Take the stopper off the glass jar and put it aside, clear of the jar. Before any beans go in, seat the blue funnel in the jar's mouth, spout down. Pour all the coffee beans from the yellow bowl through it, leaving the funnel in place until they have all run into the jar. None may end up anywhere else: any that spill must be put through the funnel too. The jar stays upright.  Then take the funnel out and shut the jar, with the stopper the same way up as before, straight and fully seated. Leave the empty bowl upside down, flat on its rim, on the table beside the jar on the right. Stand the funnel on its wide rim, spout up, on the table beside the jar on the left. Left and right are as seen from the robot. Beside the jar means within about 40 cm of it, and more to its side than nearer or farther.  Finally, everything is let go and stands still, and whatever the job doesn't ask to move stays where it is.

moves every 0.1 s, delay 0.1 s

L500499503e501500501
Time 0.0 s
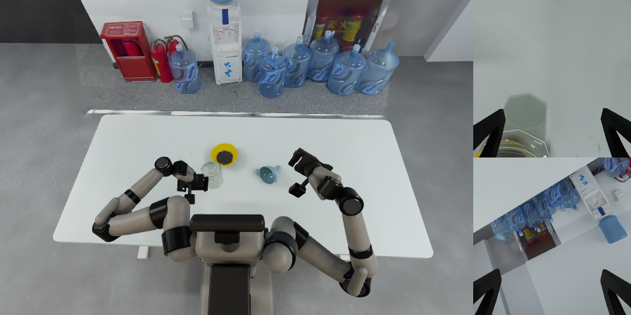C559 R554699368501562579414460532090e585726273 L443777372502600497400502500089e383718314

L502498510501500498500e502501505
L504496521502500495500e504501511
L507493530503500493500e507500518
L511489536504502493500e510498524
L515487539504505493500e514495530
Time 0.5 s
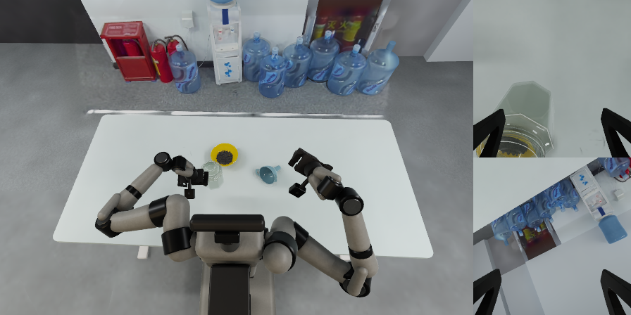C559 R554699368501562579414460532090e585726273 L444776380507600499400507500089e385717319

L520486540504507494500e517492535
L523484538504509496500e520486537
L526483533503511498500e523480538
L524483529502512500500e525476537
L521484525502513503500e527472534
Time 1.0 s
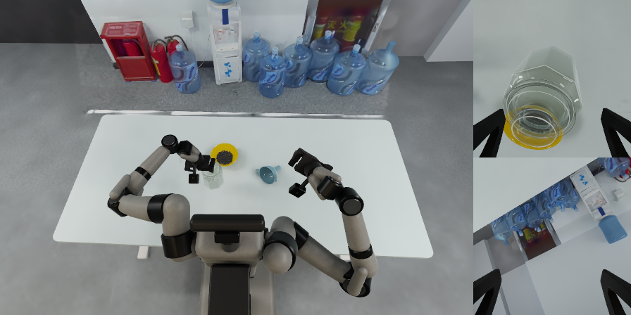C559 R554699368501562579414460532090e585726273 L452772396513599500402513514089e394711335

L517485521502512505500e527470530
L513485516502511506500e526471524
L508486513501509507500e523474519
L504489510501507506500e519480514
L504492506501505503500e512488508
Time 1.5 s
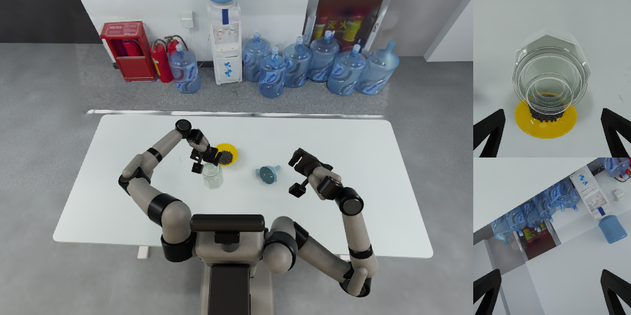C559 R554699368501562579414460532090e585726273 L457767404502600500405502532089e405698347

L503496502e506495504
hold
L501501499
hold
L502501499
L502501500
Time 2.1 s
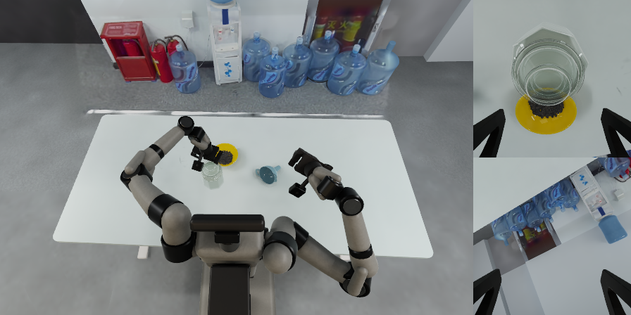C559 R554699368501562579414460532090e585726273 L457765405500600501406500535089e407695348

hold
hold
hold
L500505498
L501509496
L502515495
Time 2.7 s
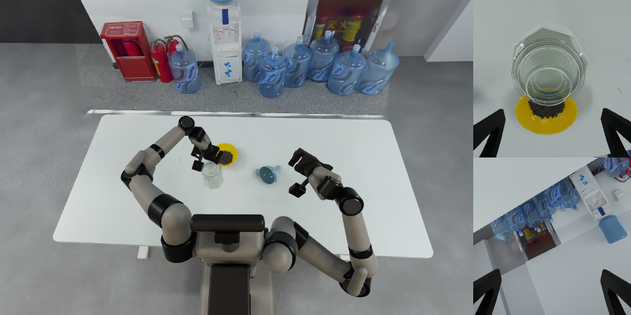C559 R554699368501562579414460532090e585726273 L458766405500600501406499535089e408696348

L501518495
L499516496
L500511499
L500509501
L501509500e502502501
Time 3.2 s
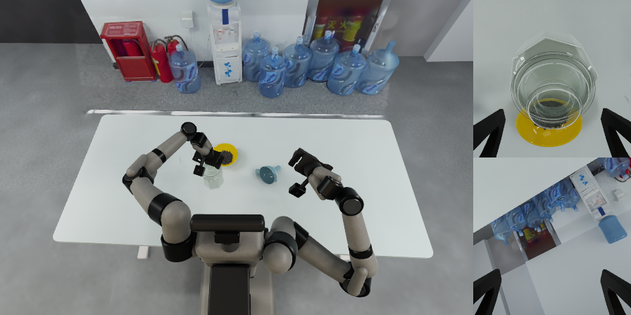C559 R554699368501562579414460532090e585726273 L458773403499600500407499536089e407701348

L501508500e502500501
L500506500
L500502502
L501503501
L501504501
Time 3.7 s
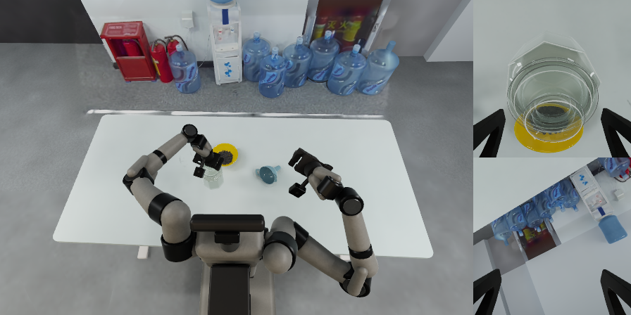C559 R554699368501562579414460532090e585726273 L458776402500600500407499536089e407702348

L502505501
L502505501
L502503501
hold
hold
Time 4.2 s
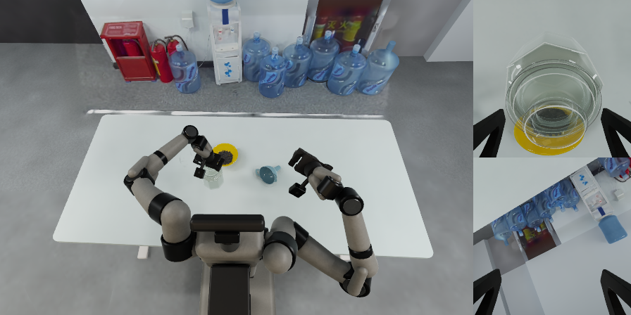C559 R554699368501562579414460532090e585726273 L458778402499600500407499536089e407703348

hold
hold
hold
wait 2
L500500500500499500460
L500500500500500500460
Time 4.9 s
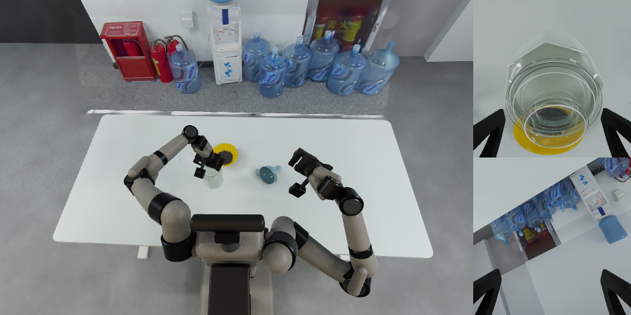C559 R554699368501562579414460532090e585726273 L458778403500600501406500535082e407703348

L500500499500500501460
L500500499499500500460
L499499501500500500460
L499500500500500500460
L499500499500500501460
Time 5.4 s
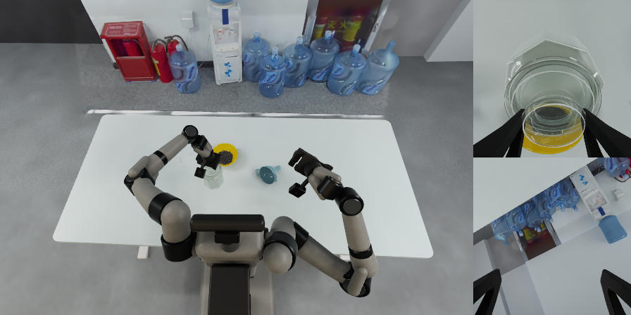C559 R554699368501562579414460532090e585726273 L458778403500600501406500535051e407703348

L500496499
L499493500
L500486501
L499479503
L499476503
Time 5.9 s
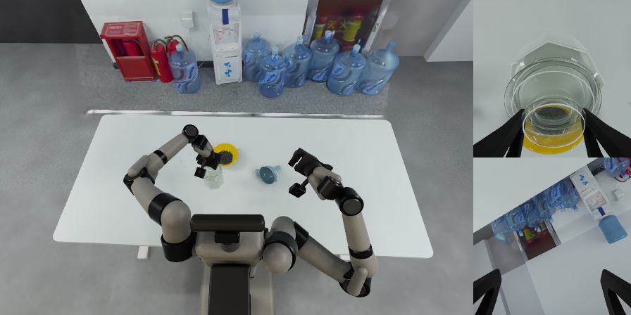C559 R554699368501562579414460532090e585726273 L459775402500600500406500535051e407701348

L498480502
L491489494
L486496486
L478500478
L475501474
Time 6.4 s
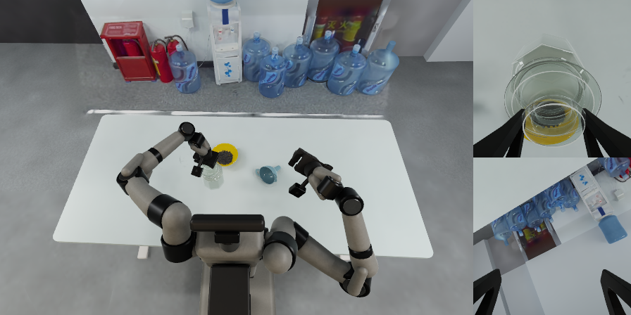C559 R554699368501562579414460532090e585726273 L456769399499600501407499536051e404695344

L475503474
L474507474
L476508474e482491475
L478508476e485491477
L480515480
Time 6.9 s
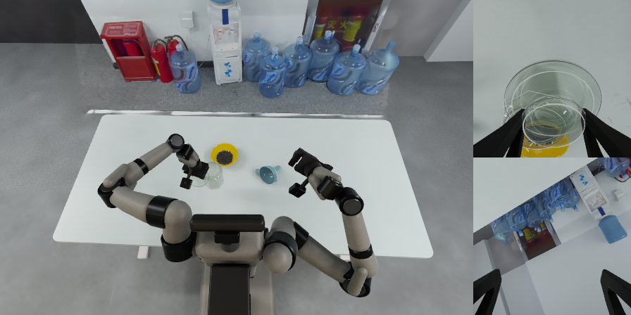C559 R554699368501562579414460532090e585726273 L444772385500600500407500536051e393693333

L483522483
L485525482
L488528484
L491531490
L493530492
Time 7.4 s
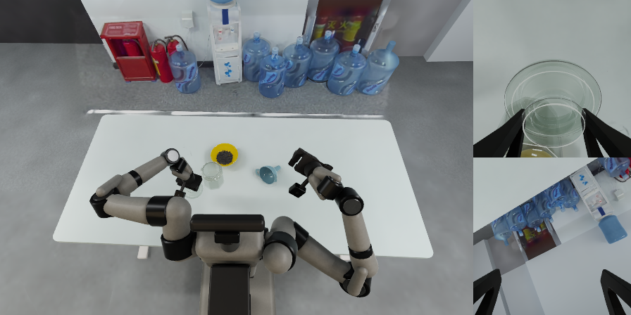C559 R554699368501562579414460532090e585726273 L437784377499600500406499535051e389695326

L495532490
L495533492
L496530494
L497525495
L499521498
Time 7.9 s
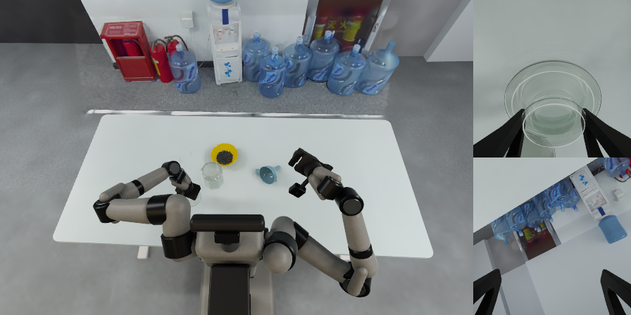C559 R554699368501562579414460532090e585726273 L433799373499600500406499535051e388703324

L501515501
L502510502
L503506502
L502504503
L501502503
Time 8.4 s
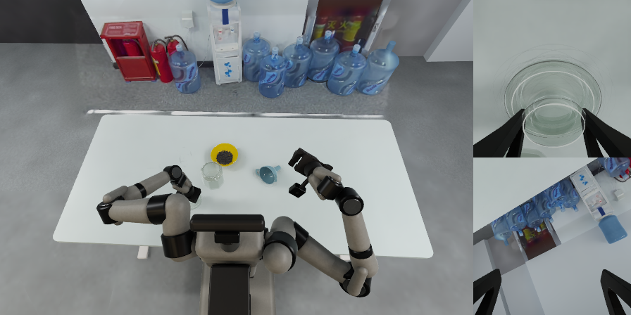C559 R554699368501562579414460532090e585726273 L433805372499600500406499535051e388708324

L501500503
L501499503501500499530
L501499503501500499530
L501499502500500499526
L500500500500500500507
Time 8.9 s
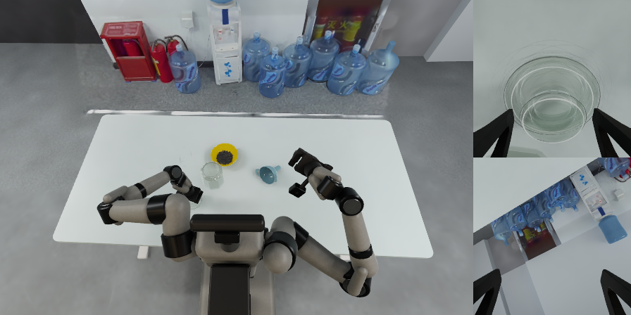C559 R554699368501562579414460532090e585726273 L433806373499600500406499535076e388708325

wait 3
L500496500
L500492500
L500484500500500500507
L498476500500500500507
L492469501500500501507
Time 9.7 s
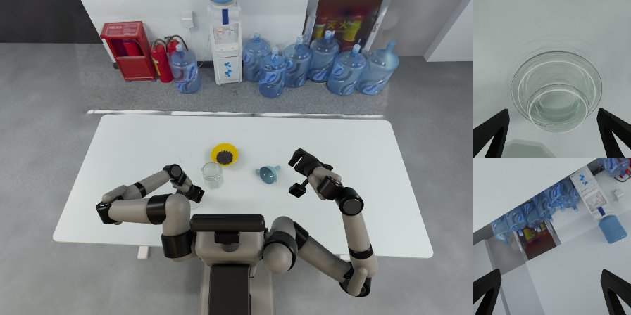C559 R554699368501562579414460532090e585726273 L434802373501600500406501535083e388705324

L487465501
L478463501
L473461501
L471464500
L473466500
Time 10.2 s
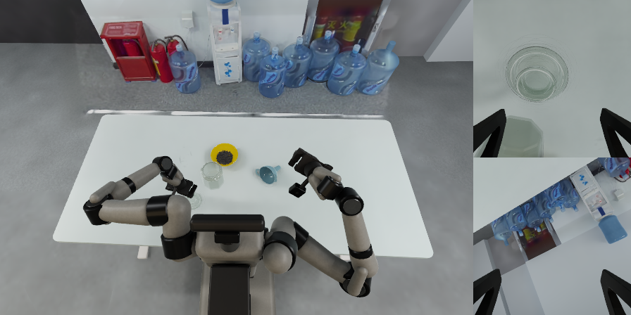C559 R554699368501562579414460532090e585726273 L426785373500600500406500535087e385693320

L479476499
L484483500
L493492499
L497496500
L499498500
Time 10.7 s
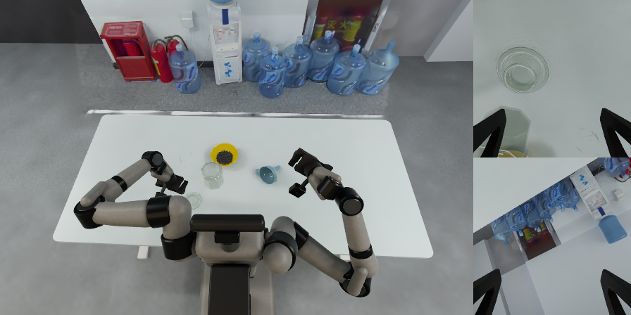C559 R554699368501562579414460532090e585726273 L419777373500600500406500534087e384686315

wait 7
Re500500500
R502500501e500501501
R505500503500501501500e500501502
R508500505500501502500e501502503
R511499507501502502500e501503504
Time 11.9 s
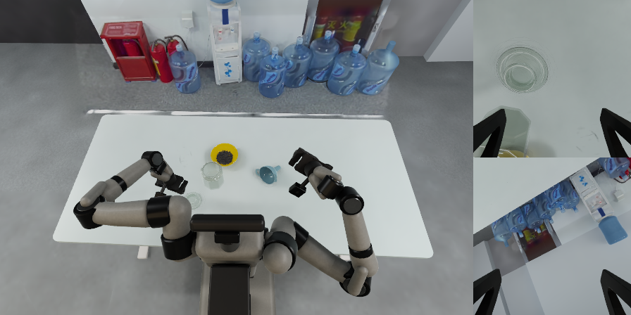C559 R554700369500562578415459533090e586727274 L418776373500600500406500535087e384686315

R515498508501502503500e501504505
R516499509501502503500e501505506
R518500511501502503500e501505507
R518501512501502504500e501506509
R519501514501502505500e501507510
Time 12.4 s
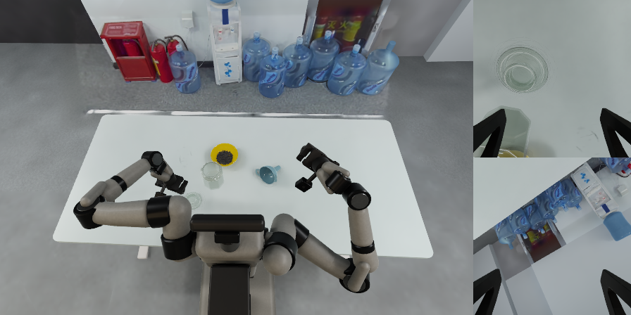C559 R562701373499563578419454536090e586729277 L418776373500600500406500535087e384686315

R520502515501502505500e501507511
R521503516501502505500e501507512
R520505517501502505500e501507513
R519507519500502505500e501508515
R518510520500501506500e500508516
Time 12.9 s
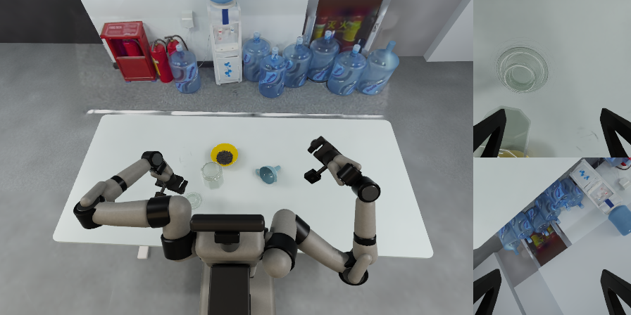C559 R571704382496563578425447539090e587732283 L418776373500600500406500535087e384686315

R516512522499501506500e500508517
R514514523499500506500e500507519
R509515525498499505500e500507521
R505517526498499505500e499507522
R500519528498498504500e498506523
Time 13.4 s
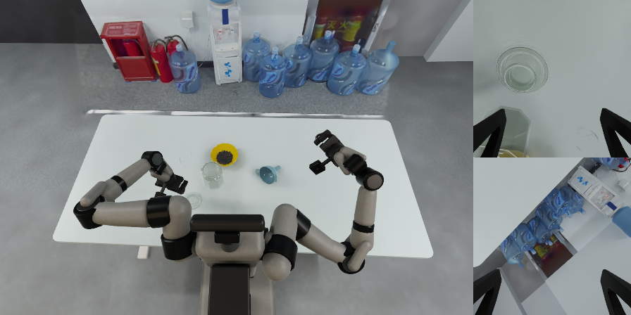C559 R578713394489566575431441542090e587736292 L418776373500600500406500535087e384686315

R496521529497496504500e497505525
R490522529496495503500e497504526
R484521529496494502500e496503527
R477522529496493501500e495502528
R471523529496492501500e494500528
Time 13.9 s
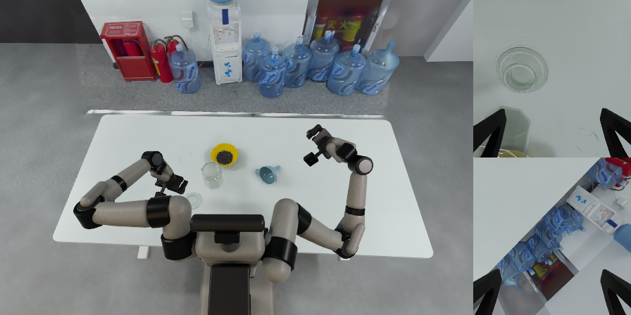C559 R572727409479571567431441542090e585738305 L418776373500600500406500535087e384686315

R464522527496490500500e493498529
R459521525496489498500e492497530
R454520522496488496500e491495530
R450520519496486495500e490493530
R447519515496485494500e489491530
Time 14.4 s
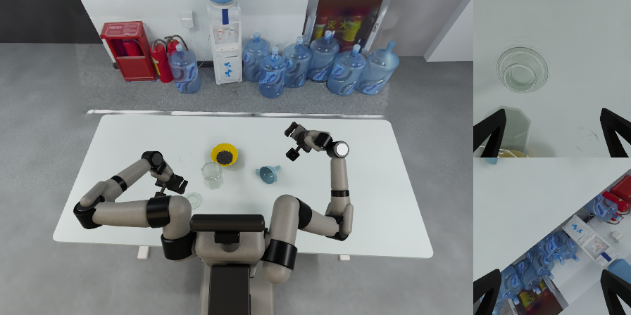C559 R551742421470579554422447534090e581737319 L418776373500600500406500535087e384686315

R445518511497485492500e488490529
R444518506497484490500e488488528
R445519501498483489500e487487527
R447518497499483488500e486486526
R449519492499482486500e486484525
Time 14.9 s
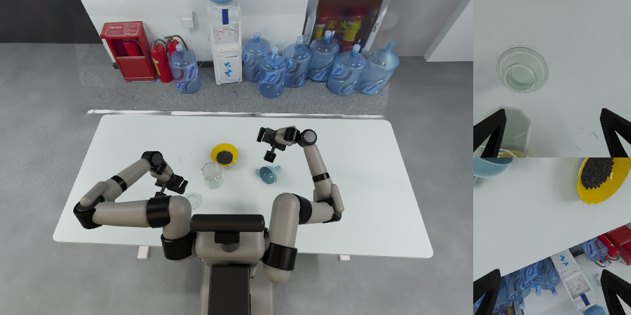C559 R523755423471588538408464514090e576732333 L418776373500600500406500535087e384686315

R453519489499481485500e485482524
R459519486501481484500e485481522
R465519484502482482500e485481520
R471521482502482481500e485480518
R479521483503482481500e485480517
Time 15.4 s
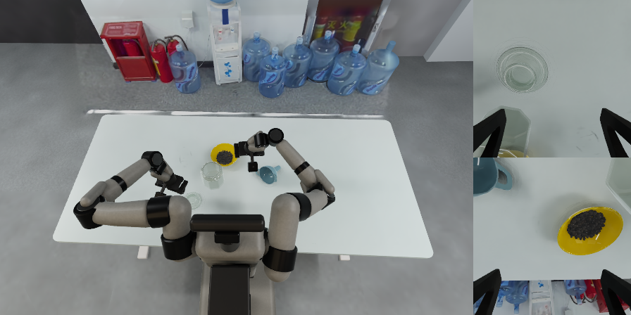C559 R501768414487595529402492482090e568723343 L418776373500600500406500535087e384686315

R486520483504482480500e485480515
R492519484504482480500e485480513
R498518485505482479500e485479512
R504516488506483479500e486479510
R509514490505483480500e487480509
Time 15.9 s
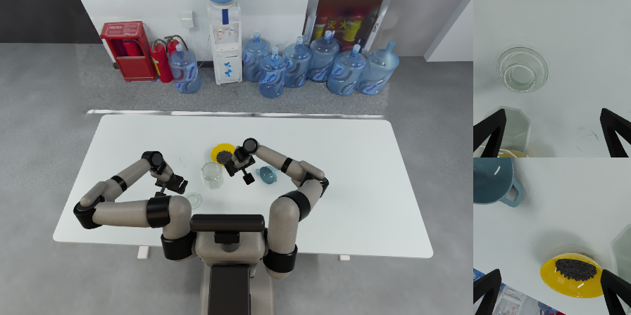C559 R496780404513593534416529453090e561714350 L418776373500600500406500535087e384686315

R513512494506484480500e487481507
R518510497506485480500e488481506
R520508498506485480500e488482505
R522504501506486481500e489482504
R522502503506487482500e490483503
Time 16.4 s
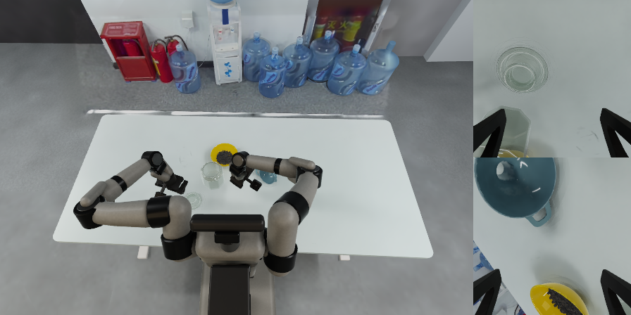C559 R505788400533581549447558438090e555705353 L418776373500600500406500535087e384686315

R523500505506488483500e491484502
R523498506505488484500e492486502
R522496506505489485500e493487501
R520495507505491487500e494488501
R518494508504492488500e494489501
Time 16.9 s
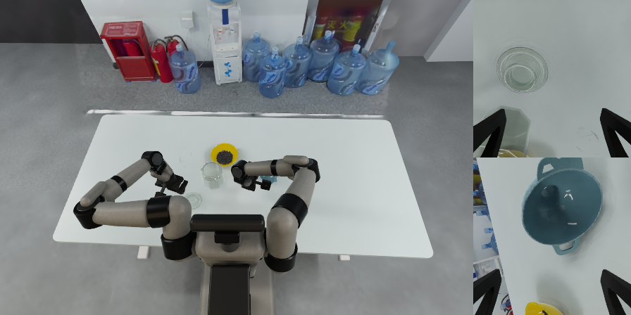C559 R516789401542566563479574437090e552698354 L418776373500600500406500535087e384686315

R516493508504493489500e494491501
R514494507503494491500e496492500
R511495506503495493500e497494500
R509496505502497494500e497495500
R505497503501498496500e498497500
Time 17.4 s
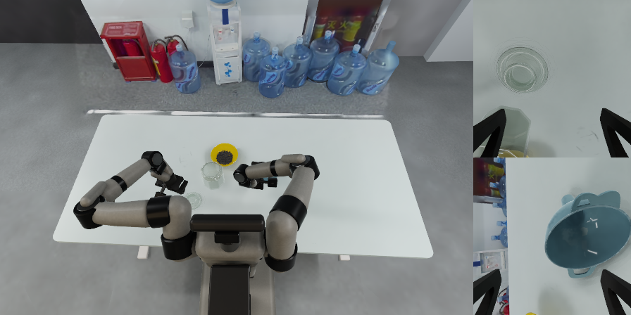C559 R523787403545555570496579439090e550695354 L418776373500600500406500535087e384686315

R501498502e499498500
R501498501
hold
R501499501
hold
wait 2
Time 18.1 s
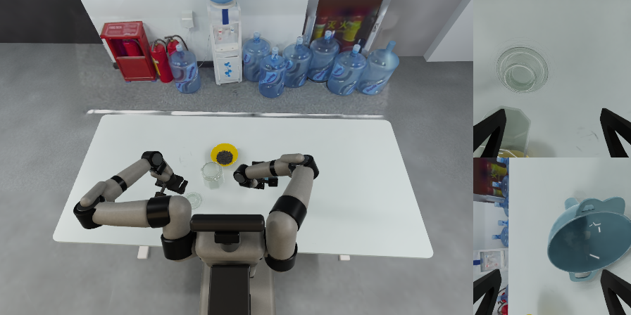C559 R524786404545554571499580439090e549694354 L418776373500600500406500535087e384686315

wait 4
R503501503500500500477
R506503507500500500477
R511508510499501501460
R511509511499502501471
R509509506499502501484
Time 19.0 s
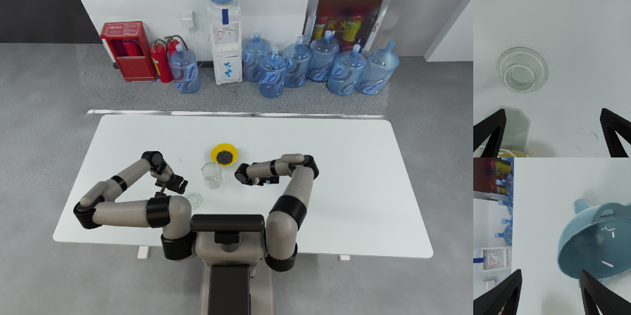C559 R526787408545553572501581441043e549694354 L418776373500600500406500535087e384686315

R505508505
R503509505
R504509505
R502508504
R501507503
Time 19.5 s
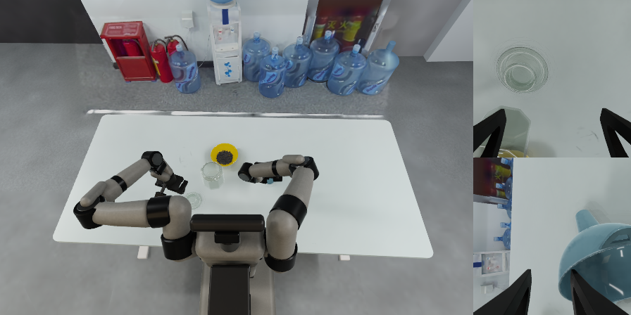C559 R531789412546552572501580441035e550696354 L418776373500600500406500535087e384686315

R500507502
R500508502
R500508503
R500506501
R498505498
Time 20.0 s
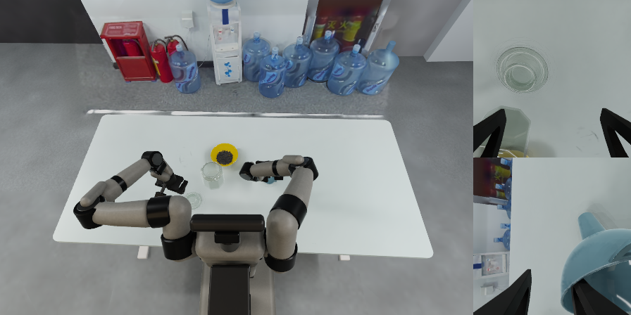C559 R532791414547552572501581441035e549697354 L418776373500600500406500535087e384686315

R497505497
R497505497
R497505497
R497505498
R498503498
R499501499
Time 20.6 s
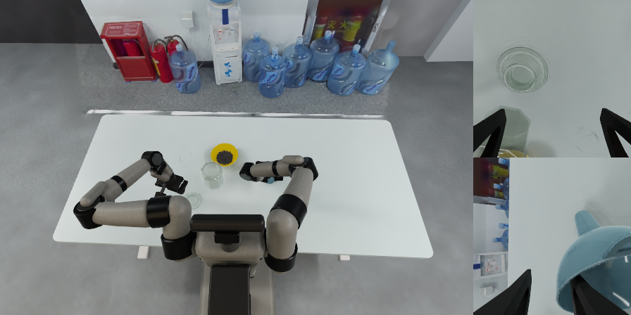C559 R532792414546553571499580440035e549698354 L418776373500600500406500535087e384686315

hold
hold
R500501500500501500465
R500500500500501500465
R500500500500500500480
hold
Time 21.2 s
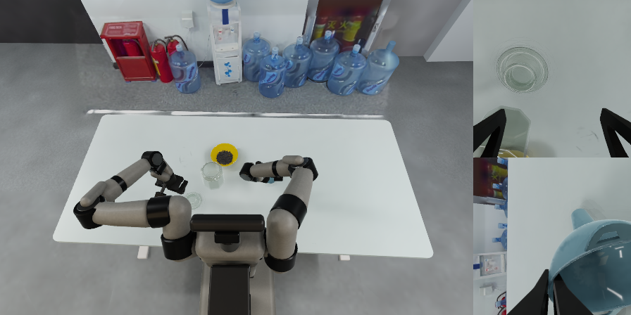C559 R532792414546553571499580440004e549698354 L418776373500600500406500535087e384686315

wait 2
R500495500
R500491500
R496482501498500502497
R495474502496500504497
R491468503493501507497
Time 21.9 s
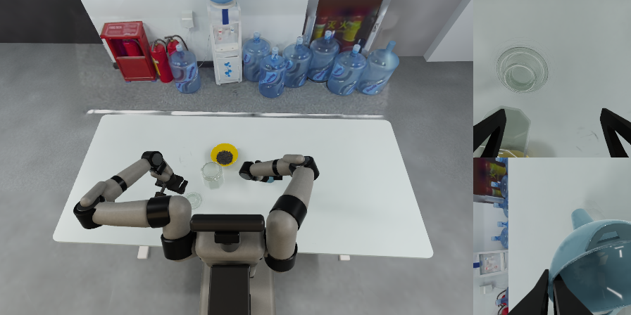C559 R530789413544556570497579438004e550694354 L418776373500600500406500535087e384686315

R488466505491500509497
R490471506494500507497
R494478505496500505497
R497490501498500502497
R499496501
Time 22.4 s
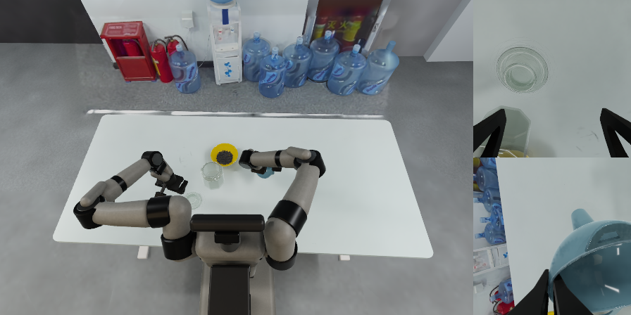C559 R526777414537569561487569429004e551683352 L418776373500600500406500535087e384686315

R499498502
R499498501
R500498501
R499498501
hold
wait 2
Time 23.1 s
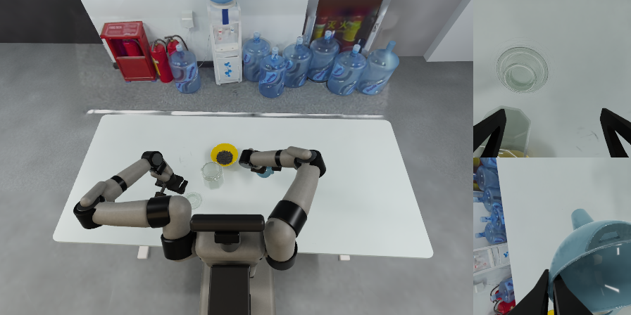C559 R525776415537569562487570430004e552682351 L418776373500600500406500535087e384686315

hold
R498494500498500502497
R495489500497501504497
R490476502495503509497
R486468502493505512497
R482463503492506514497
R479463502490506515497
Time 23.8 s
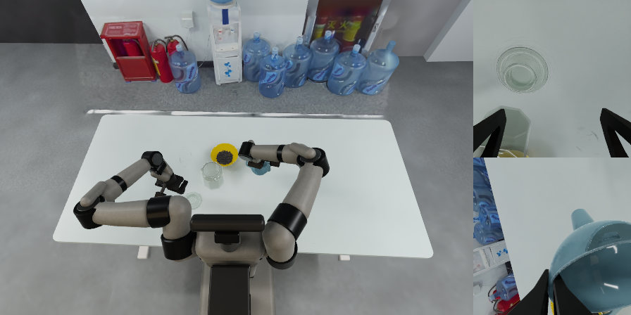C559 R520767414530579553475560424004e552676349 L418776373500600500406500535087e384686315

R475470499489506516497
R472475500490507515497
R470484499490507514497
R467489498490506513497
R473494496493503510497
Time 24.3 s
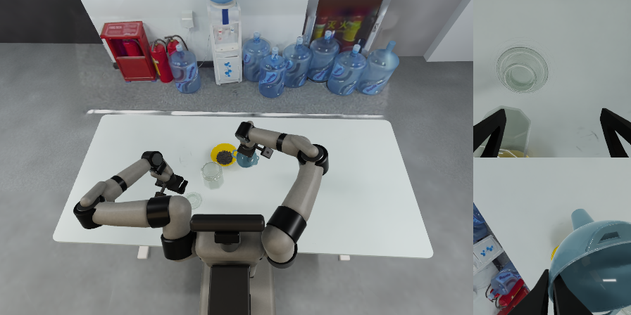C559 R505753415511592537453537420004e550671349 L418776373500600500406500535087e384686315

R474499495493503509497
R469502495491504510497
R470501497492504510497
R466504495492503510497
R466507495492504510497
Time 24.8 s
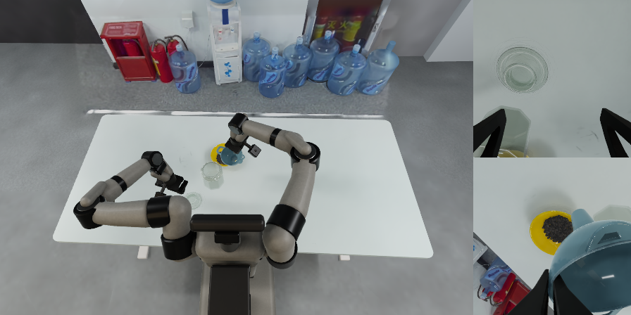C559 R490750414496596526443519420004e545673352 L418776373500600500406500535087e384686315

R464508495492504510497
R477506496495502506497
R481506498496502505497
R480505499496503506497
R480505500496503506497
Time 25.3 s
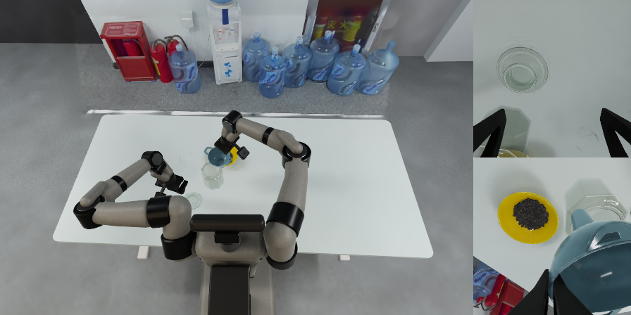C559 R477752412485597517438504422004e540677356 L418776373500600500406500535087e384686315

R481505498496501505497
R485504499497502504497
R489503499498501503497
R490503500498501503497
R491503501499501503497
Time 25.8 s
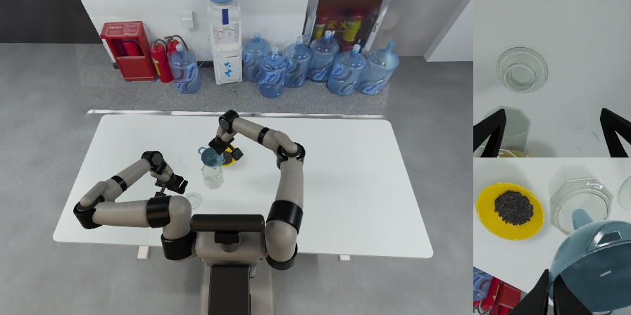C559 R470753411479597512436496423004e536680357 L418776373500600500406500535087e384686315

R492503500498501503497
R491502500498501503497
R490502500498502503497
R492502499498501503497
R496502500
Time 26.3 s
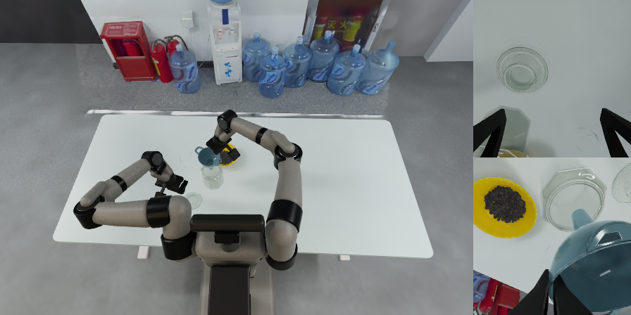C559 R466754411476597510435492424004e534682358 L418776373500600500406500535087e384686315

R499502501
R499501501
R499501502
R499501502
hold
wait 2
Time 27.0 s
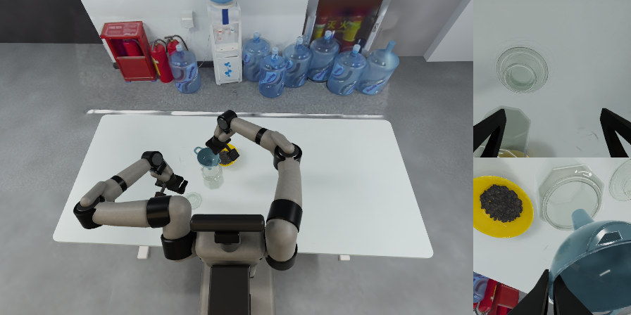C559 R465754411475596510435490425004e534683358 L418776373500600500406500535087e384686315

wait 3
R500506501499500499497
R500512502498500498497
R499523501496500497497
R499529500495499497497
R499533498496499498497
R500533496497500499497
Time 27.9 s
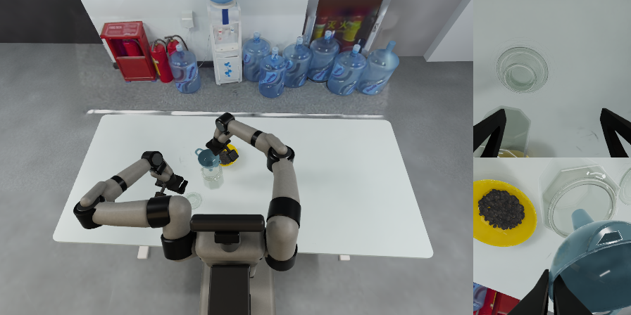C559 R465763414477597507434490425004e529688360 L418776373500600500406500535087e384686315

R500531496
R501529498
R501521498
R500514498
R500509498
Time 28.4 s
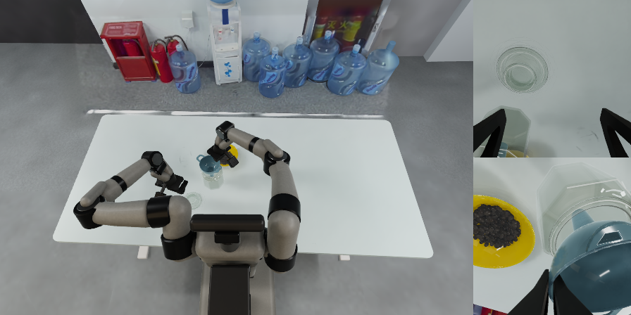C559 R465776414477597505434488426004e527695361 L418776373500600500406500535087e384686315

R501507498
R502505498
R502504499
R502504499500499498531
R502504499500499498531
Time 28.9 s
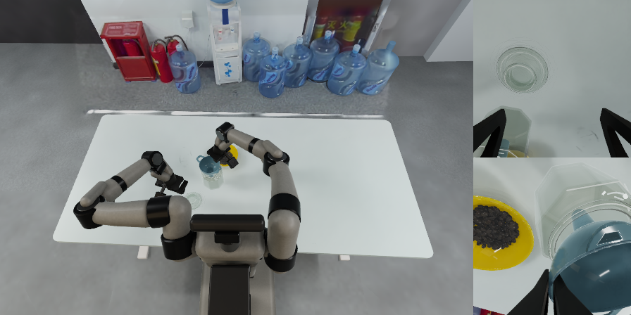C559 R464777414477597505434488426008e526696361 L418776373500600500406500535087e384686315

R502503498500500499522
R502502498
R501502499
hold
hold
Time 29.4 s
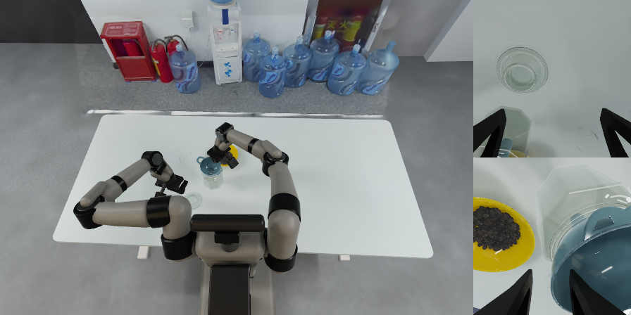C559 R465778413478597505434489425033e526696361 L418776373500600500406500535087e384686315

R502493499
R503486499
R507475500
R510467500
R509470501
R507476502
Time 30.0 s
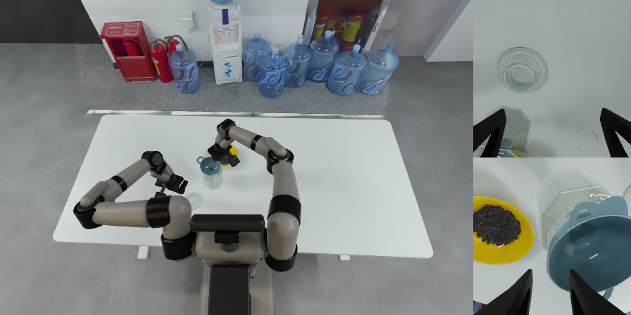C559 R466770412477597504434488425033e530692360 L418776373500600500406500535087e384686315

R504487501
R501494501
R501497500
R501497500
R501497500
R501497500
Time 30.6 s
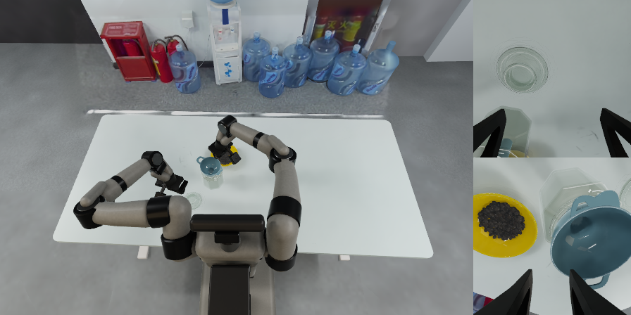C559 R468766412478597505434489425033e531689360 L418776373500600500406500535087e384686315

R500497501
hold
hold
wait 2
R503499501499502501500
R506498503498504502500
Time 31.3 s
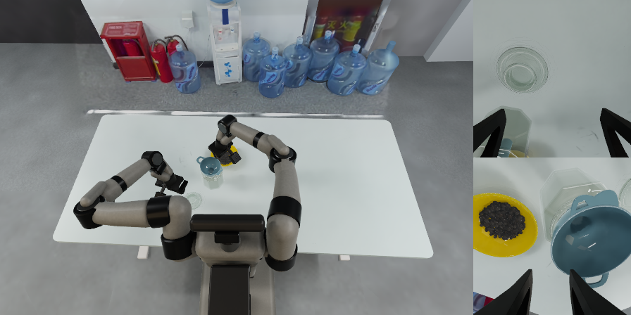C559 R468765412478597505434488426033e532689360 L418776373500600500406500535087e384686315

R513497506497509503500
R518497508497513504500
R525500512496516505500
R526502514496517506500
R525507514496518507500
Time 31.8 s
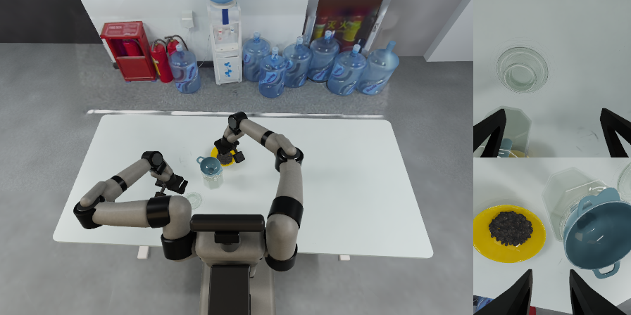C559 R475763415472596503423479439033e537688359 L418776373500600500406500535087e384686315

R525513512496518507500
R525518511496518506500
R524520511495518506500
R522522510495518506500
R521524509495518506500
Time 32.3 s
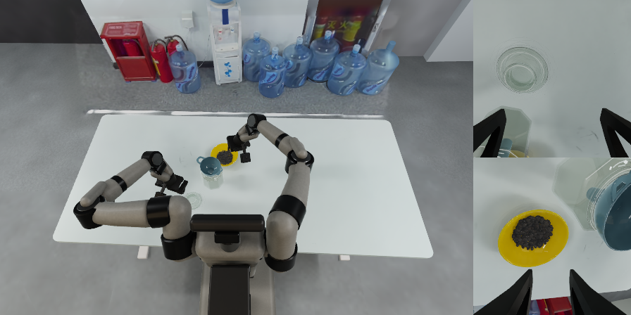C559 R485768420461592506412465466033e546691357 L418776373500600500406500535087e384686315

R519525509495518506500
R518527509495518506500
R515528509495518506500
R513529509495518506500
R510527509495517506500
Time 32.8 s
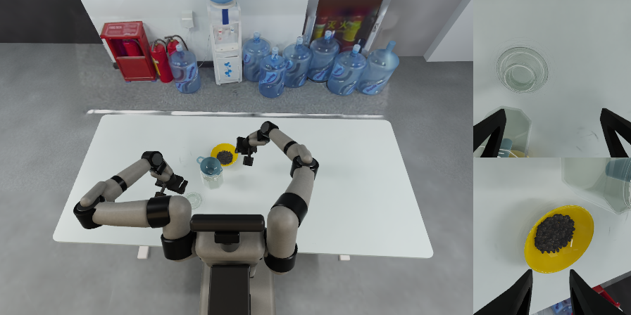C559 R492779425454588510411454496033e551699356 L418776373500600500406500535087e384686315

R507525507496515505500
R504520505497512504500
R502516504497509503500
R502514505498509502500
R501513505499508502500
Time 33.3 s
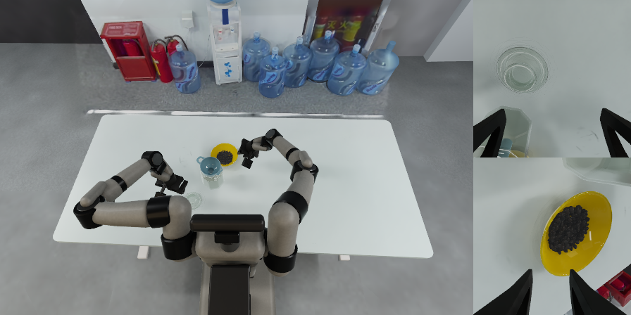C559 R495788428450585515417447517033e552705356 L418776373500600500406500535087e384686315

R500512502498506502500
R500510502498505502500
R499509503499506502500
R500510503499506501500
R501510501498504501500
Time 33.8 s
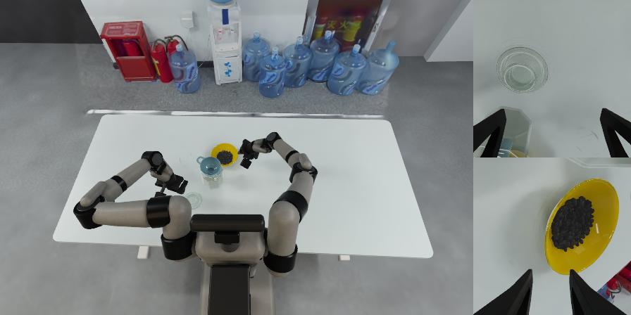C559 R495792430448583518421445526033e552708355 L418776373500600500406500535087e384686315

R501507500
R500503500
R499502499
R499503499
R500503499
R499502499
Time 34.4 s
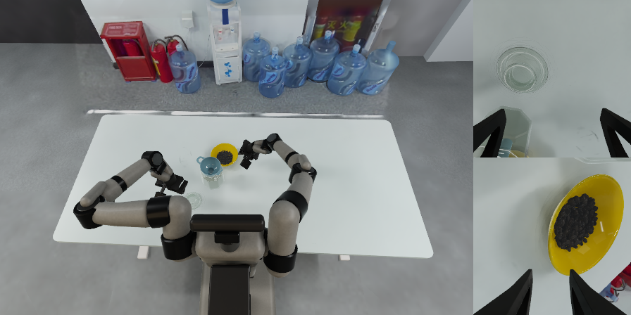C559 R495793430448583519422445528033e551710355 L418776373500600500406500535087e384686315

hold
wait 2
R499504500
R497507500
R493512501
R491515502
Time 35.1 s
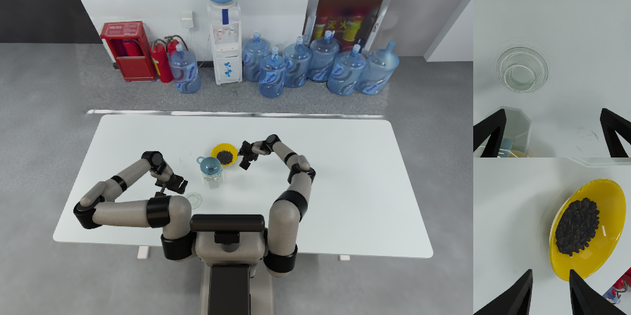C559 R494795429448583518422445529033e550711356 L418776373500600500406500535087e384686315

R488516502
R488515501
R492510501
R493508500
R495507501
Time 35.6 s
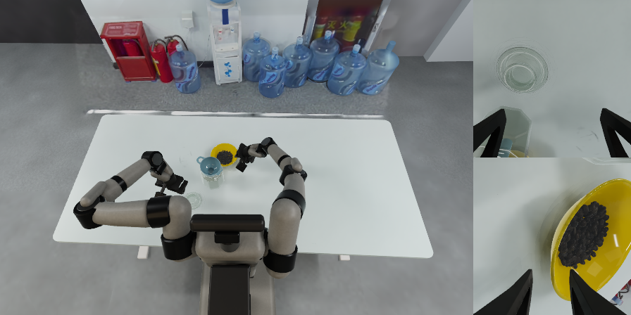C559 R490802431448584519422445530033e544716357 L418776373500600500406500535087e384686315

R494507500
R493506500
R495504499
R495505499
R496506500
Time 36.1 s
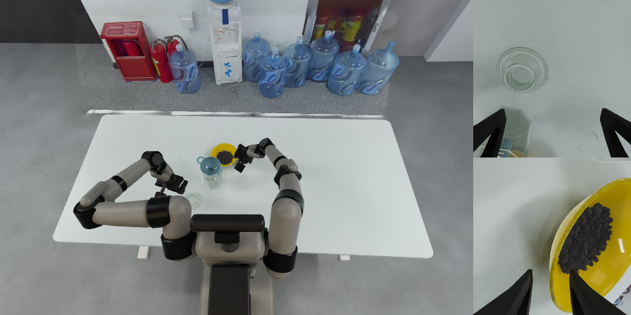C559 R488805432448583519422445530033e539718358 L418776373500600500406500535087e384686315

R496505499
R496502497
R498500498
hold
hold
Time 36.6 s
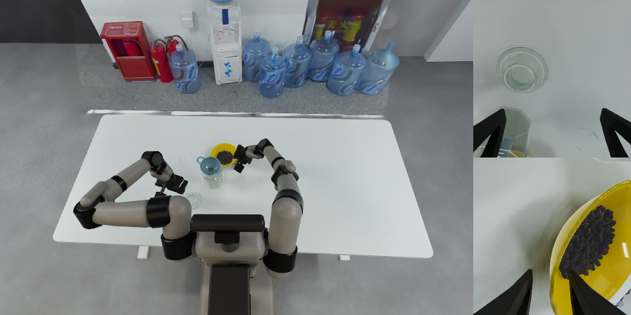C559 R487807432448583519422445530033e537719358 L418776373500600500406500535087e384686315

R500499500501500500467
R500499500500500500467
R501499502501500500482
R500498502
hold
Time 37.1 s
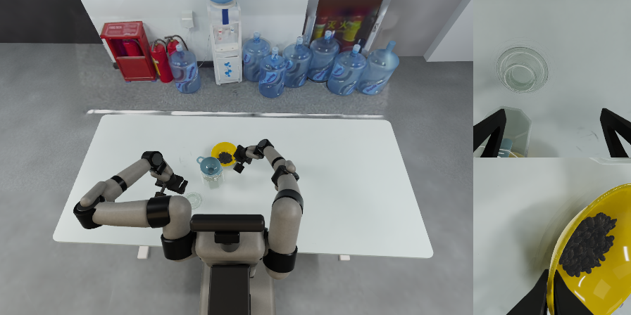C559 R487807431448583519422445529004e537719358 L418776373500600500406500535087e384686315

hold
R500495503
R500492504
R501483506500499499496
R502476506500498499496
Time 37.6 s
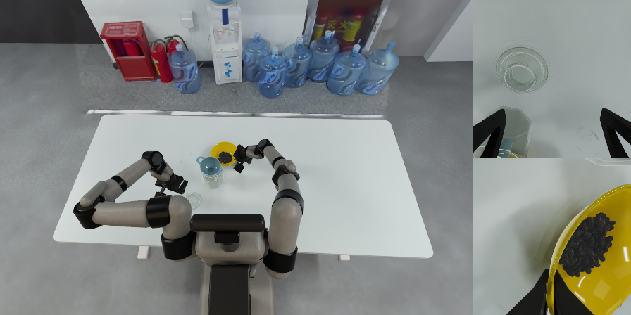C559 R487805432448583519422444529004e538718358 L418776373500600500406500535087e384686315

R503465508501494499496
R503458509501490499496
R504453512502488498496
R502451511503487497496
R497453507505485496496
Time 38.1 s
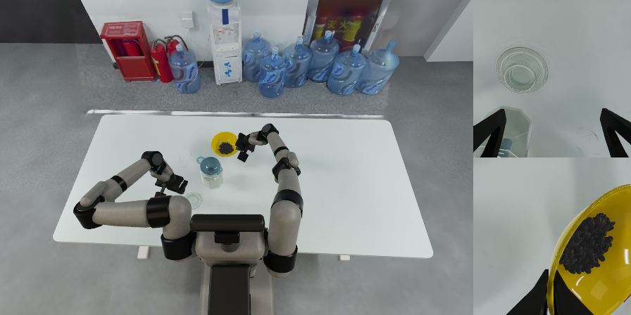C559 R490785437447583514418445517004e538709361 L418776373500600500406500535087e384686315

R496455506508484495496
R495459502511485494496
R493461499512486494496
R496468496514489493496
R501473495515492492496
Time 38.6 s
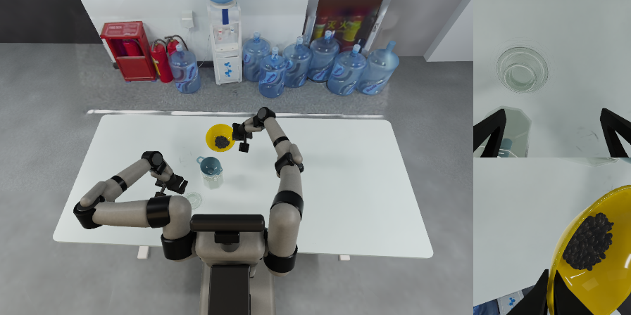C559 R486765438451586515413453486004e540702361 L418776373500600500406500535087e384686315

R501486490512494492496
R502494493509497494496
R502499493506498496496
R501499494505499497496
R500499496503499498496
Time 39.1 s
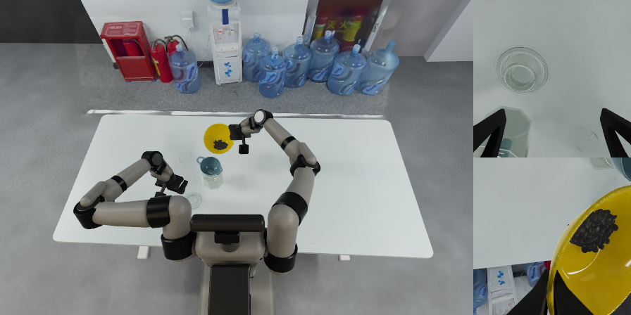C559 R484759434458587526411465470004e552699357 L418776373500600500406500535087e384686315

R499500495503499498496
R499501494504499497496
R499502493504499497496
R500501496
hold
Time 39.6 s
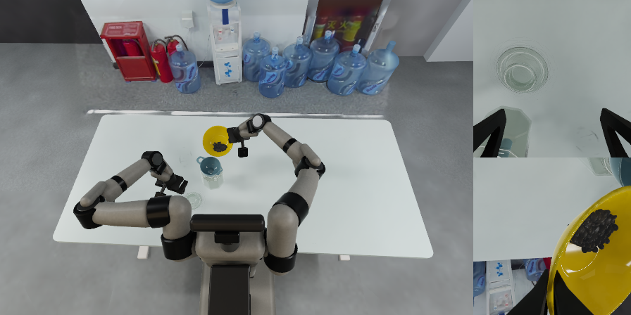C559 R483759431460586530411470466004e555698355 L418776373500600500406500535087e384686315

hold
hold
hold
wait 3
R500498498502500498496
R499496496505500496496
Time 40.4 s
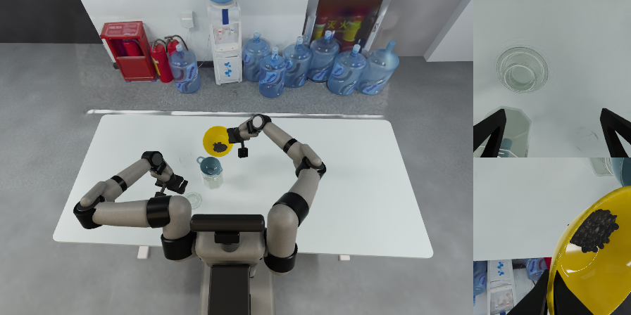C559 R484759431461587531410472467004e556698355 L418776373500600500406500535087e384686315

R496492493509499493496
R496490491511500491496
R496488490512500491496
R497488491513500491496
R499489491514500492496
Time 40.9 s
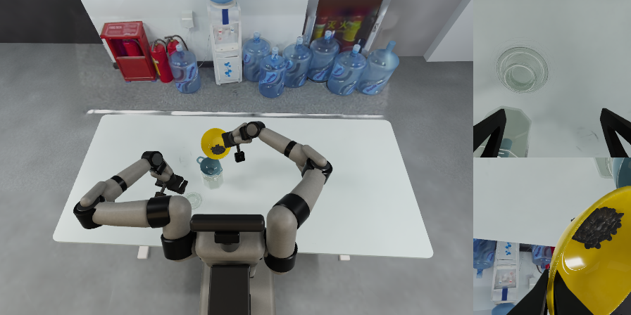C559 R481755426472585546408490463004e560694352 L418776373500600500406500535087e384686315

R498490490515500493496
R499491490516501494496
R498490490516500494496
R498491491514500495496
R498491493513500495496
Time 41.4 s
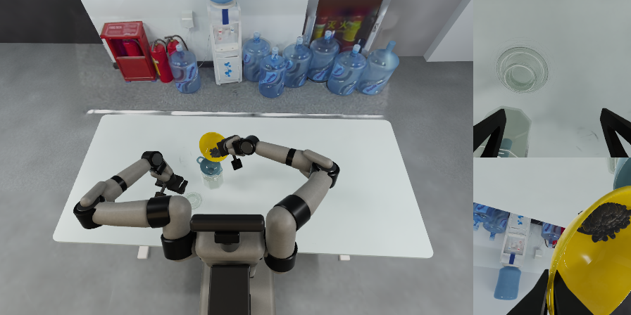C559 R479750420481573566408510463004e565692348 L418776373500600500406500535087e384686315

R499492493512500495496
R498492493512500496496
R498492495511500497496
R498494495509500497496
R499495496507500497496
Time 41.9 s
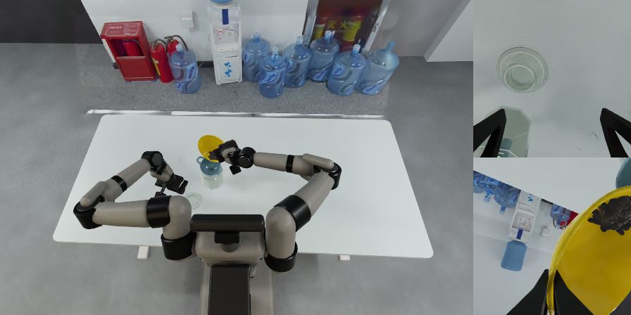C559 R478747415486560579409523467004e566692347 L418776373500600500406500535087e384686315

R498495497506500498496
R498495498507500498496
R498496497507500498496
R497497496506500498496
R497496497506500498496
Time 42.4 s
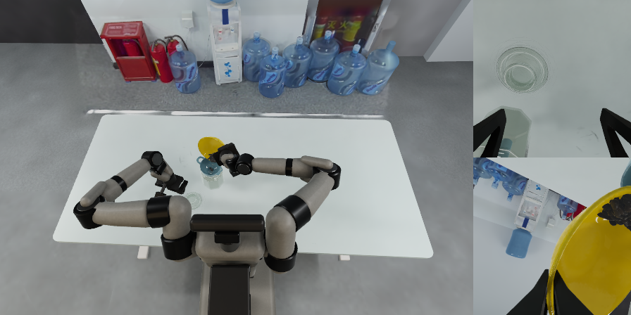C559 R478746413490553584409530470004e566692347 L418776373500600500406500535087e384686315

R496496496506499498496
R495496495506499498496
R496495495507499498496
R496495495507499498496
R496496495506499498496
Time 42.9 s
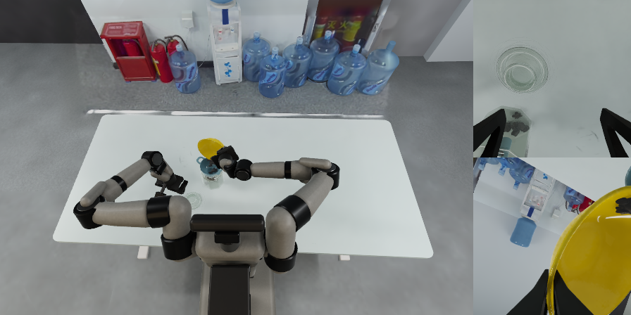C559 R477745411491545589411536473004e565693347 L418776373500600500406500535087e384686315

R495496496507500498496
R495496495507500498496
R495497493507499498496
R495498492508499498496
R494498491510499497496
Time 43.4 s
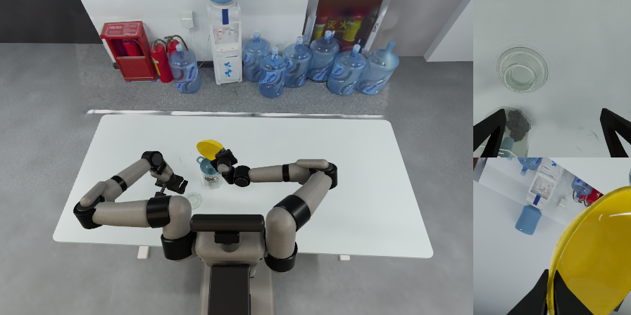C559 R476744408493535594412543478004e564694347 L418776373500600500406500535087e384686315

R493497490510499497496
R493498490510499497496
R494498492508499498496
R495500494506499499496e491495504
R499494502504500497496e492486503
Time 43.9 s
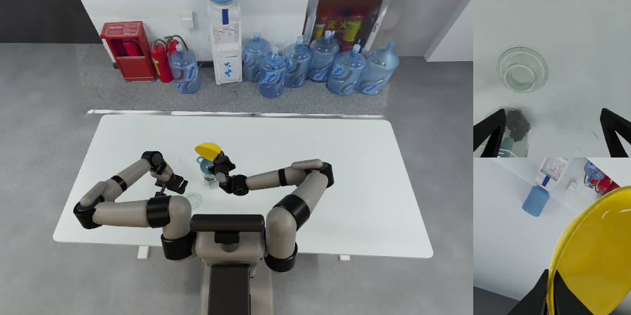C559 R474743403494521598415550484004e561695349 L418776373500600500406500535087e384686315

R501487509503500494496
R510481516504501489496
R518483518504500483496
R528487519504500480496
R534489519504501480496
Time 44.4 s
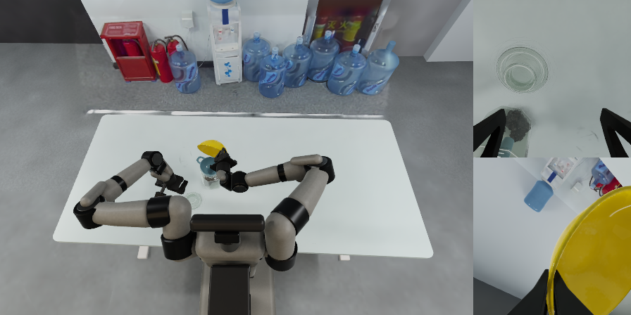C559 R478738407496517598425565486004e560686348 L418776373500600500406500535087e384686315

R535501517503502480496
R533512514503501479496
R529520513503500479496
R525523513503500480496
R514515509502500487496e490498504
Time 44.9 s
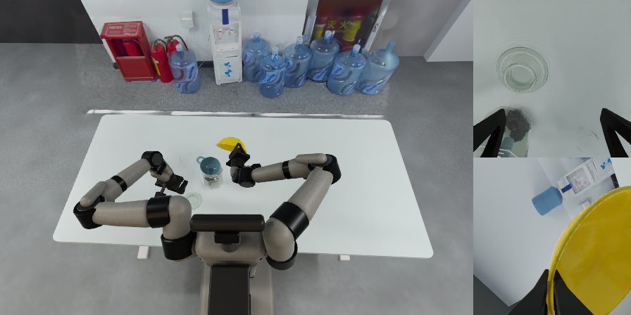C559 R495742414504512599451587491004e560679345 L418776373500600500406500535087e384686315

R508519506502499488496e486501507
R510524508503499485496
R510522507503500487496
R506525504502500488496
R503531504503500486496
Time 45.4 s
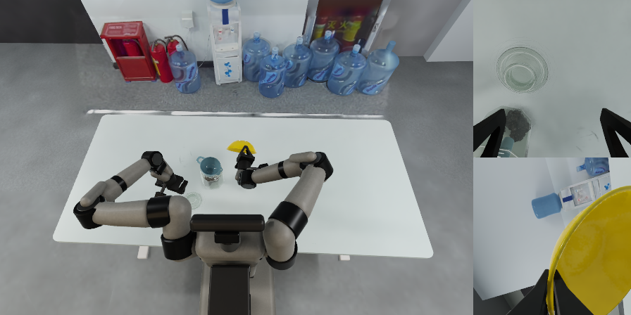C559 R501753417507508599472596494004e555682349 L418776373500600500406500535087e384686315

R504534504502499486496
R502534502501499488496e480521511
R501529502502499489496e480520509
R499525502502500490496
R499521500500500493496
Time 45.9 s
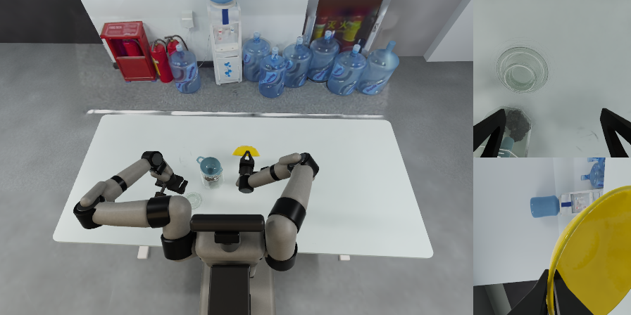C559 R504767419508502600492600498004e547691354 L418776373500600500406500535087e384686315

R500518500500500495496
R500515500500499496496
R500513500500499496496
R499510500501499497496
R499509501501499497496
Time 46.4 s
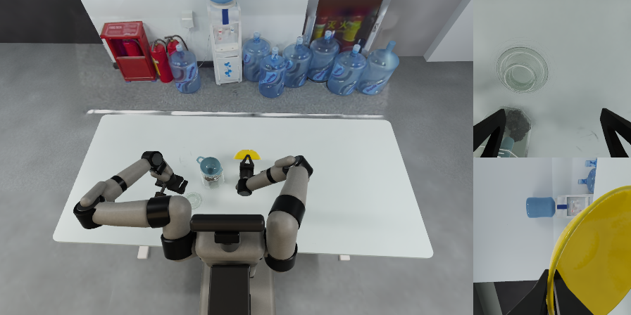C559 R504775419509502600497600498004e544698355 L418776373500600500406500535087e384686315

R499508500501499497496
R499508500
R498507501
R499506501
R498503500
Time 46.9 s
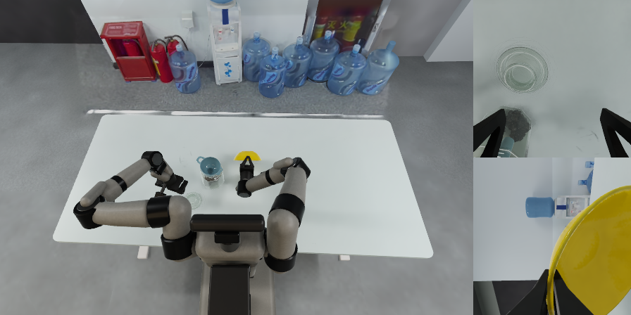C559 R505778419509502600499600498004e543701355 L418776373500600500406500535087e384686315

R498502500
R498501500
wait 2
R499503501
R499505500
R500508499
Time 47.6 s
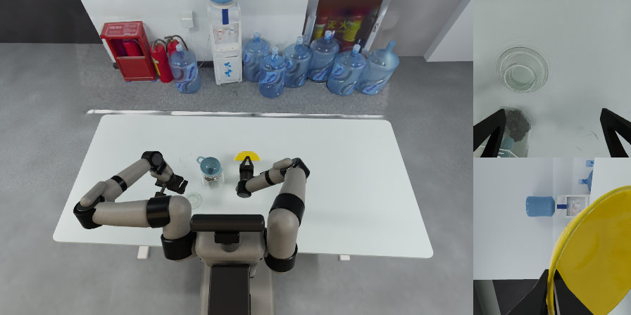C559 R504779419509501600500600499004e543702356 L418776373500600500406500535087e384686315

R499509500
R499508500
R499507500
R499503497499500501514
R500500494498500501506
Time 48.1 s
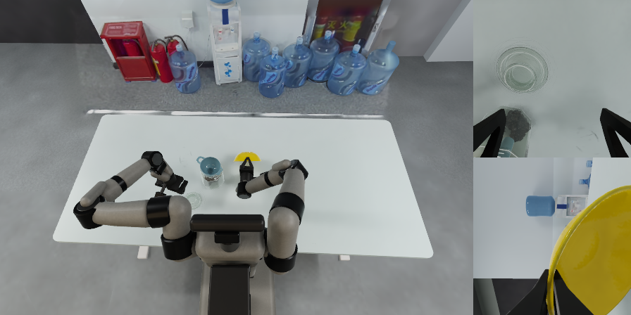C559 R504782420509500600501600500005e542704356 L418776373500600500406500535087e384686315

R501496491496500501526
R502492490494500501520
R504491490491501501540
R504494490487501500534
R503500492484501500540
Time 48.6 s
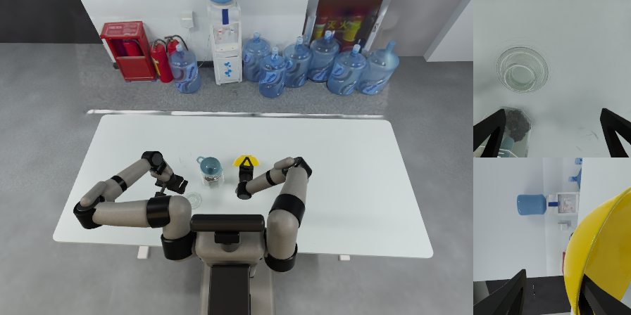C559 R503780414508511599498599489052e544699355 L418776373500600500406500535087e384686315

R503503494483501501524
R502511493484501501516
R502517490487500501507
R501524488488500501500
R501527487488501501500
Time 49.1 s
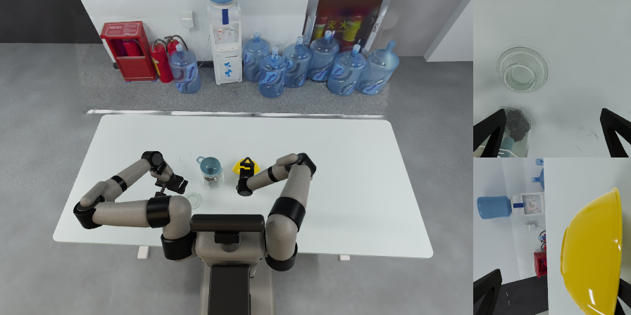C559 R504785410507536593497593464089e546692354 L418776373500600500406500535087e384686315

R501529488488500501500
R501527493488500501500
R498524496488500502500
R497521497488500502500
R497518499488500502500
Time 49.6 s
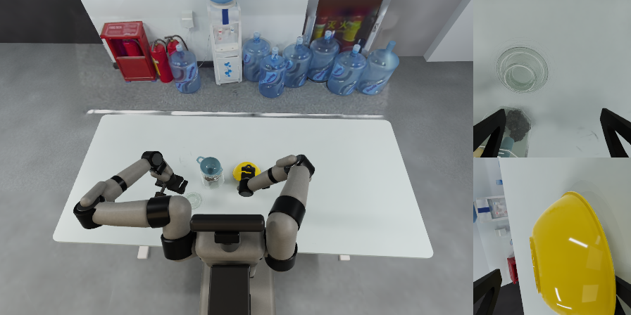C559 R505798406507555583495583445089e545695355 L418776373500600500406500535087e384686315

R497516500488500502500
R497511497491500501500
R496507494493500501500
R496504490493500501500
R497502489494500501500
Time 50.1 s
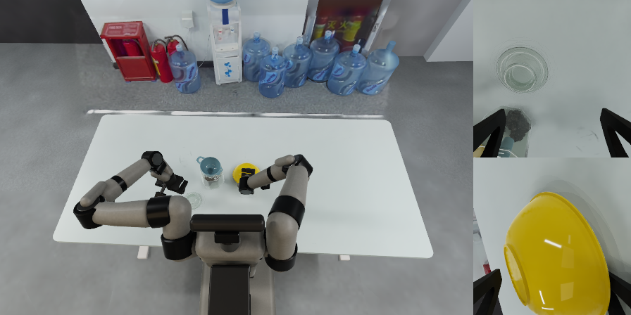C559 R505805404507568573495573432089e544696355 L418776373500600500406500535087e384686315

R498500491496500501500
R498500492497500501500
R500495492
R501490491
R500482487
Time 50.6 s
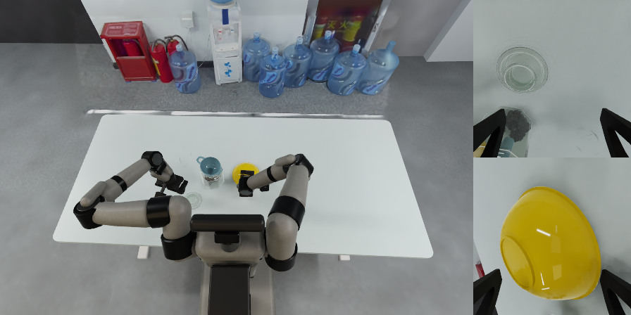C559 R503804399505572569494570428089e545694355 L418776373500600500406500535087e384686315

R501476484
R501479486
R501483492
R502490497
R501495500
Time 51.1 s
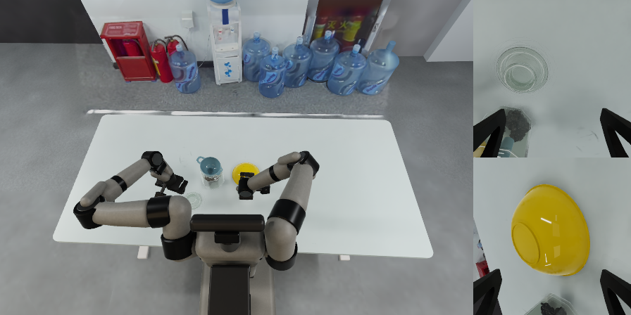C559 R503796393505572569494569428089e547687353 L418776373500600500406500535087e384686315

R501498501
hold
hold
hold
hold
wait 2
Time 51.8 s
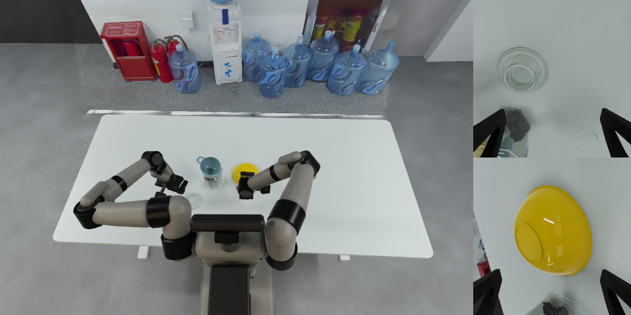C559 R503795393505572569494569428089e547686353 L418776373500600500406500535087e384686315

hold
R495495500498501501500
R491490499496503502500
R482479499492505504500
R477473498490507505500
R470466500489508506486
R467465498487508506486
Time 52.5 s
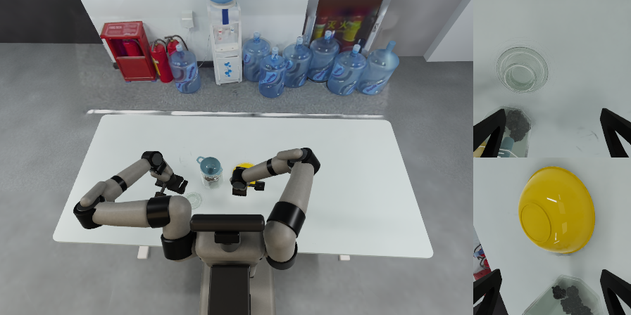C559 R495786392507580559483560422086e546681353 L418776373500600500406500535087e384686315

R464465498486508506465
R462467498486508506473
R461470499487509506473
R459472497486509506489
R460479497487508506494
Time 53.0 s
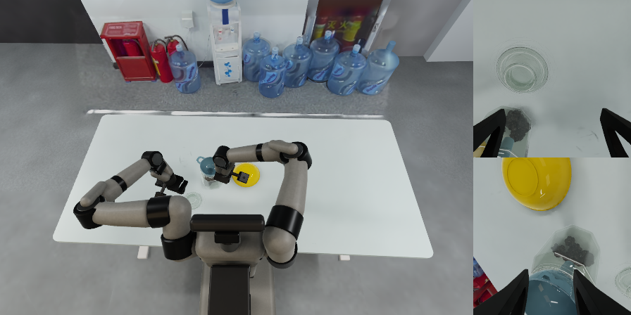C559 R477768391504593537464536414037e538675353 L418776373500600500406500535087e384686315

R465486498490506505500
R472493497491505504500
R483497498495503502500
R484500499495503502500
R485503499494503502500
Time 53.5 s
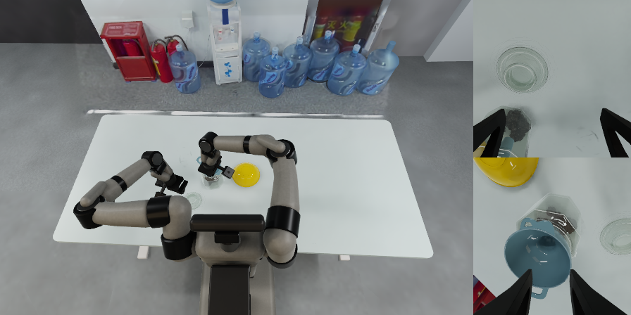C559 R463761391501597523453521414033e528674355 L418776373500600500406500535087e384686315

R483503499495503503500
R485503497495502503500
R488503498496502502500
R492502499497502501500
R493503498497501501500
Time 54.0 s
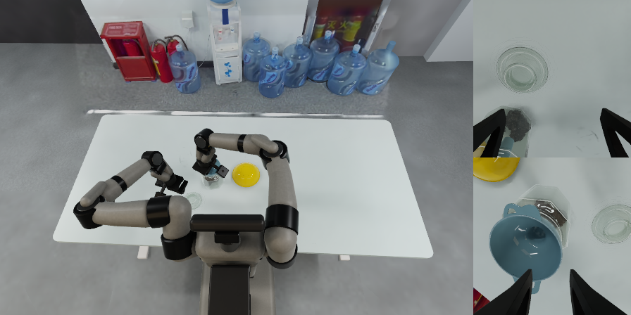C559 R457762391498599517449513415033e523677356 L418776373500600500406500535087e384686315

R492504499497501502500
R492505500497502502500
R492505500497502501500
R494503500
R496502498
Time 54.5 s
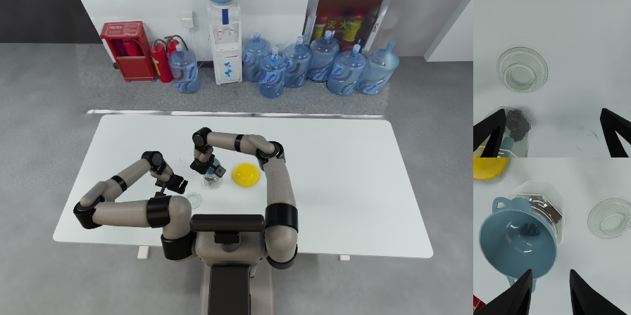C559 R454763392497599513446510416033e520679357 L418776373500600500406500535087e384686315

R498502498
R499502499
R499502499
R499502499
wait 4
R500503500500499501500
R500507500
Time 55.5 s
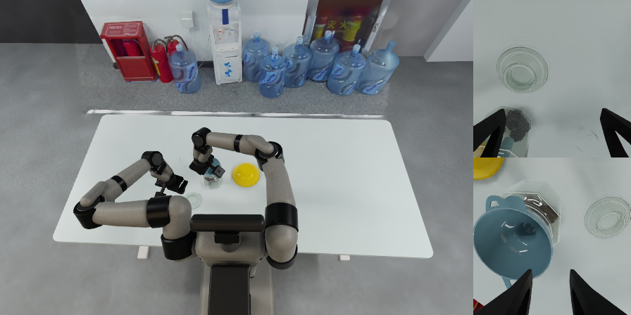C559 R453763391496599512446508416033e520680357 L418776373500600500406500535087e384686315

R500513502499498503500
R499517502499498504500
R499519501499499504500
R498519502500499503500
R498519502
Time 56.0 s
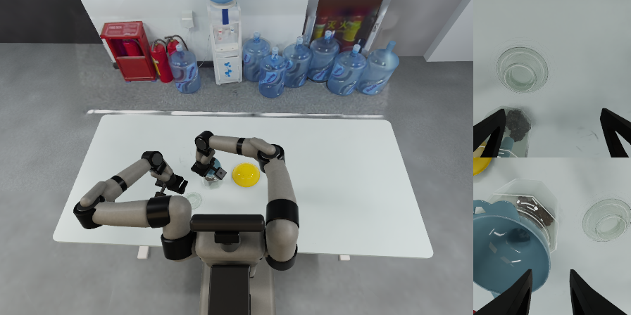C559 R453770392492599509448504414033e521686359 L418776373500600500406500535087e384686315

R497519503
R498516502
R498512502
R498506502
R499503502
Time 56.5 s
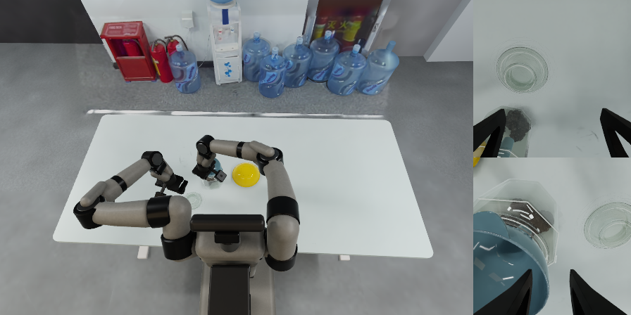C559 R452777392491599509449503414033e521691359 L418776373500600500406500535087e384686315

R499501501501500500466
R499501501501500500466
R500502502501500500482
R500502502
hold
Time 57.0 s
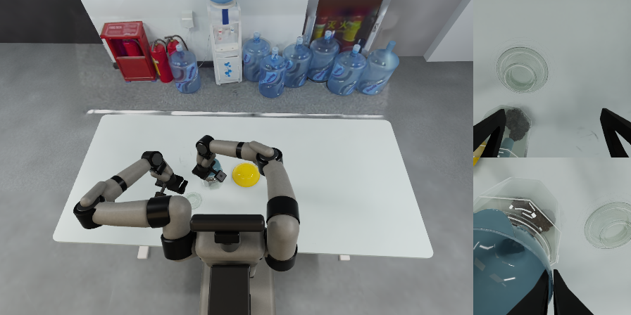C559 R452777392491599509449503414004e521691359 L418776373500600500406500535087e384686315

hold
R500498500
R500495500
R501485500
R500475501
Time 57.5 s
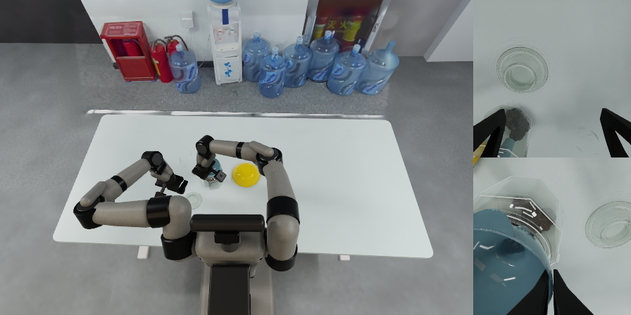C559 R452776392491599509449503414004e521690359 L418776373500600500406500535087e384686315

R500463502500501501496
R501456501499501502496
R501456502498503505496
R501459502496505508496
R501467502494507512496
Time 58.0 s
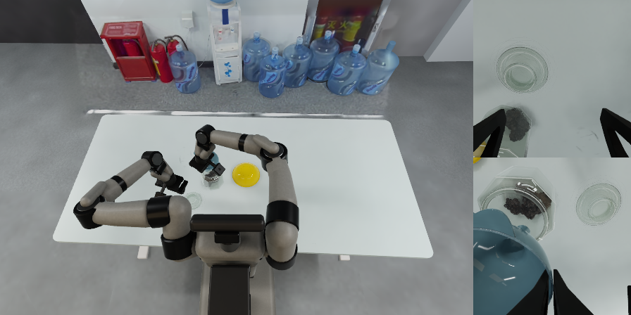C559 R451759393485599507446498416004e524682358 L418776373500600500406500535087e384686315

R499473502493508515496
R499478503493508516496
R498480503493508517496
R498483502492509517496
R498483502492509517496
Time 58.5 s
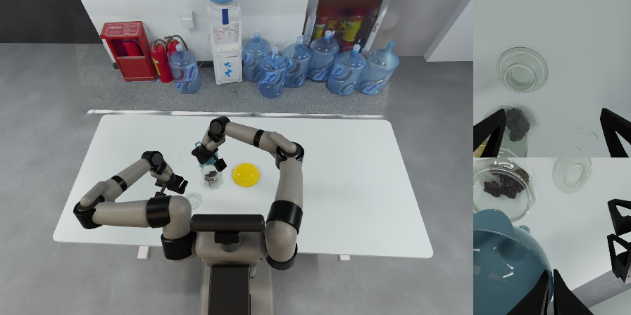C559 R450747394460592500439474425004e536680357 L418776373500600500406500535087e384686315

R498483502492509517496
R499483503492509517496
R501485503492509517496
R501487504492508517496
R502488504492508517496
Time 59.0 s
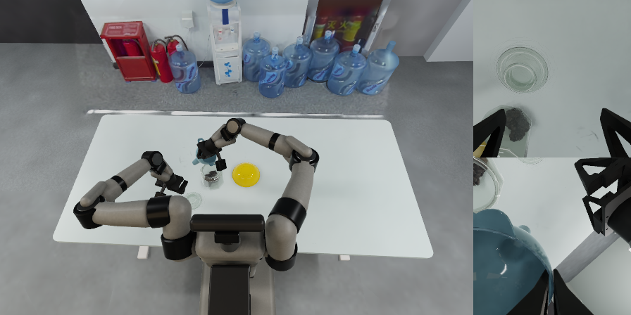C559 R449740396435576498440447440004e548685355 L418776373500600500406500535087e384686315

R502488504492509517496
R502488504492509517496
R502488504492509517496
R502488504492508516496
R503489504493507515496
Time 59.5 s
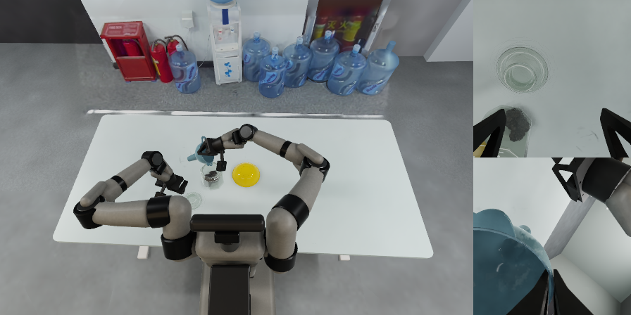C559 R450736398416554500451424457004e558692353 L418776373500600500406500535087e384686315

R502490504495505511496
R501492501496504508496
R499492501499502505496
R500494500
R500495501
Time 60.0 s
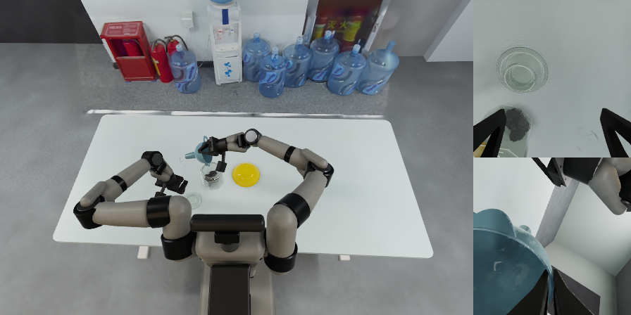C559 R450734399409542503459416465004e562697351 L418776373500600500406500535087e384686315

R500495501
R500496500
R500496500
R500497500
R500498500
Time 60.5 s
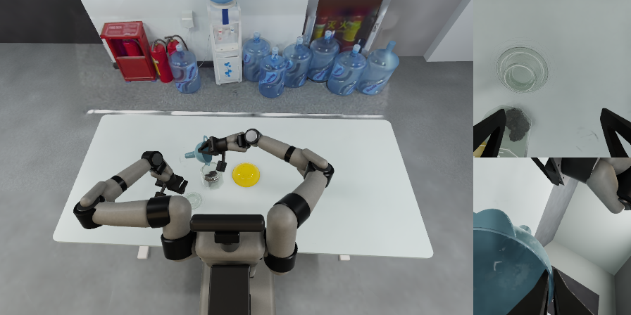C559 R450733399409542503460415465004e562697351 L418776373500600500406500535087e384686315

hold
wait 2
L501499501500499498500
L501498502499497495500
L502495505498494491500
L501494507497491488500
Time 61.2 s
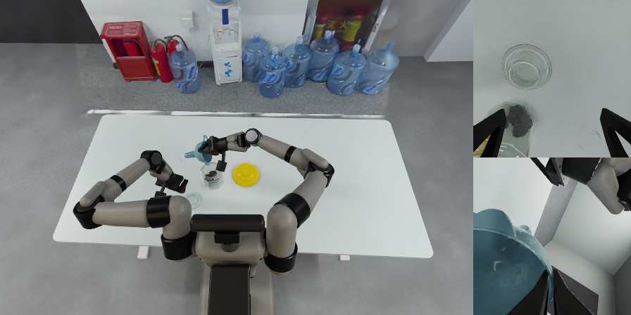C559 R450733399409541503460415465004e562697351 L419775374505600499406505533087e384686315

L503494506496489485500
L503494505496488484500
L503493506496488484500
L503493507496489484500
L504493507496489484500
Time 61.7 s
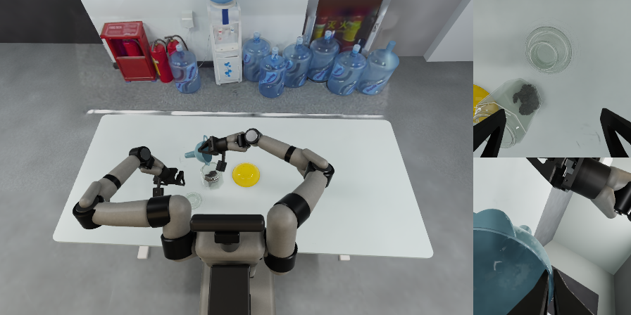C559 R450733399409541503460415465004e562697351 L420771378530595497406531514087e384686315

L505493506496489483500
L505493506496489483496
L505493507496489483500
L505493507495489483486
L506493507495489483488
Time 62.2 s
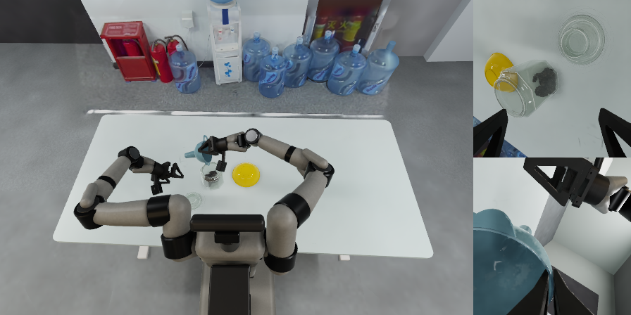C559 R450733399409541503460415465004e562697351 L421766382557582500418556493081e384688316

L506493507496489484485
L506492507496489483491
L505492508496489483492
L505493507496489483500
L506492507496490483500
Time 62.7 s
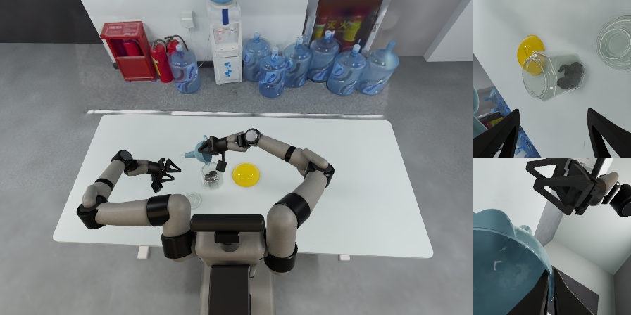C559 R450733399409541503460415465004e562697351 L423761386577563508440576475061e383692317

L505493507496489483500e497516498
L505493508496489483500e496516497
L504497503494490484500
L502497503494490484500
L502493507495489484500
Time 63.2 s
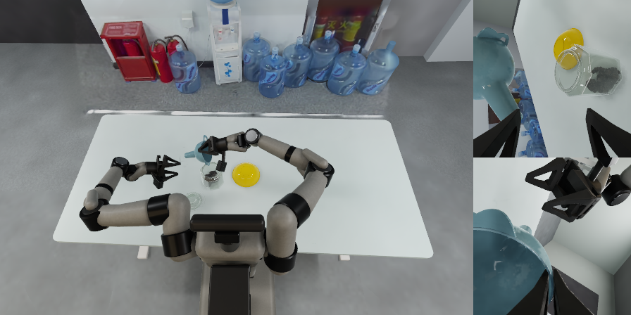C559 R450733399409541503460415465004e562697351 L426756390589540521470587461060e383697316

L503492507496489483500
L504493507496489483500e497513494
L503494508496488483500e497514493
L503498505494489484500
L501497505495490486500
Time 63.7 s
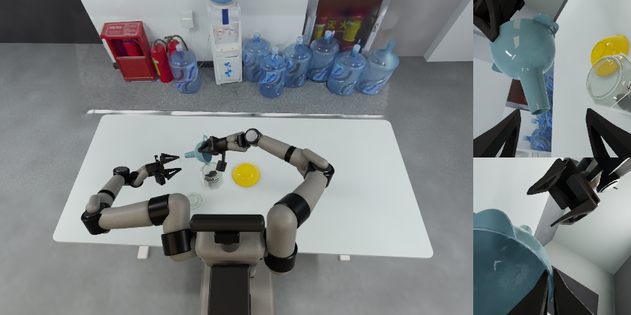C559 R450733399409541503460415465004e562697351 L427751395592514537506588453060e382701315

L502494507497490486500
L502495505498492489500
L501499502497495493500
L499500501498498496500e497506494
Le497506495
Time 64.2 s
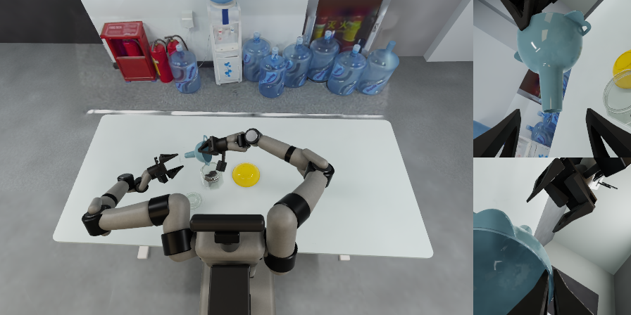C559 R450733399409541503460415465004e562697351 L428748397588499548528582451060e382702314

L500505498
L501505497
L501502498
L501502499
L500502499
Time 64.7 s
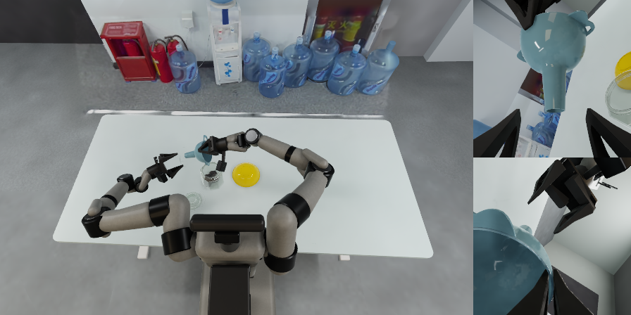C559 R450733399409541503460415465004e562697351 L428748397588499548528582451060e381704313

hold
hold
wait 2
L503500502
L506501504
L510501509501501499492
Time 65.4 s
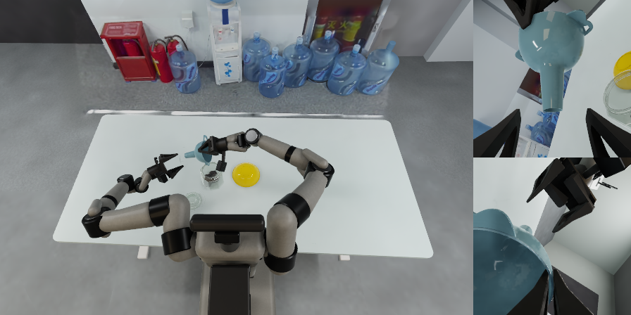C559 R450733399409541503460415465004e562697351 L428749397588499548528582450060e382705313

L514500512501502497492
L516499513501501497494
L515496511e501516500
L510496509e500513498
L508500504
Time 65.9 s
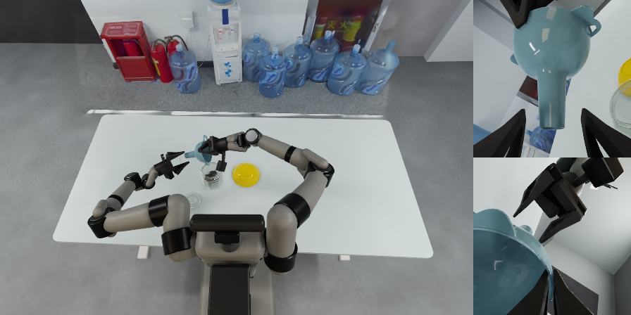C559 R450733399409541503460415465004e562697351 L435748402588496547530582450051e382710314

L508505502
L508501504
L508499504
L507499503
L504498502
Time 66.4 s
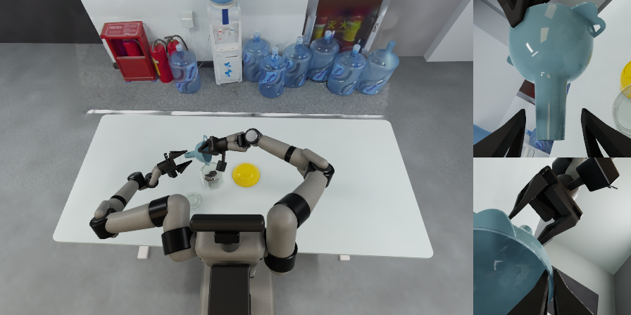C559 R450733399409541503460415465004e562697351 L438750404588497547530581449051e383713314

L504498503
L505497503e501507499
L506497504e501508498
L504499502
L502503500
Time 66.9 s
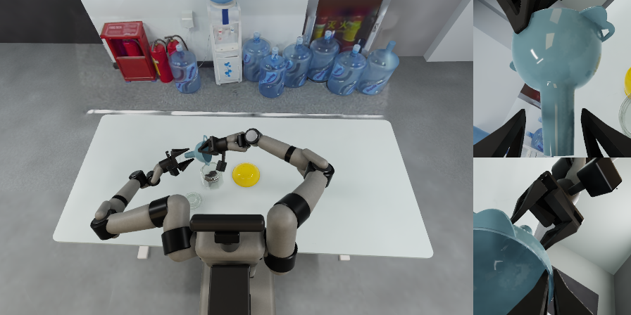C559 R450733399409541503460415465004e562697351 L440748405588496547530581450051e383714314

hold
L501500501500501500460
L501500501500501500460
L500498501501500500464
L500499500501500500470
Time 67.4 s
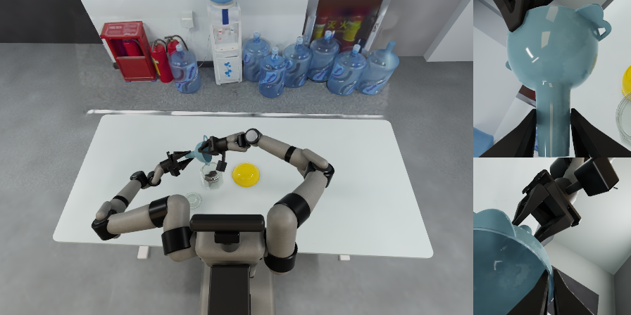C559 R450733399409542503460415465004e562697351 L440749405589497546530581449031e383715314

L500499501501500500470
L499499501500500500470
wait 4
R500500501500500500530
R500500501500500500530
R500500501500500500523
hold
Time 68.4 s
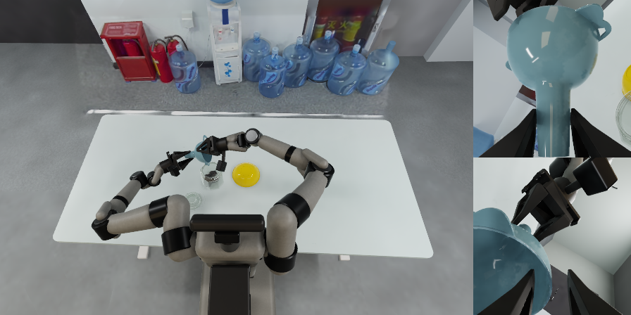C559 R450733399409541503460415465031e562697351 L440749405588497547530581449031e383716314

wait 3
R504498499
R507497499
R519492500
R527487498
R536479494
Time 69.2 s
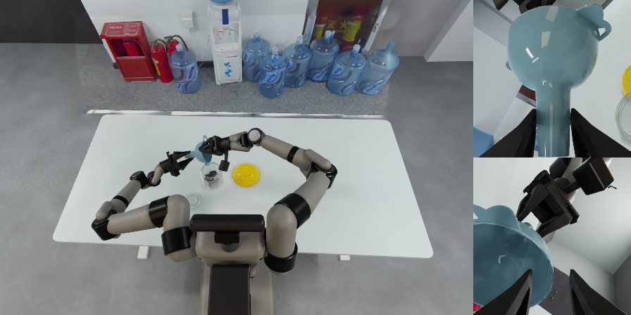C559 R455731399409541503461415465033e565695348 L440750405588497546530581449031e383716314

R540475488
R539470479
R536467474
R531468469e526476463
R530471470e522479463
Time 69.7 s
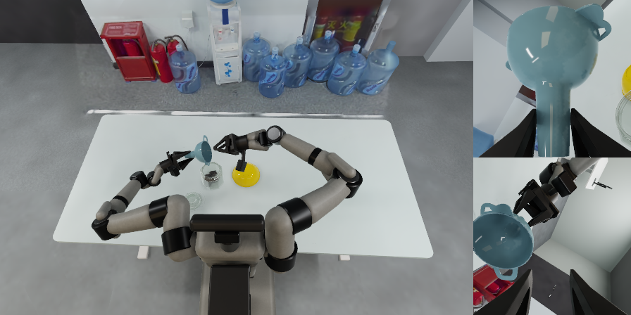C559 R472716389409540503461415464033e577683336 L440750405589497546530581449031e383716314

R523481479
R517490486
R507494492
R501498494
R500501498
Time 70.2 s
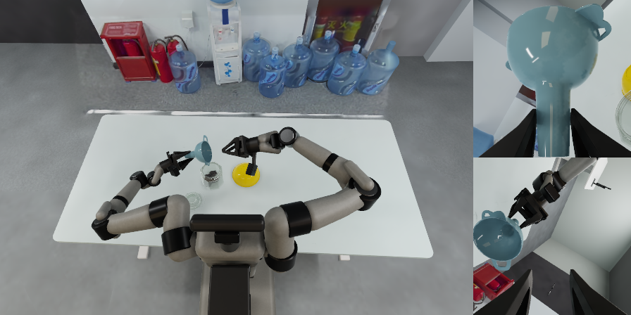C559 R480708382409541504460416464033e583676324 L440750405589497546530581449031e383715314

R500500498
R500500498
R500501497
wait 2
L497505499500499503490e499499498
L485519499499497511490e497495495
L468539497497495522490e494488490
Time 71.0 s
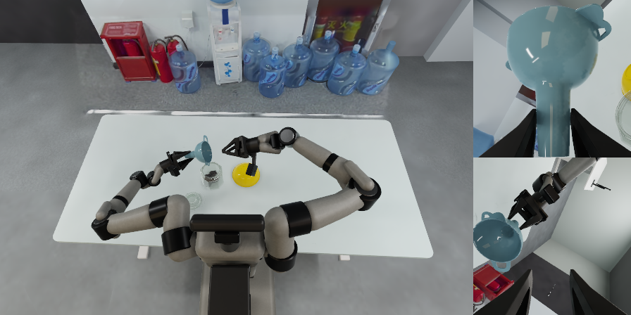C559 R480708381409541504460415464033e583676324 L440750405589499547527582450031e383714313

L448558493494493533490e492482487
L431566489494493542490e491476487
L419566485494495550490e493470491
L414558484495500554490e495467497
L414546487497506556490e499467506
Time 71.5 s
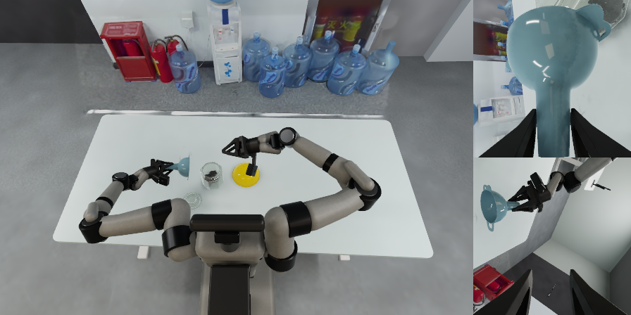C559 R480708381409541504460415465033e583676324 L408777402563557553473580446031e380704309

L421528499501511555490e503470515
L439505520507517550490e507470525
L462491543512528552490e510471536
L486483560515537552490e513473545
L511481568516542547490e514476549
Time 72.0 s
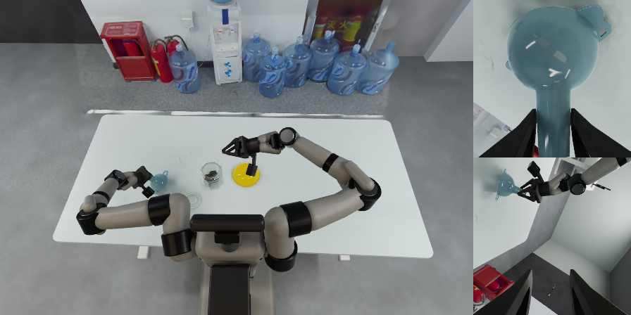C559 R480708381409541504460415465033e583676324 L378792400514587546417536457031e383695314

L534482566515540536490e512481546
L546482555513529518490e505487535
L532492529507515506490e496491521
L509500506502505502490e489492511
L498503498e486492506
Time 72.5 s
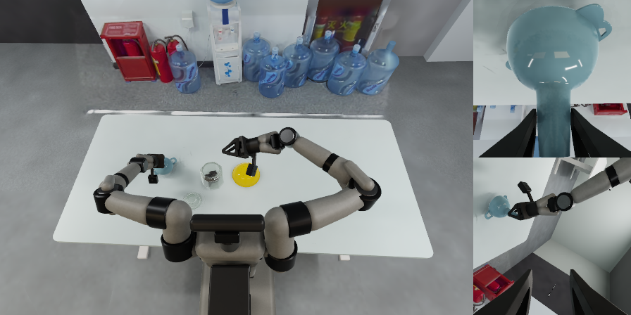C559 R480708381409541504460415465033e583676324 L390788421502581559400499505031e392692328

Le485492506
Le485492506
Le485492506
L499506499
L499511499
L500515499
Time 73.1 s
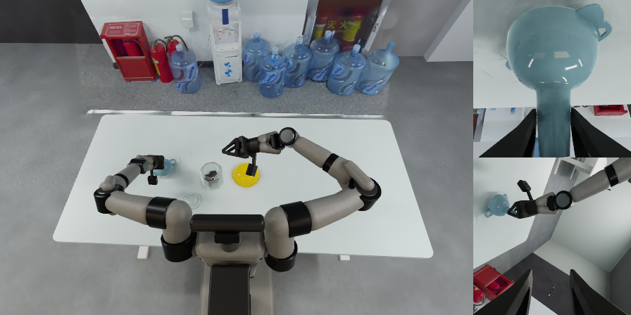C559 R480708381409541504460415465033e583676324 L389789420501581559400498505031e392693328

L504514500
L506510501
L504508501
L502504501
L503502501
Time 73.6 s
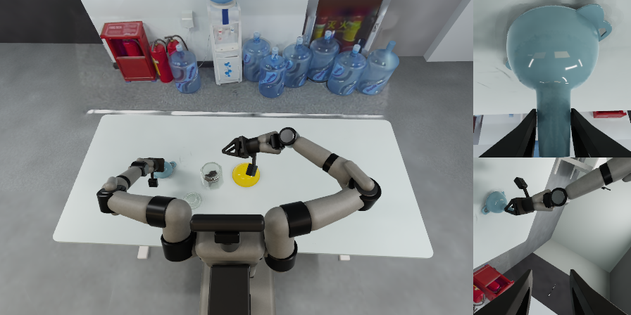C559 R480708381409541504460415465033e583676324 L388794419501581558400498505031e392695329

L503501501500501499530
L503501501500501499530
L503501501500500500526
L503502500500500500507
L501501500
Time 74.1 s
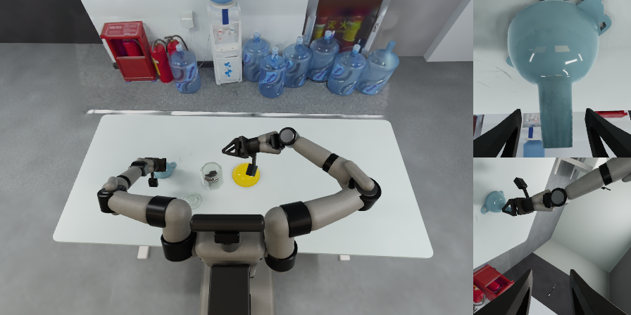C559 R480708381409541504460415465033e583676324 L389794420502581559400498505059e392696329

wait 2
L501496498500500500505
L500491497500500500505
L499479496500500500514
L493470494500499501512
L493461495501499501517
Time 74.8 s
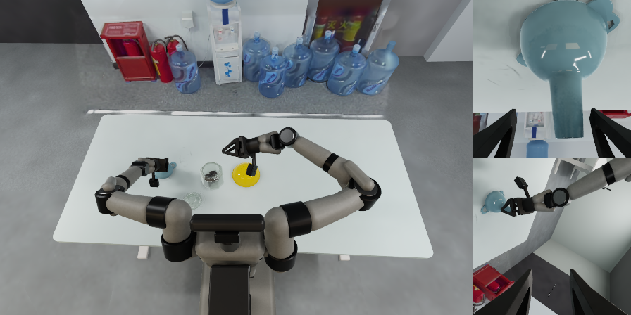C559 R480708381409541504460415465033e583676324 L391791418503581558400499507070e391693328

L495457495501499500512
L495465496500499500512
L494473498500499501507
L497487498e496495491
L498496498e496500494
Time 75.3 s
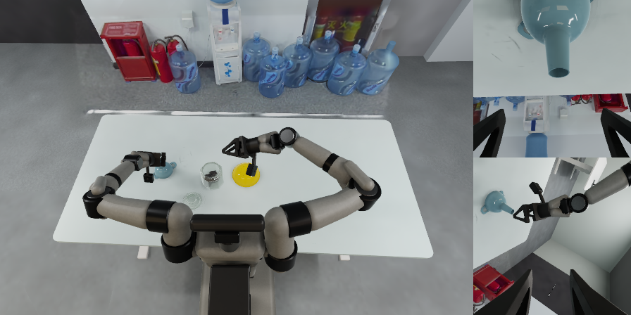C559 R480708381409541504460415465033e583676324 L390775417503581559400499507088e390683322

L496500497
L495503495
L497502496
L497501498
L497501498
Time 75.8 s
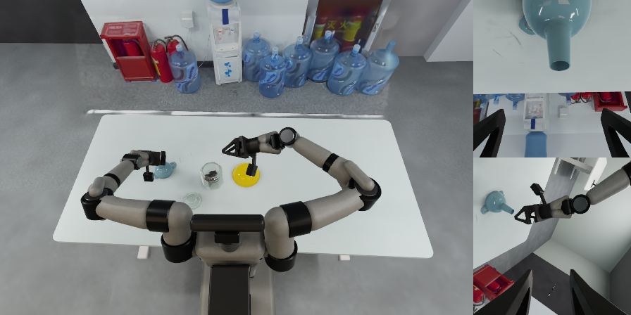C559 R480708381409541504460415465033e583676324 L390774417503581559400499506088e389683320

L498501498
L499500499
hold
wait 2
L513507495497500499500e501500502
L544526478487503499500e504502508
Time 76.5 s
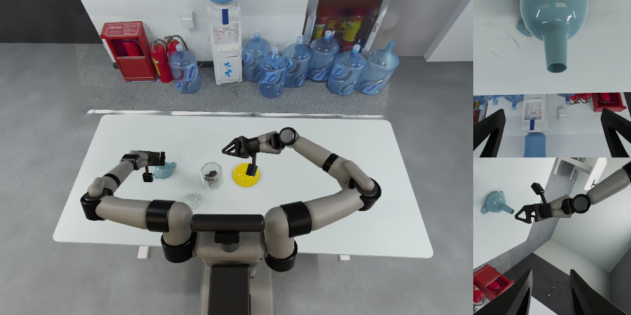C559 R480708381409541504460415465033e583676324 L389775416502581558400498506088e389683321

L580542453474508499500e509503516
L605543433467515501500e514504523
L598530420467520504500e516501524
L571515423473520506500e515499519
L539503450484515505500e510498512
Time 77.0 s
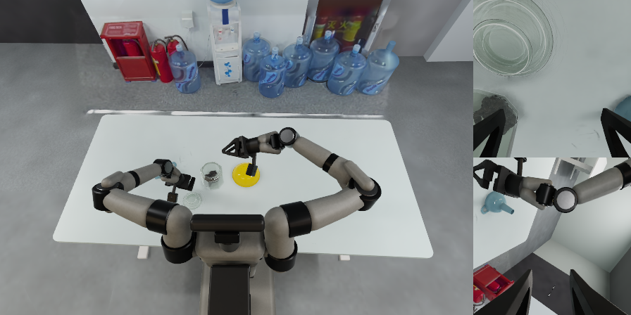C559 R480708381409541504460415465033e583676324 L427795382503599510404500527088e394685328

L515497484495506502500e505498505
L502497501
L501497504
L501498503
L502498503
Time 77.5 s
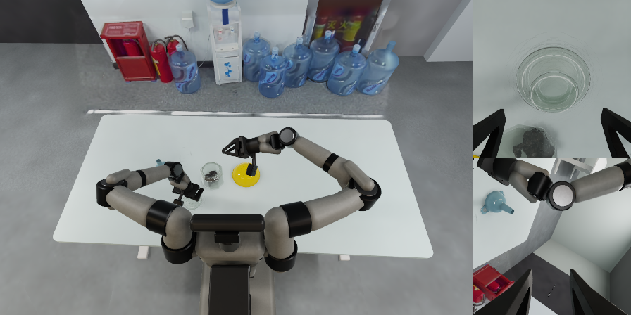C559 R480708381409541504460415465033e583676324 L433795372500600500407500535088e396684330

L502498503
L500499502
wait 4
L500504500
L500508499
L500515499
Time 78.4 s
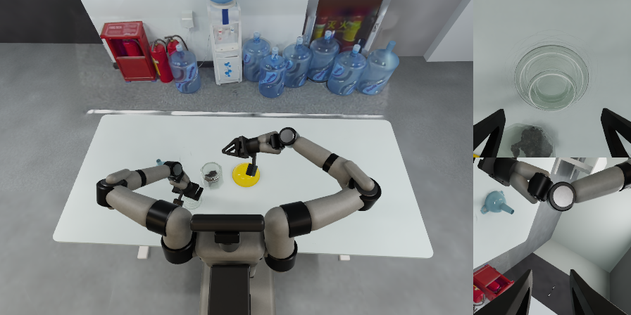C559 R480708381409541504460415465033e583676324 L433795373500600501406500534088e396685330

L502518497
L502516497
L503512498
L502511499
L502510498
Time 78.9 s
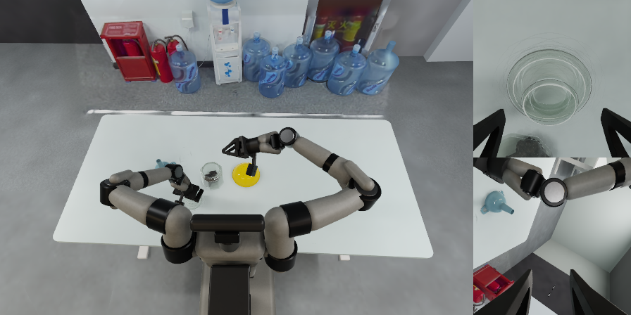C559 R480708381409541504460415465033e583676324 L432801374499600501406499534088e396688332

L502508498
L503507498
L502505499
L502506499
L502507499
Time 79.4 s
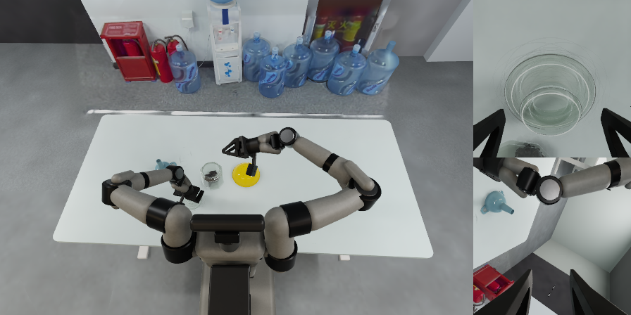C559 R480708381409541504460415465033e583676324 L432804373499600501406499534088e397690333

L503507498
L503505498
L502503498
L502503499
L502502499
L502502498
L502502498
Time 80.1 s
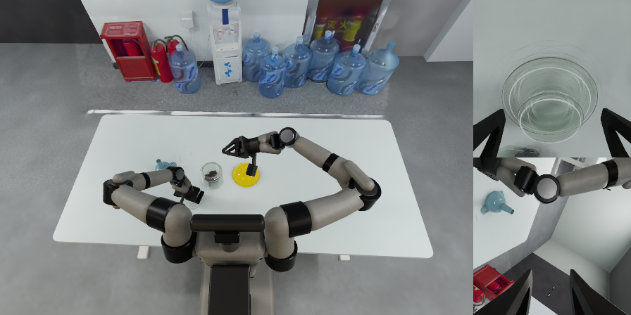C559 R480708381409541504460415465033e583676324 L432806373499600501406499534088e397691334

L502501499
hold
hold
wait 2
L500501500500501500460
L500500500500500500460
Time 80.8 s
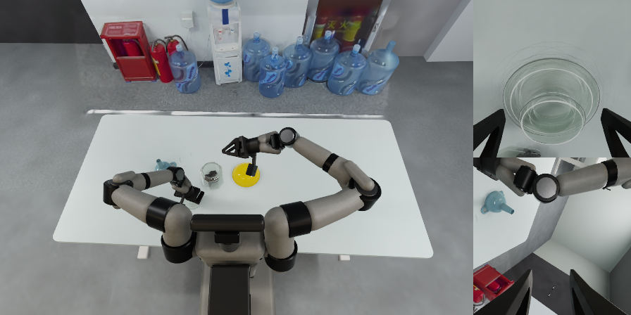C559 R480708381409541504460415465033e583676324 L433806373500600501406500535082e397691334

L500500499500500500460
L499500499500500500460
L499500500500500500460
L499500500500500500460
L500500500500500500460
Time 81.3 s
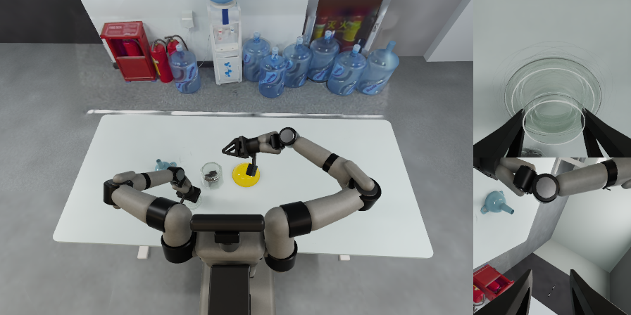C559 R480708381409541504460415465033e583676324 L433806373500600501406500535051e397691334

L500495500
L500490500
L501476502500502500490
L501463506500504501490
L503452511501507501490
L508447515502510500490
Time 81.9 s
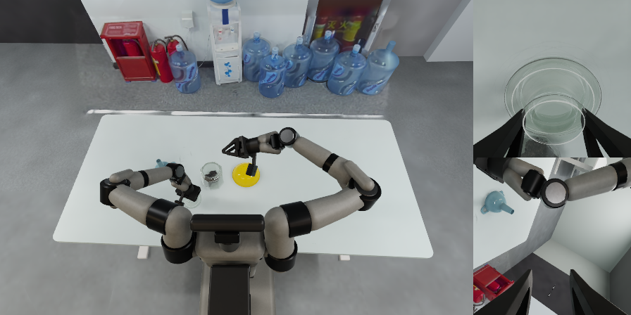C559 R480708381409541504460415465033e583676324 L434797372500600499408500540051e397686332

L512446518502511499490
L513448520501512500490
L519456526501512501490
L526464532501512500490
L527476532501511500490
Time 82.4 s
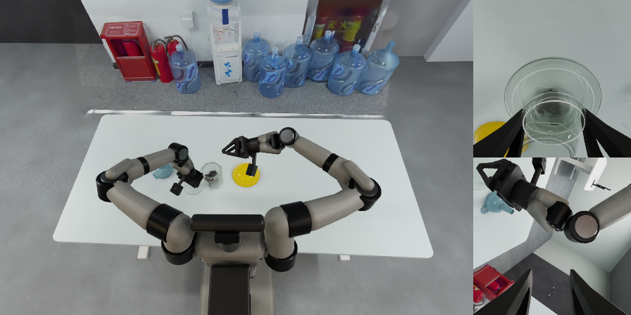C559 R480708381409541504460415465033e583676324 L441774381500600499417501556051e401676333

L524484529501509500490
L520490522500507500490
L521496522500506500490
L520502521500506501490
L519503518500505500490
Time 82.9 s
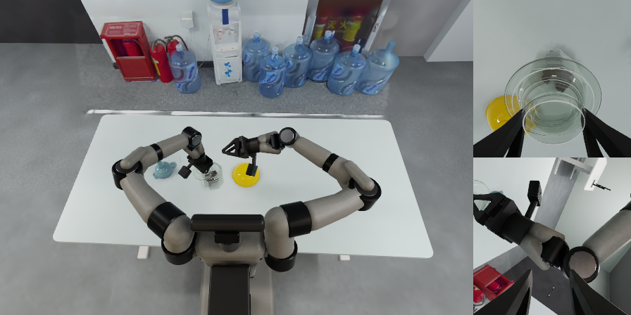C559 R480708381409541504460415465033e583676324 L451767395500600501425499567051e409678343

L516503514499504500490
L511504513
L510504510500502500490e514502509
L509503507e512499506
L505503506
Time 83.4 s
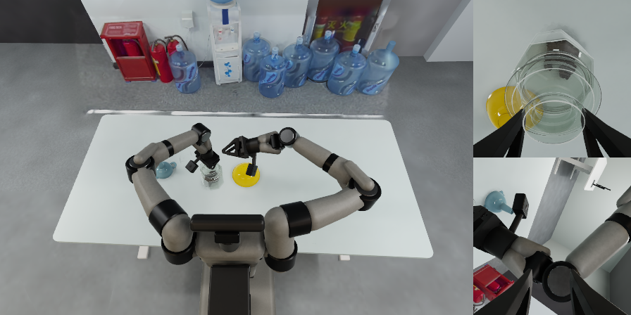C559 R480708381409541504460415465033e583676324 L458770401500600499429501570051e416682349

L503502505501501500490
L502504503
L502504503
L501504502
L501503501
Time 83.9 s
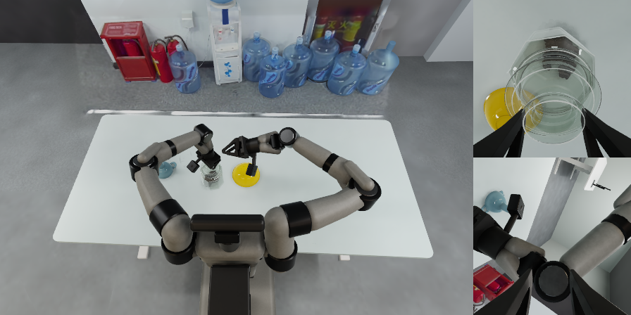C559 R480708381409541504460415465033e583676324 L459772403500600500429500571051e418683351

L501503502
L501503502
L500502501
hold
hold
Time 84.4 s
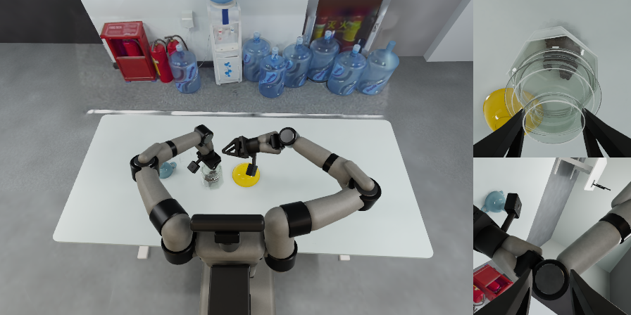C559 R480708381409541504460415465033e583676324 L459774403500600500429500571051e418684351

L500499502
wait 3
L499500499
L497500498
L496499498
L497499498
L498500499
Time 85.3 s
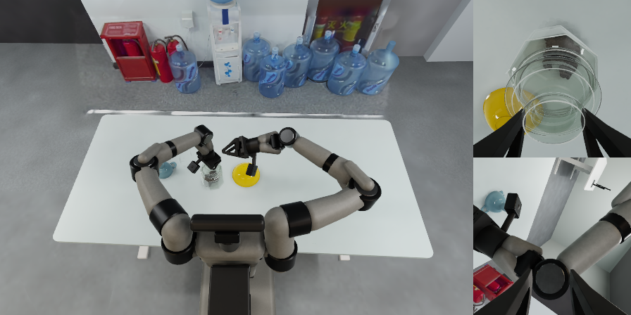C559 R480708381409541504460415465033e583676324 L459773403500600500430500571051e418684351

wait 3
L499502499
L499504499
L499504500
L499504500
L499505500
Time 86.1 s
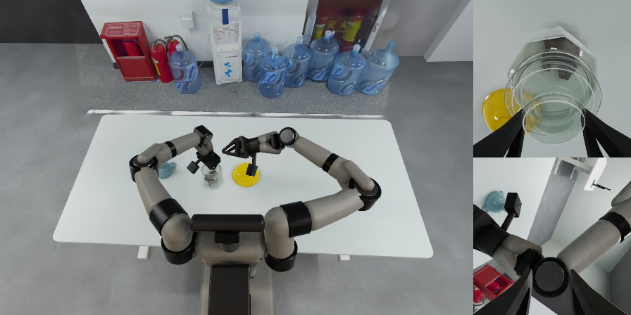C559 R480708381409541504460415465033e583676324 L458774403500600501430500571051e417684351

L499506500
L499506500
L499505500
L499504501
L499502501
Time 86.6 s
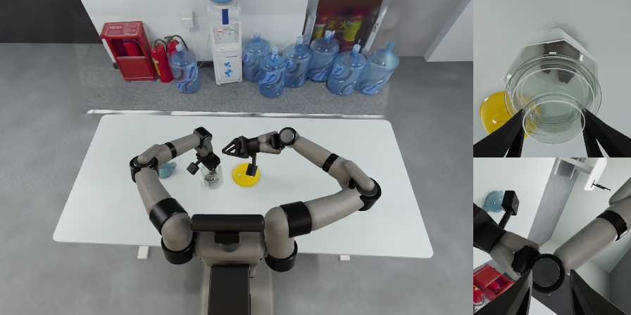C559 R480708381409541504460415465033e583676324 L458776403500600501430500571051e417686351

hold
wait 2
L502502500
L503503500
L502503499
hold
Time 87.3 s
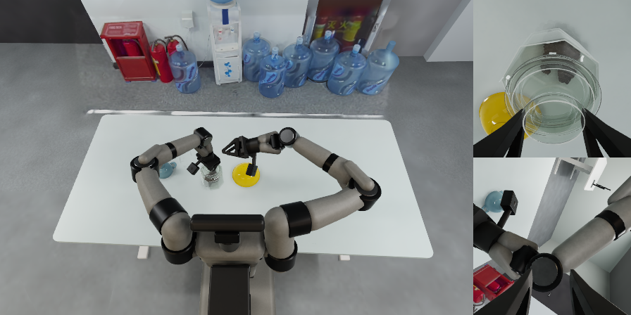C559 R480708381409541504460415465033e583676324 L458777403500600500430500571051e417686351

L500501500500500500540
L500500501500500500540
L500500500500500500535
L500501500500500500514
hold
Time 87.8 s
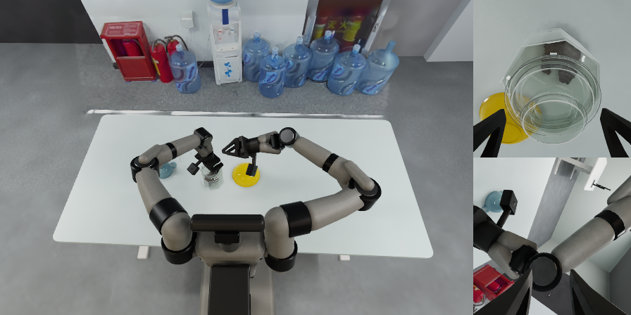C559 R480708381409541504460415465033e583676324 L458777403500600500430500571088e417686351

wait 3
L500494500
L500488500
L499473500
L499459499
L499457502
L499463502
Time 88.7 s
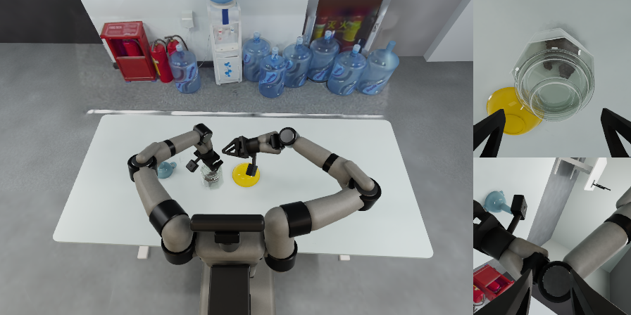C559 R480708381409541504460415465033e583676324 L458768402500600500430500571088e417682350

L499480499
L499493498
L499498498
L499498498
L499498498
L499498498
L500499498
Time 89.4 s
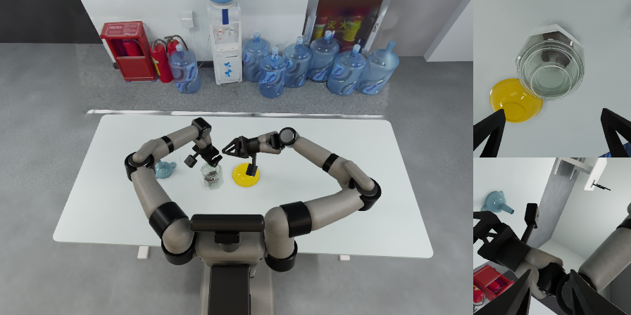C559 R480708381409541504460415465033e583676324 L458761403500600501430499571088e417677348

hold
hold
hold
hold
hold
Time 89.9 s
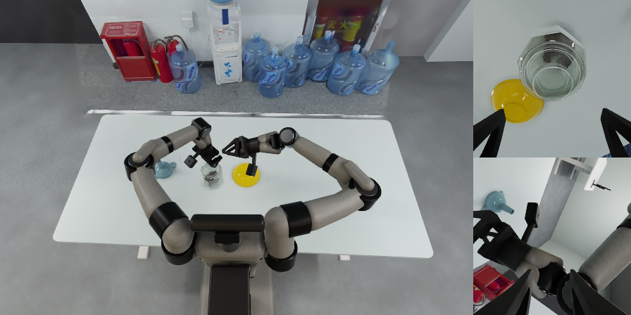C559 R480708381409541504460415465033e583676324 L458761402500600500430500571088e417677348

hold
hold
hold
hold
hold
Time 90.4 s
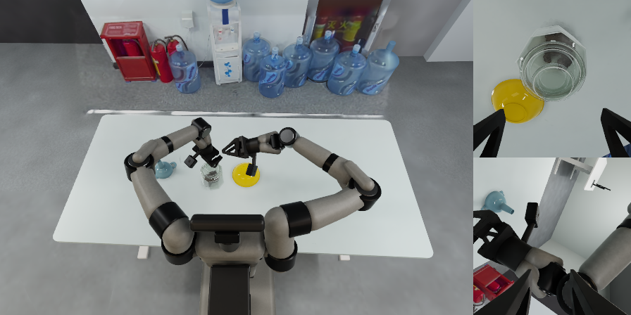C559 R480708381409541504460415465033e583676324 L458761402500600500430500571088e417677348

hold
hold
hold
hold
hold
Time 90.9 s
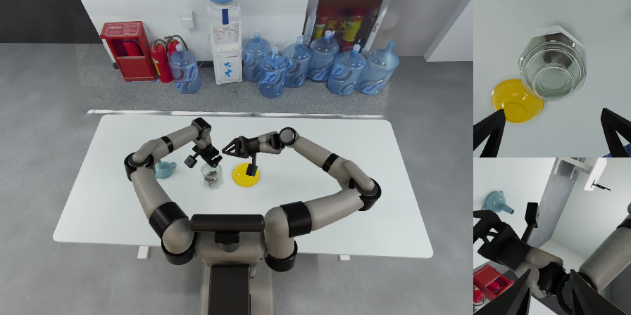C559 R480708381409541504460415465033e583676324 L458761402500600500430500571088e417677348

done
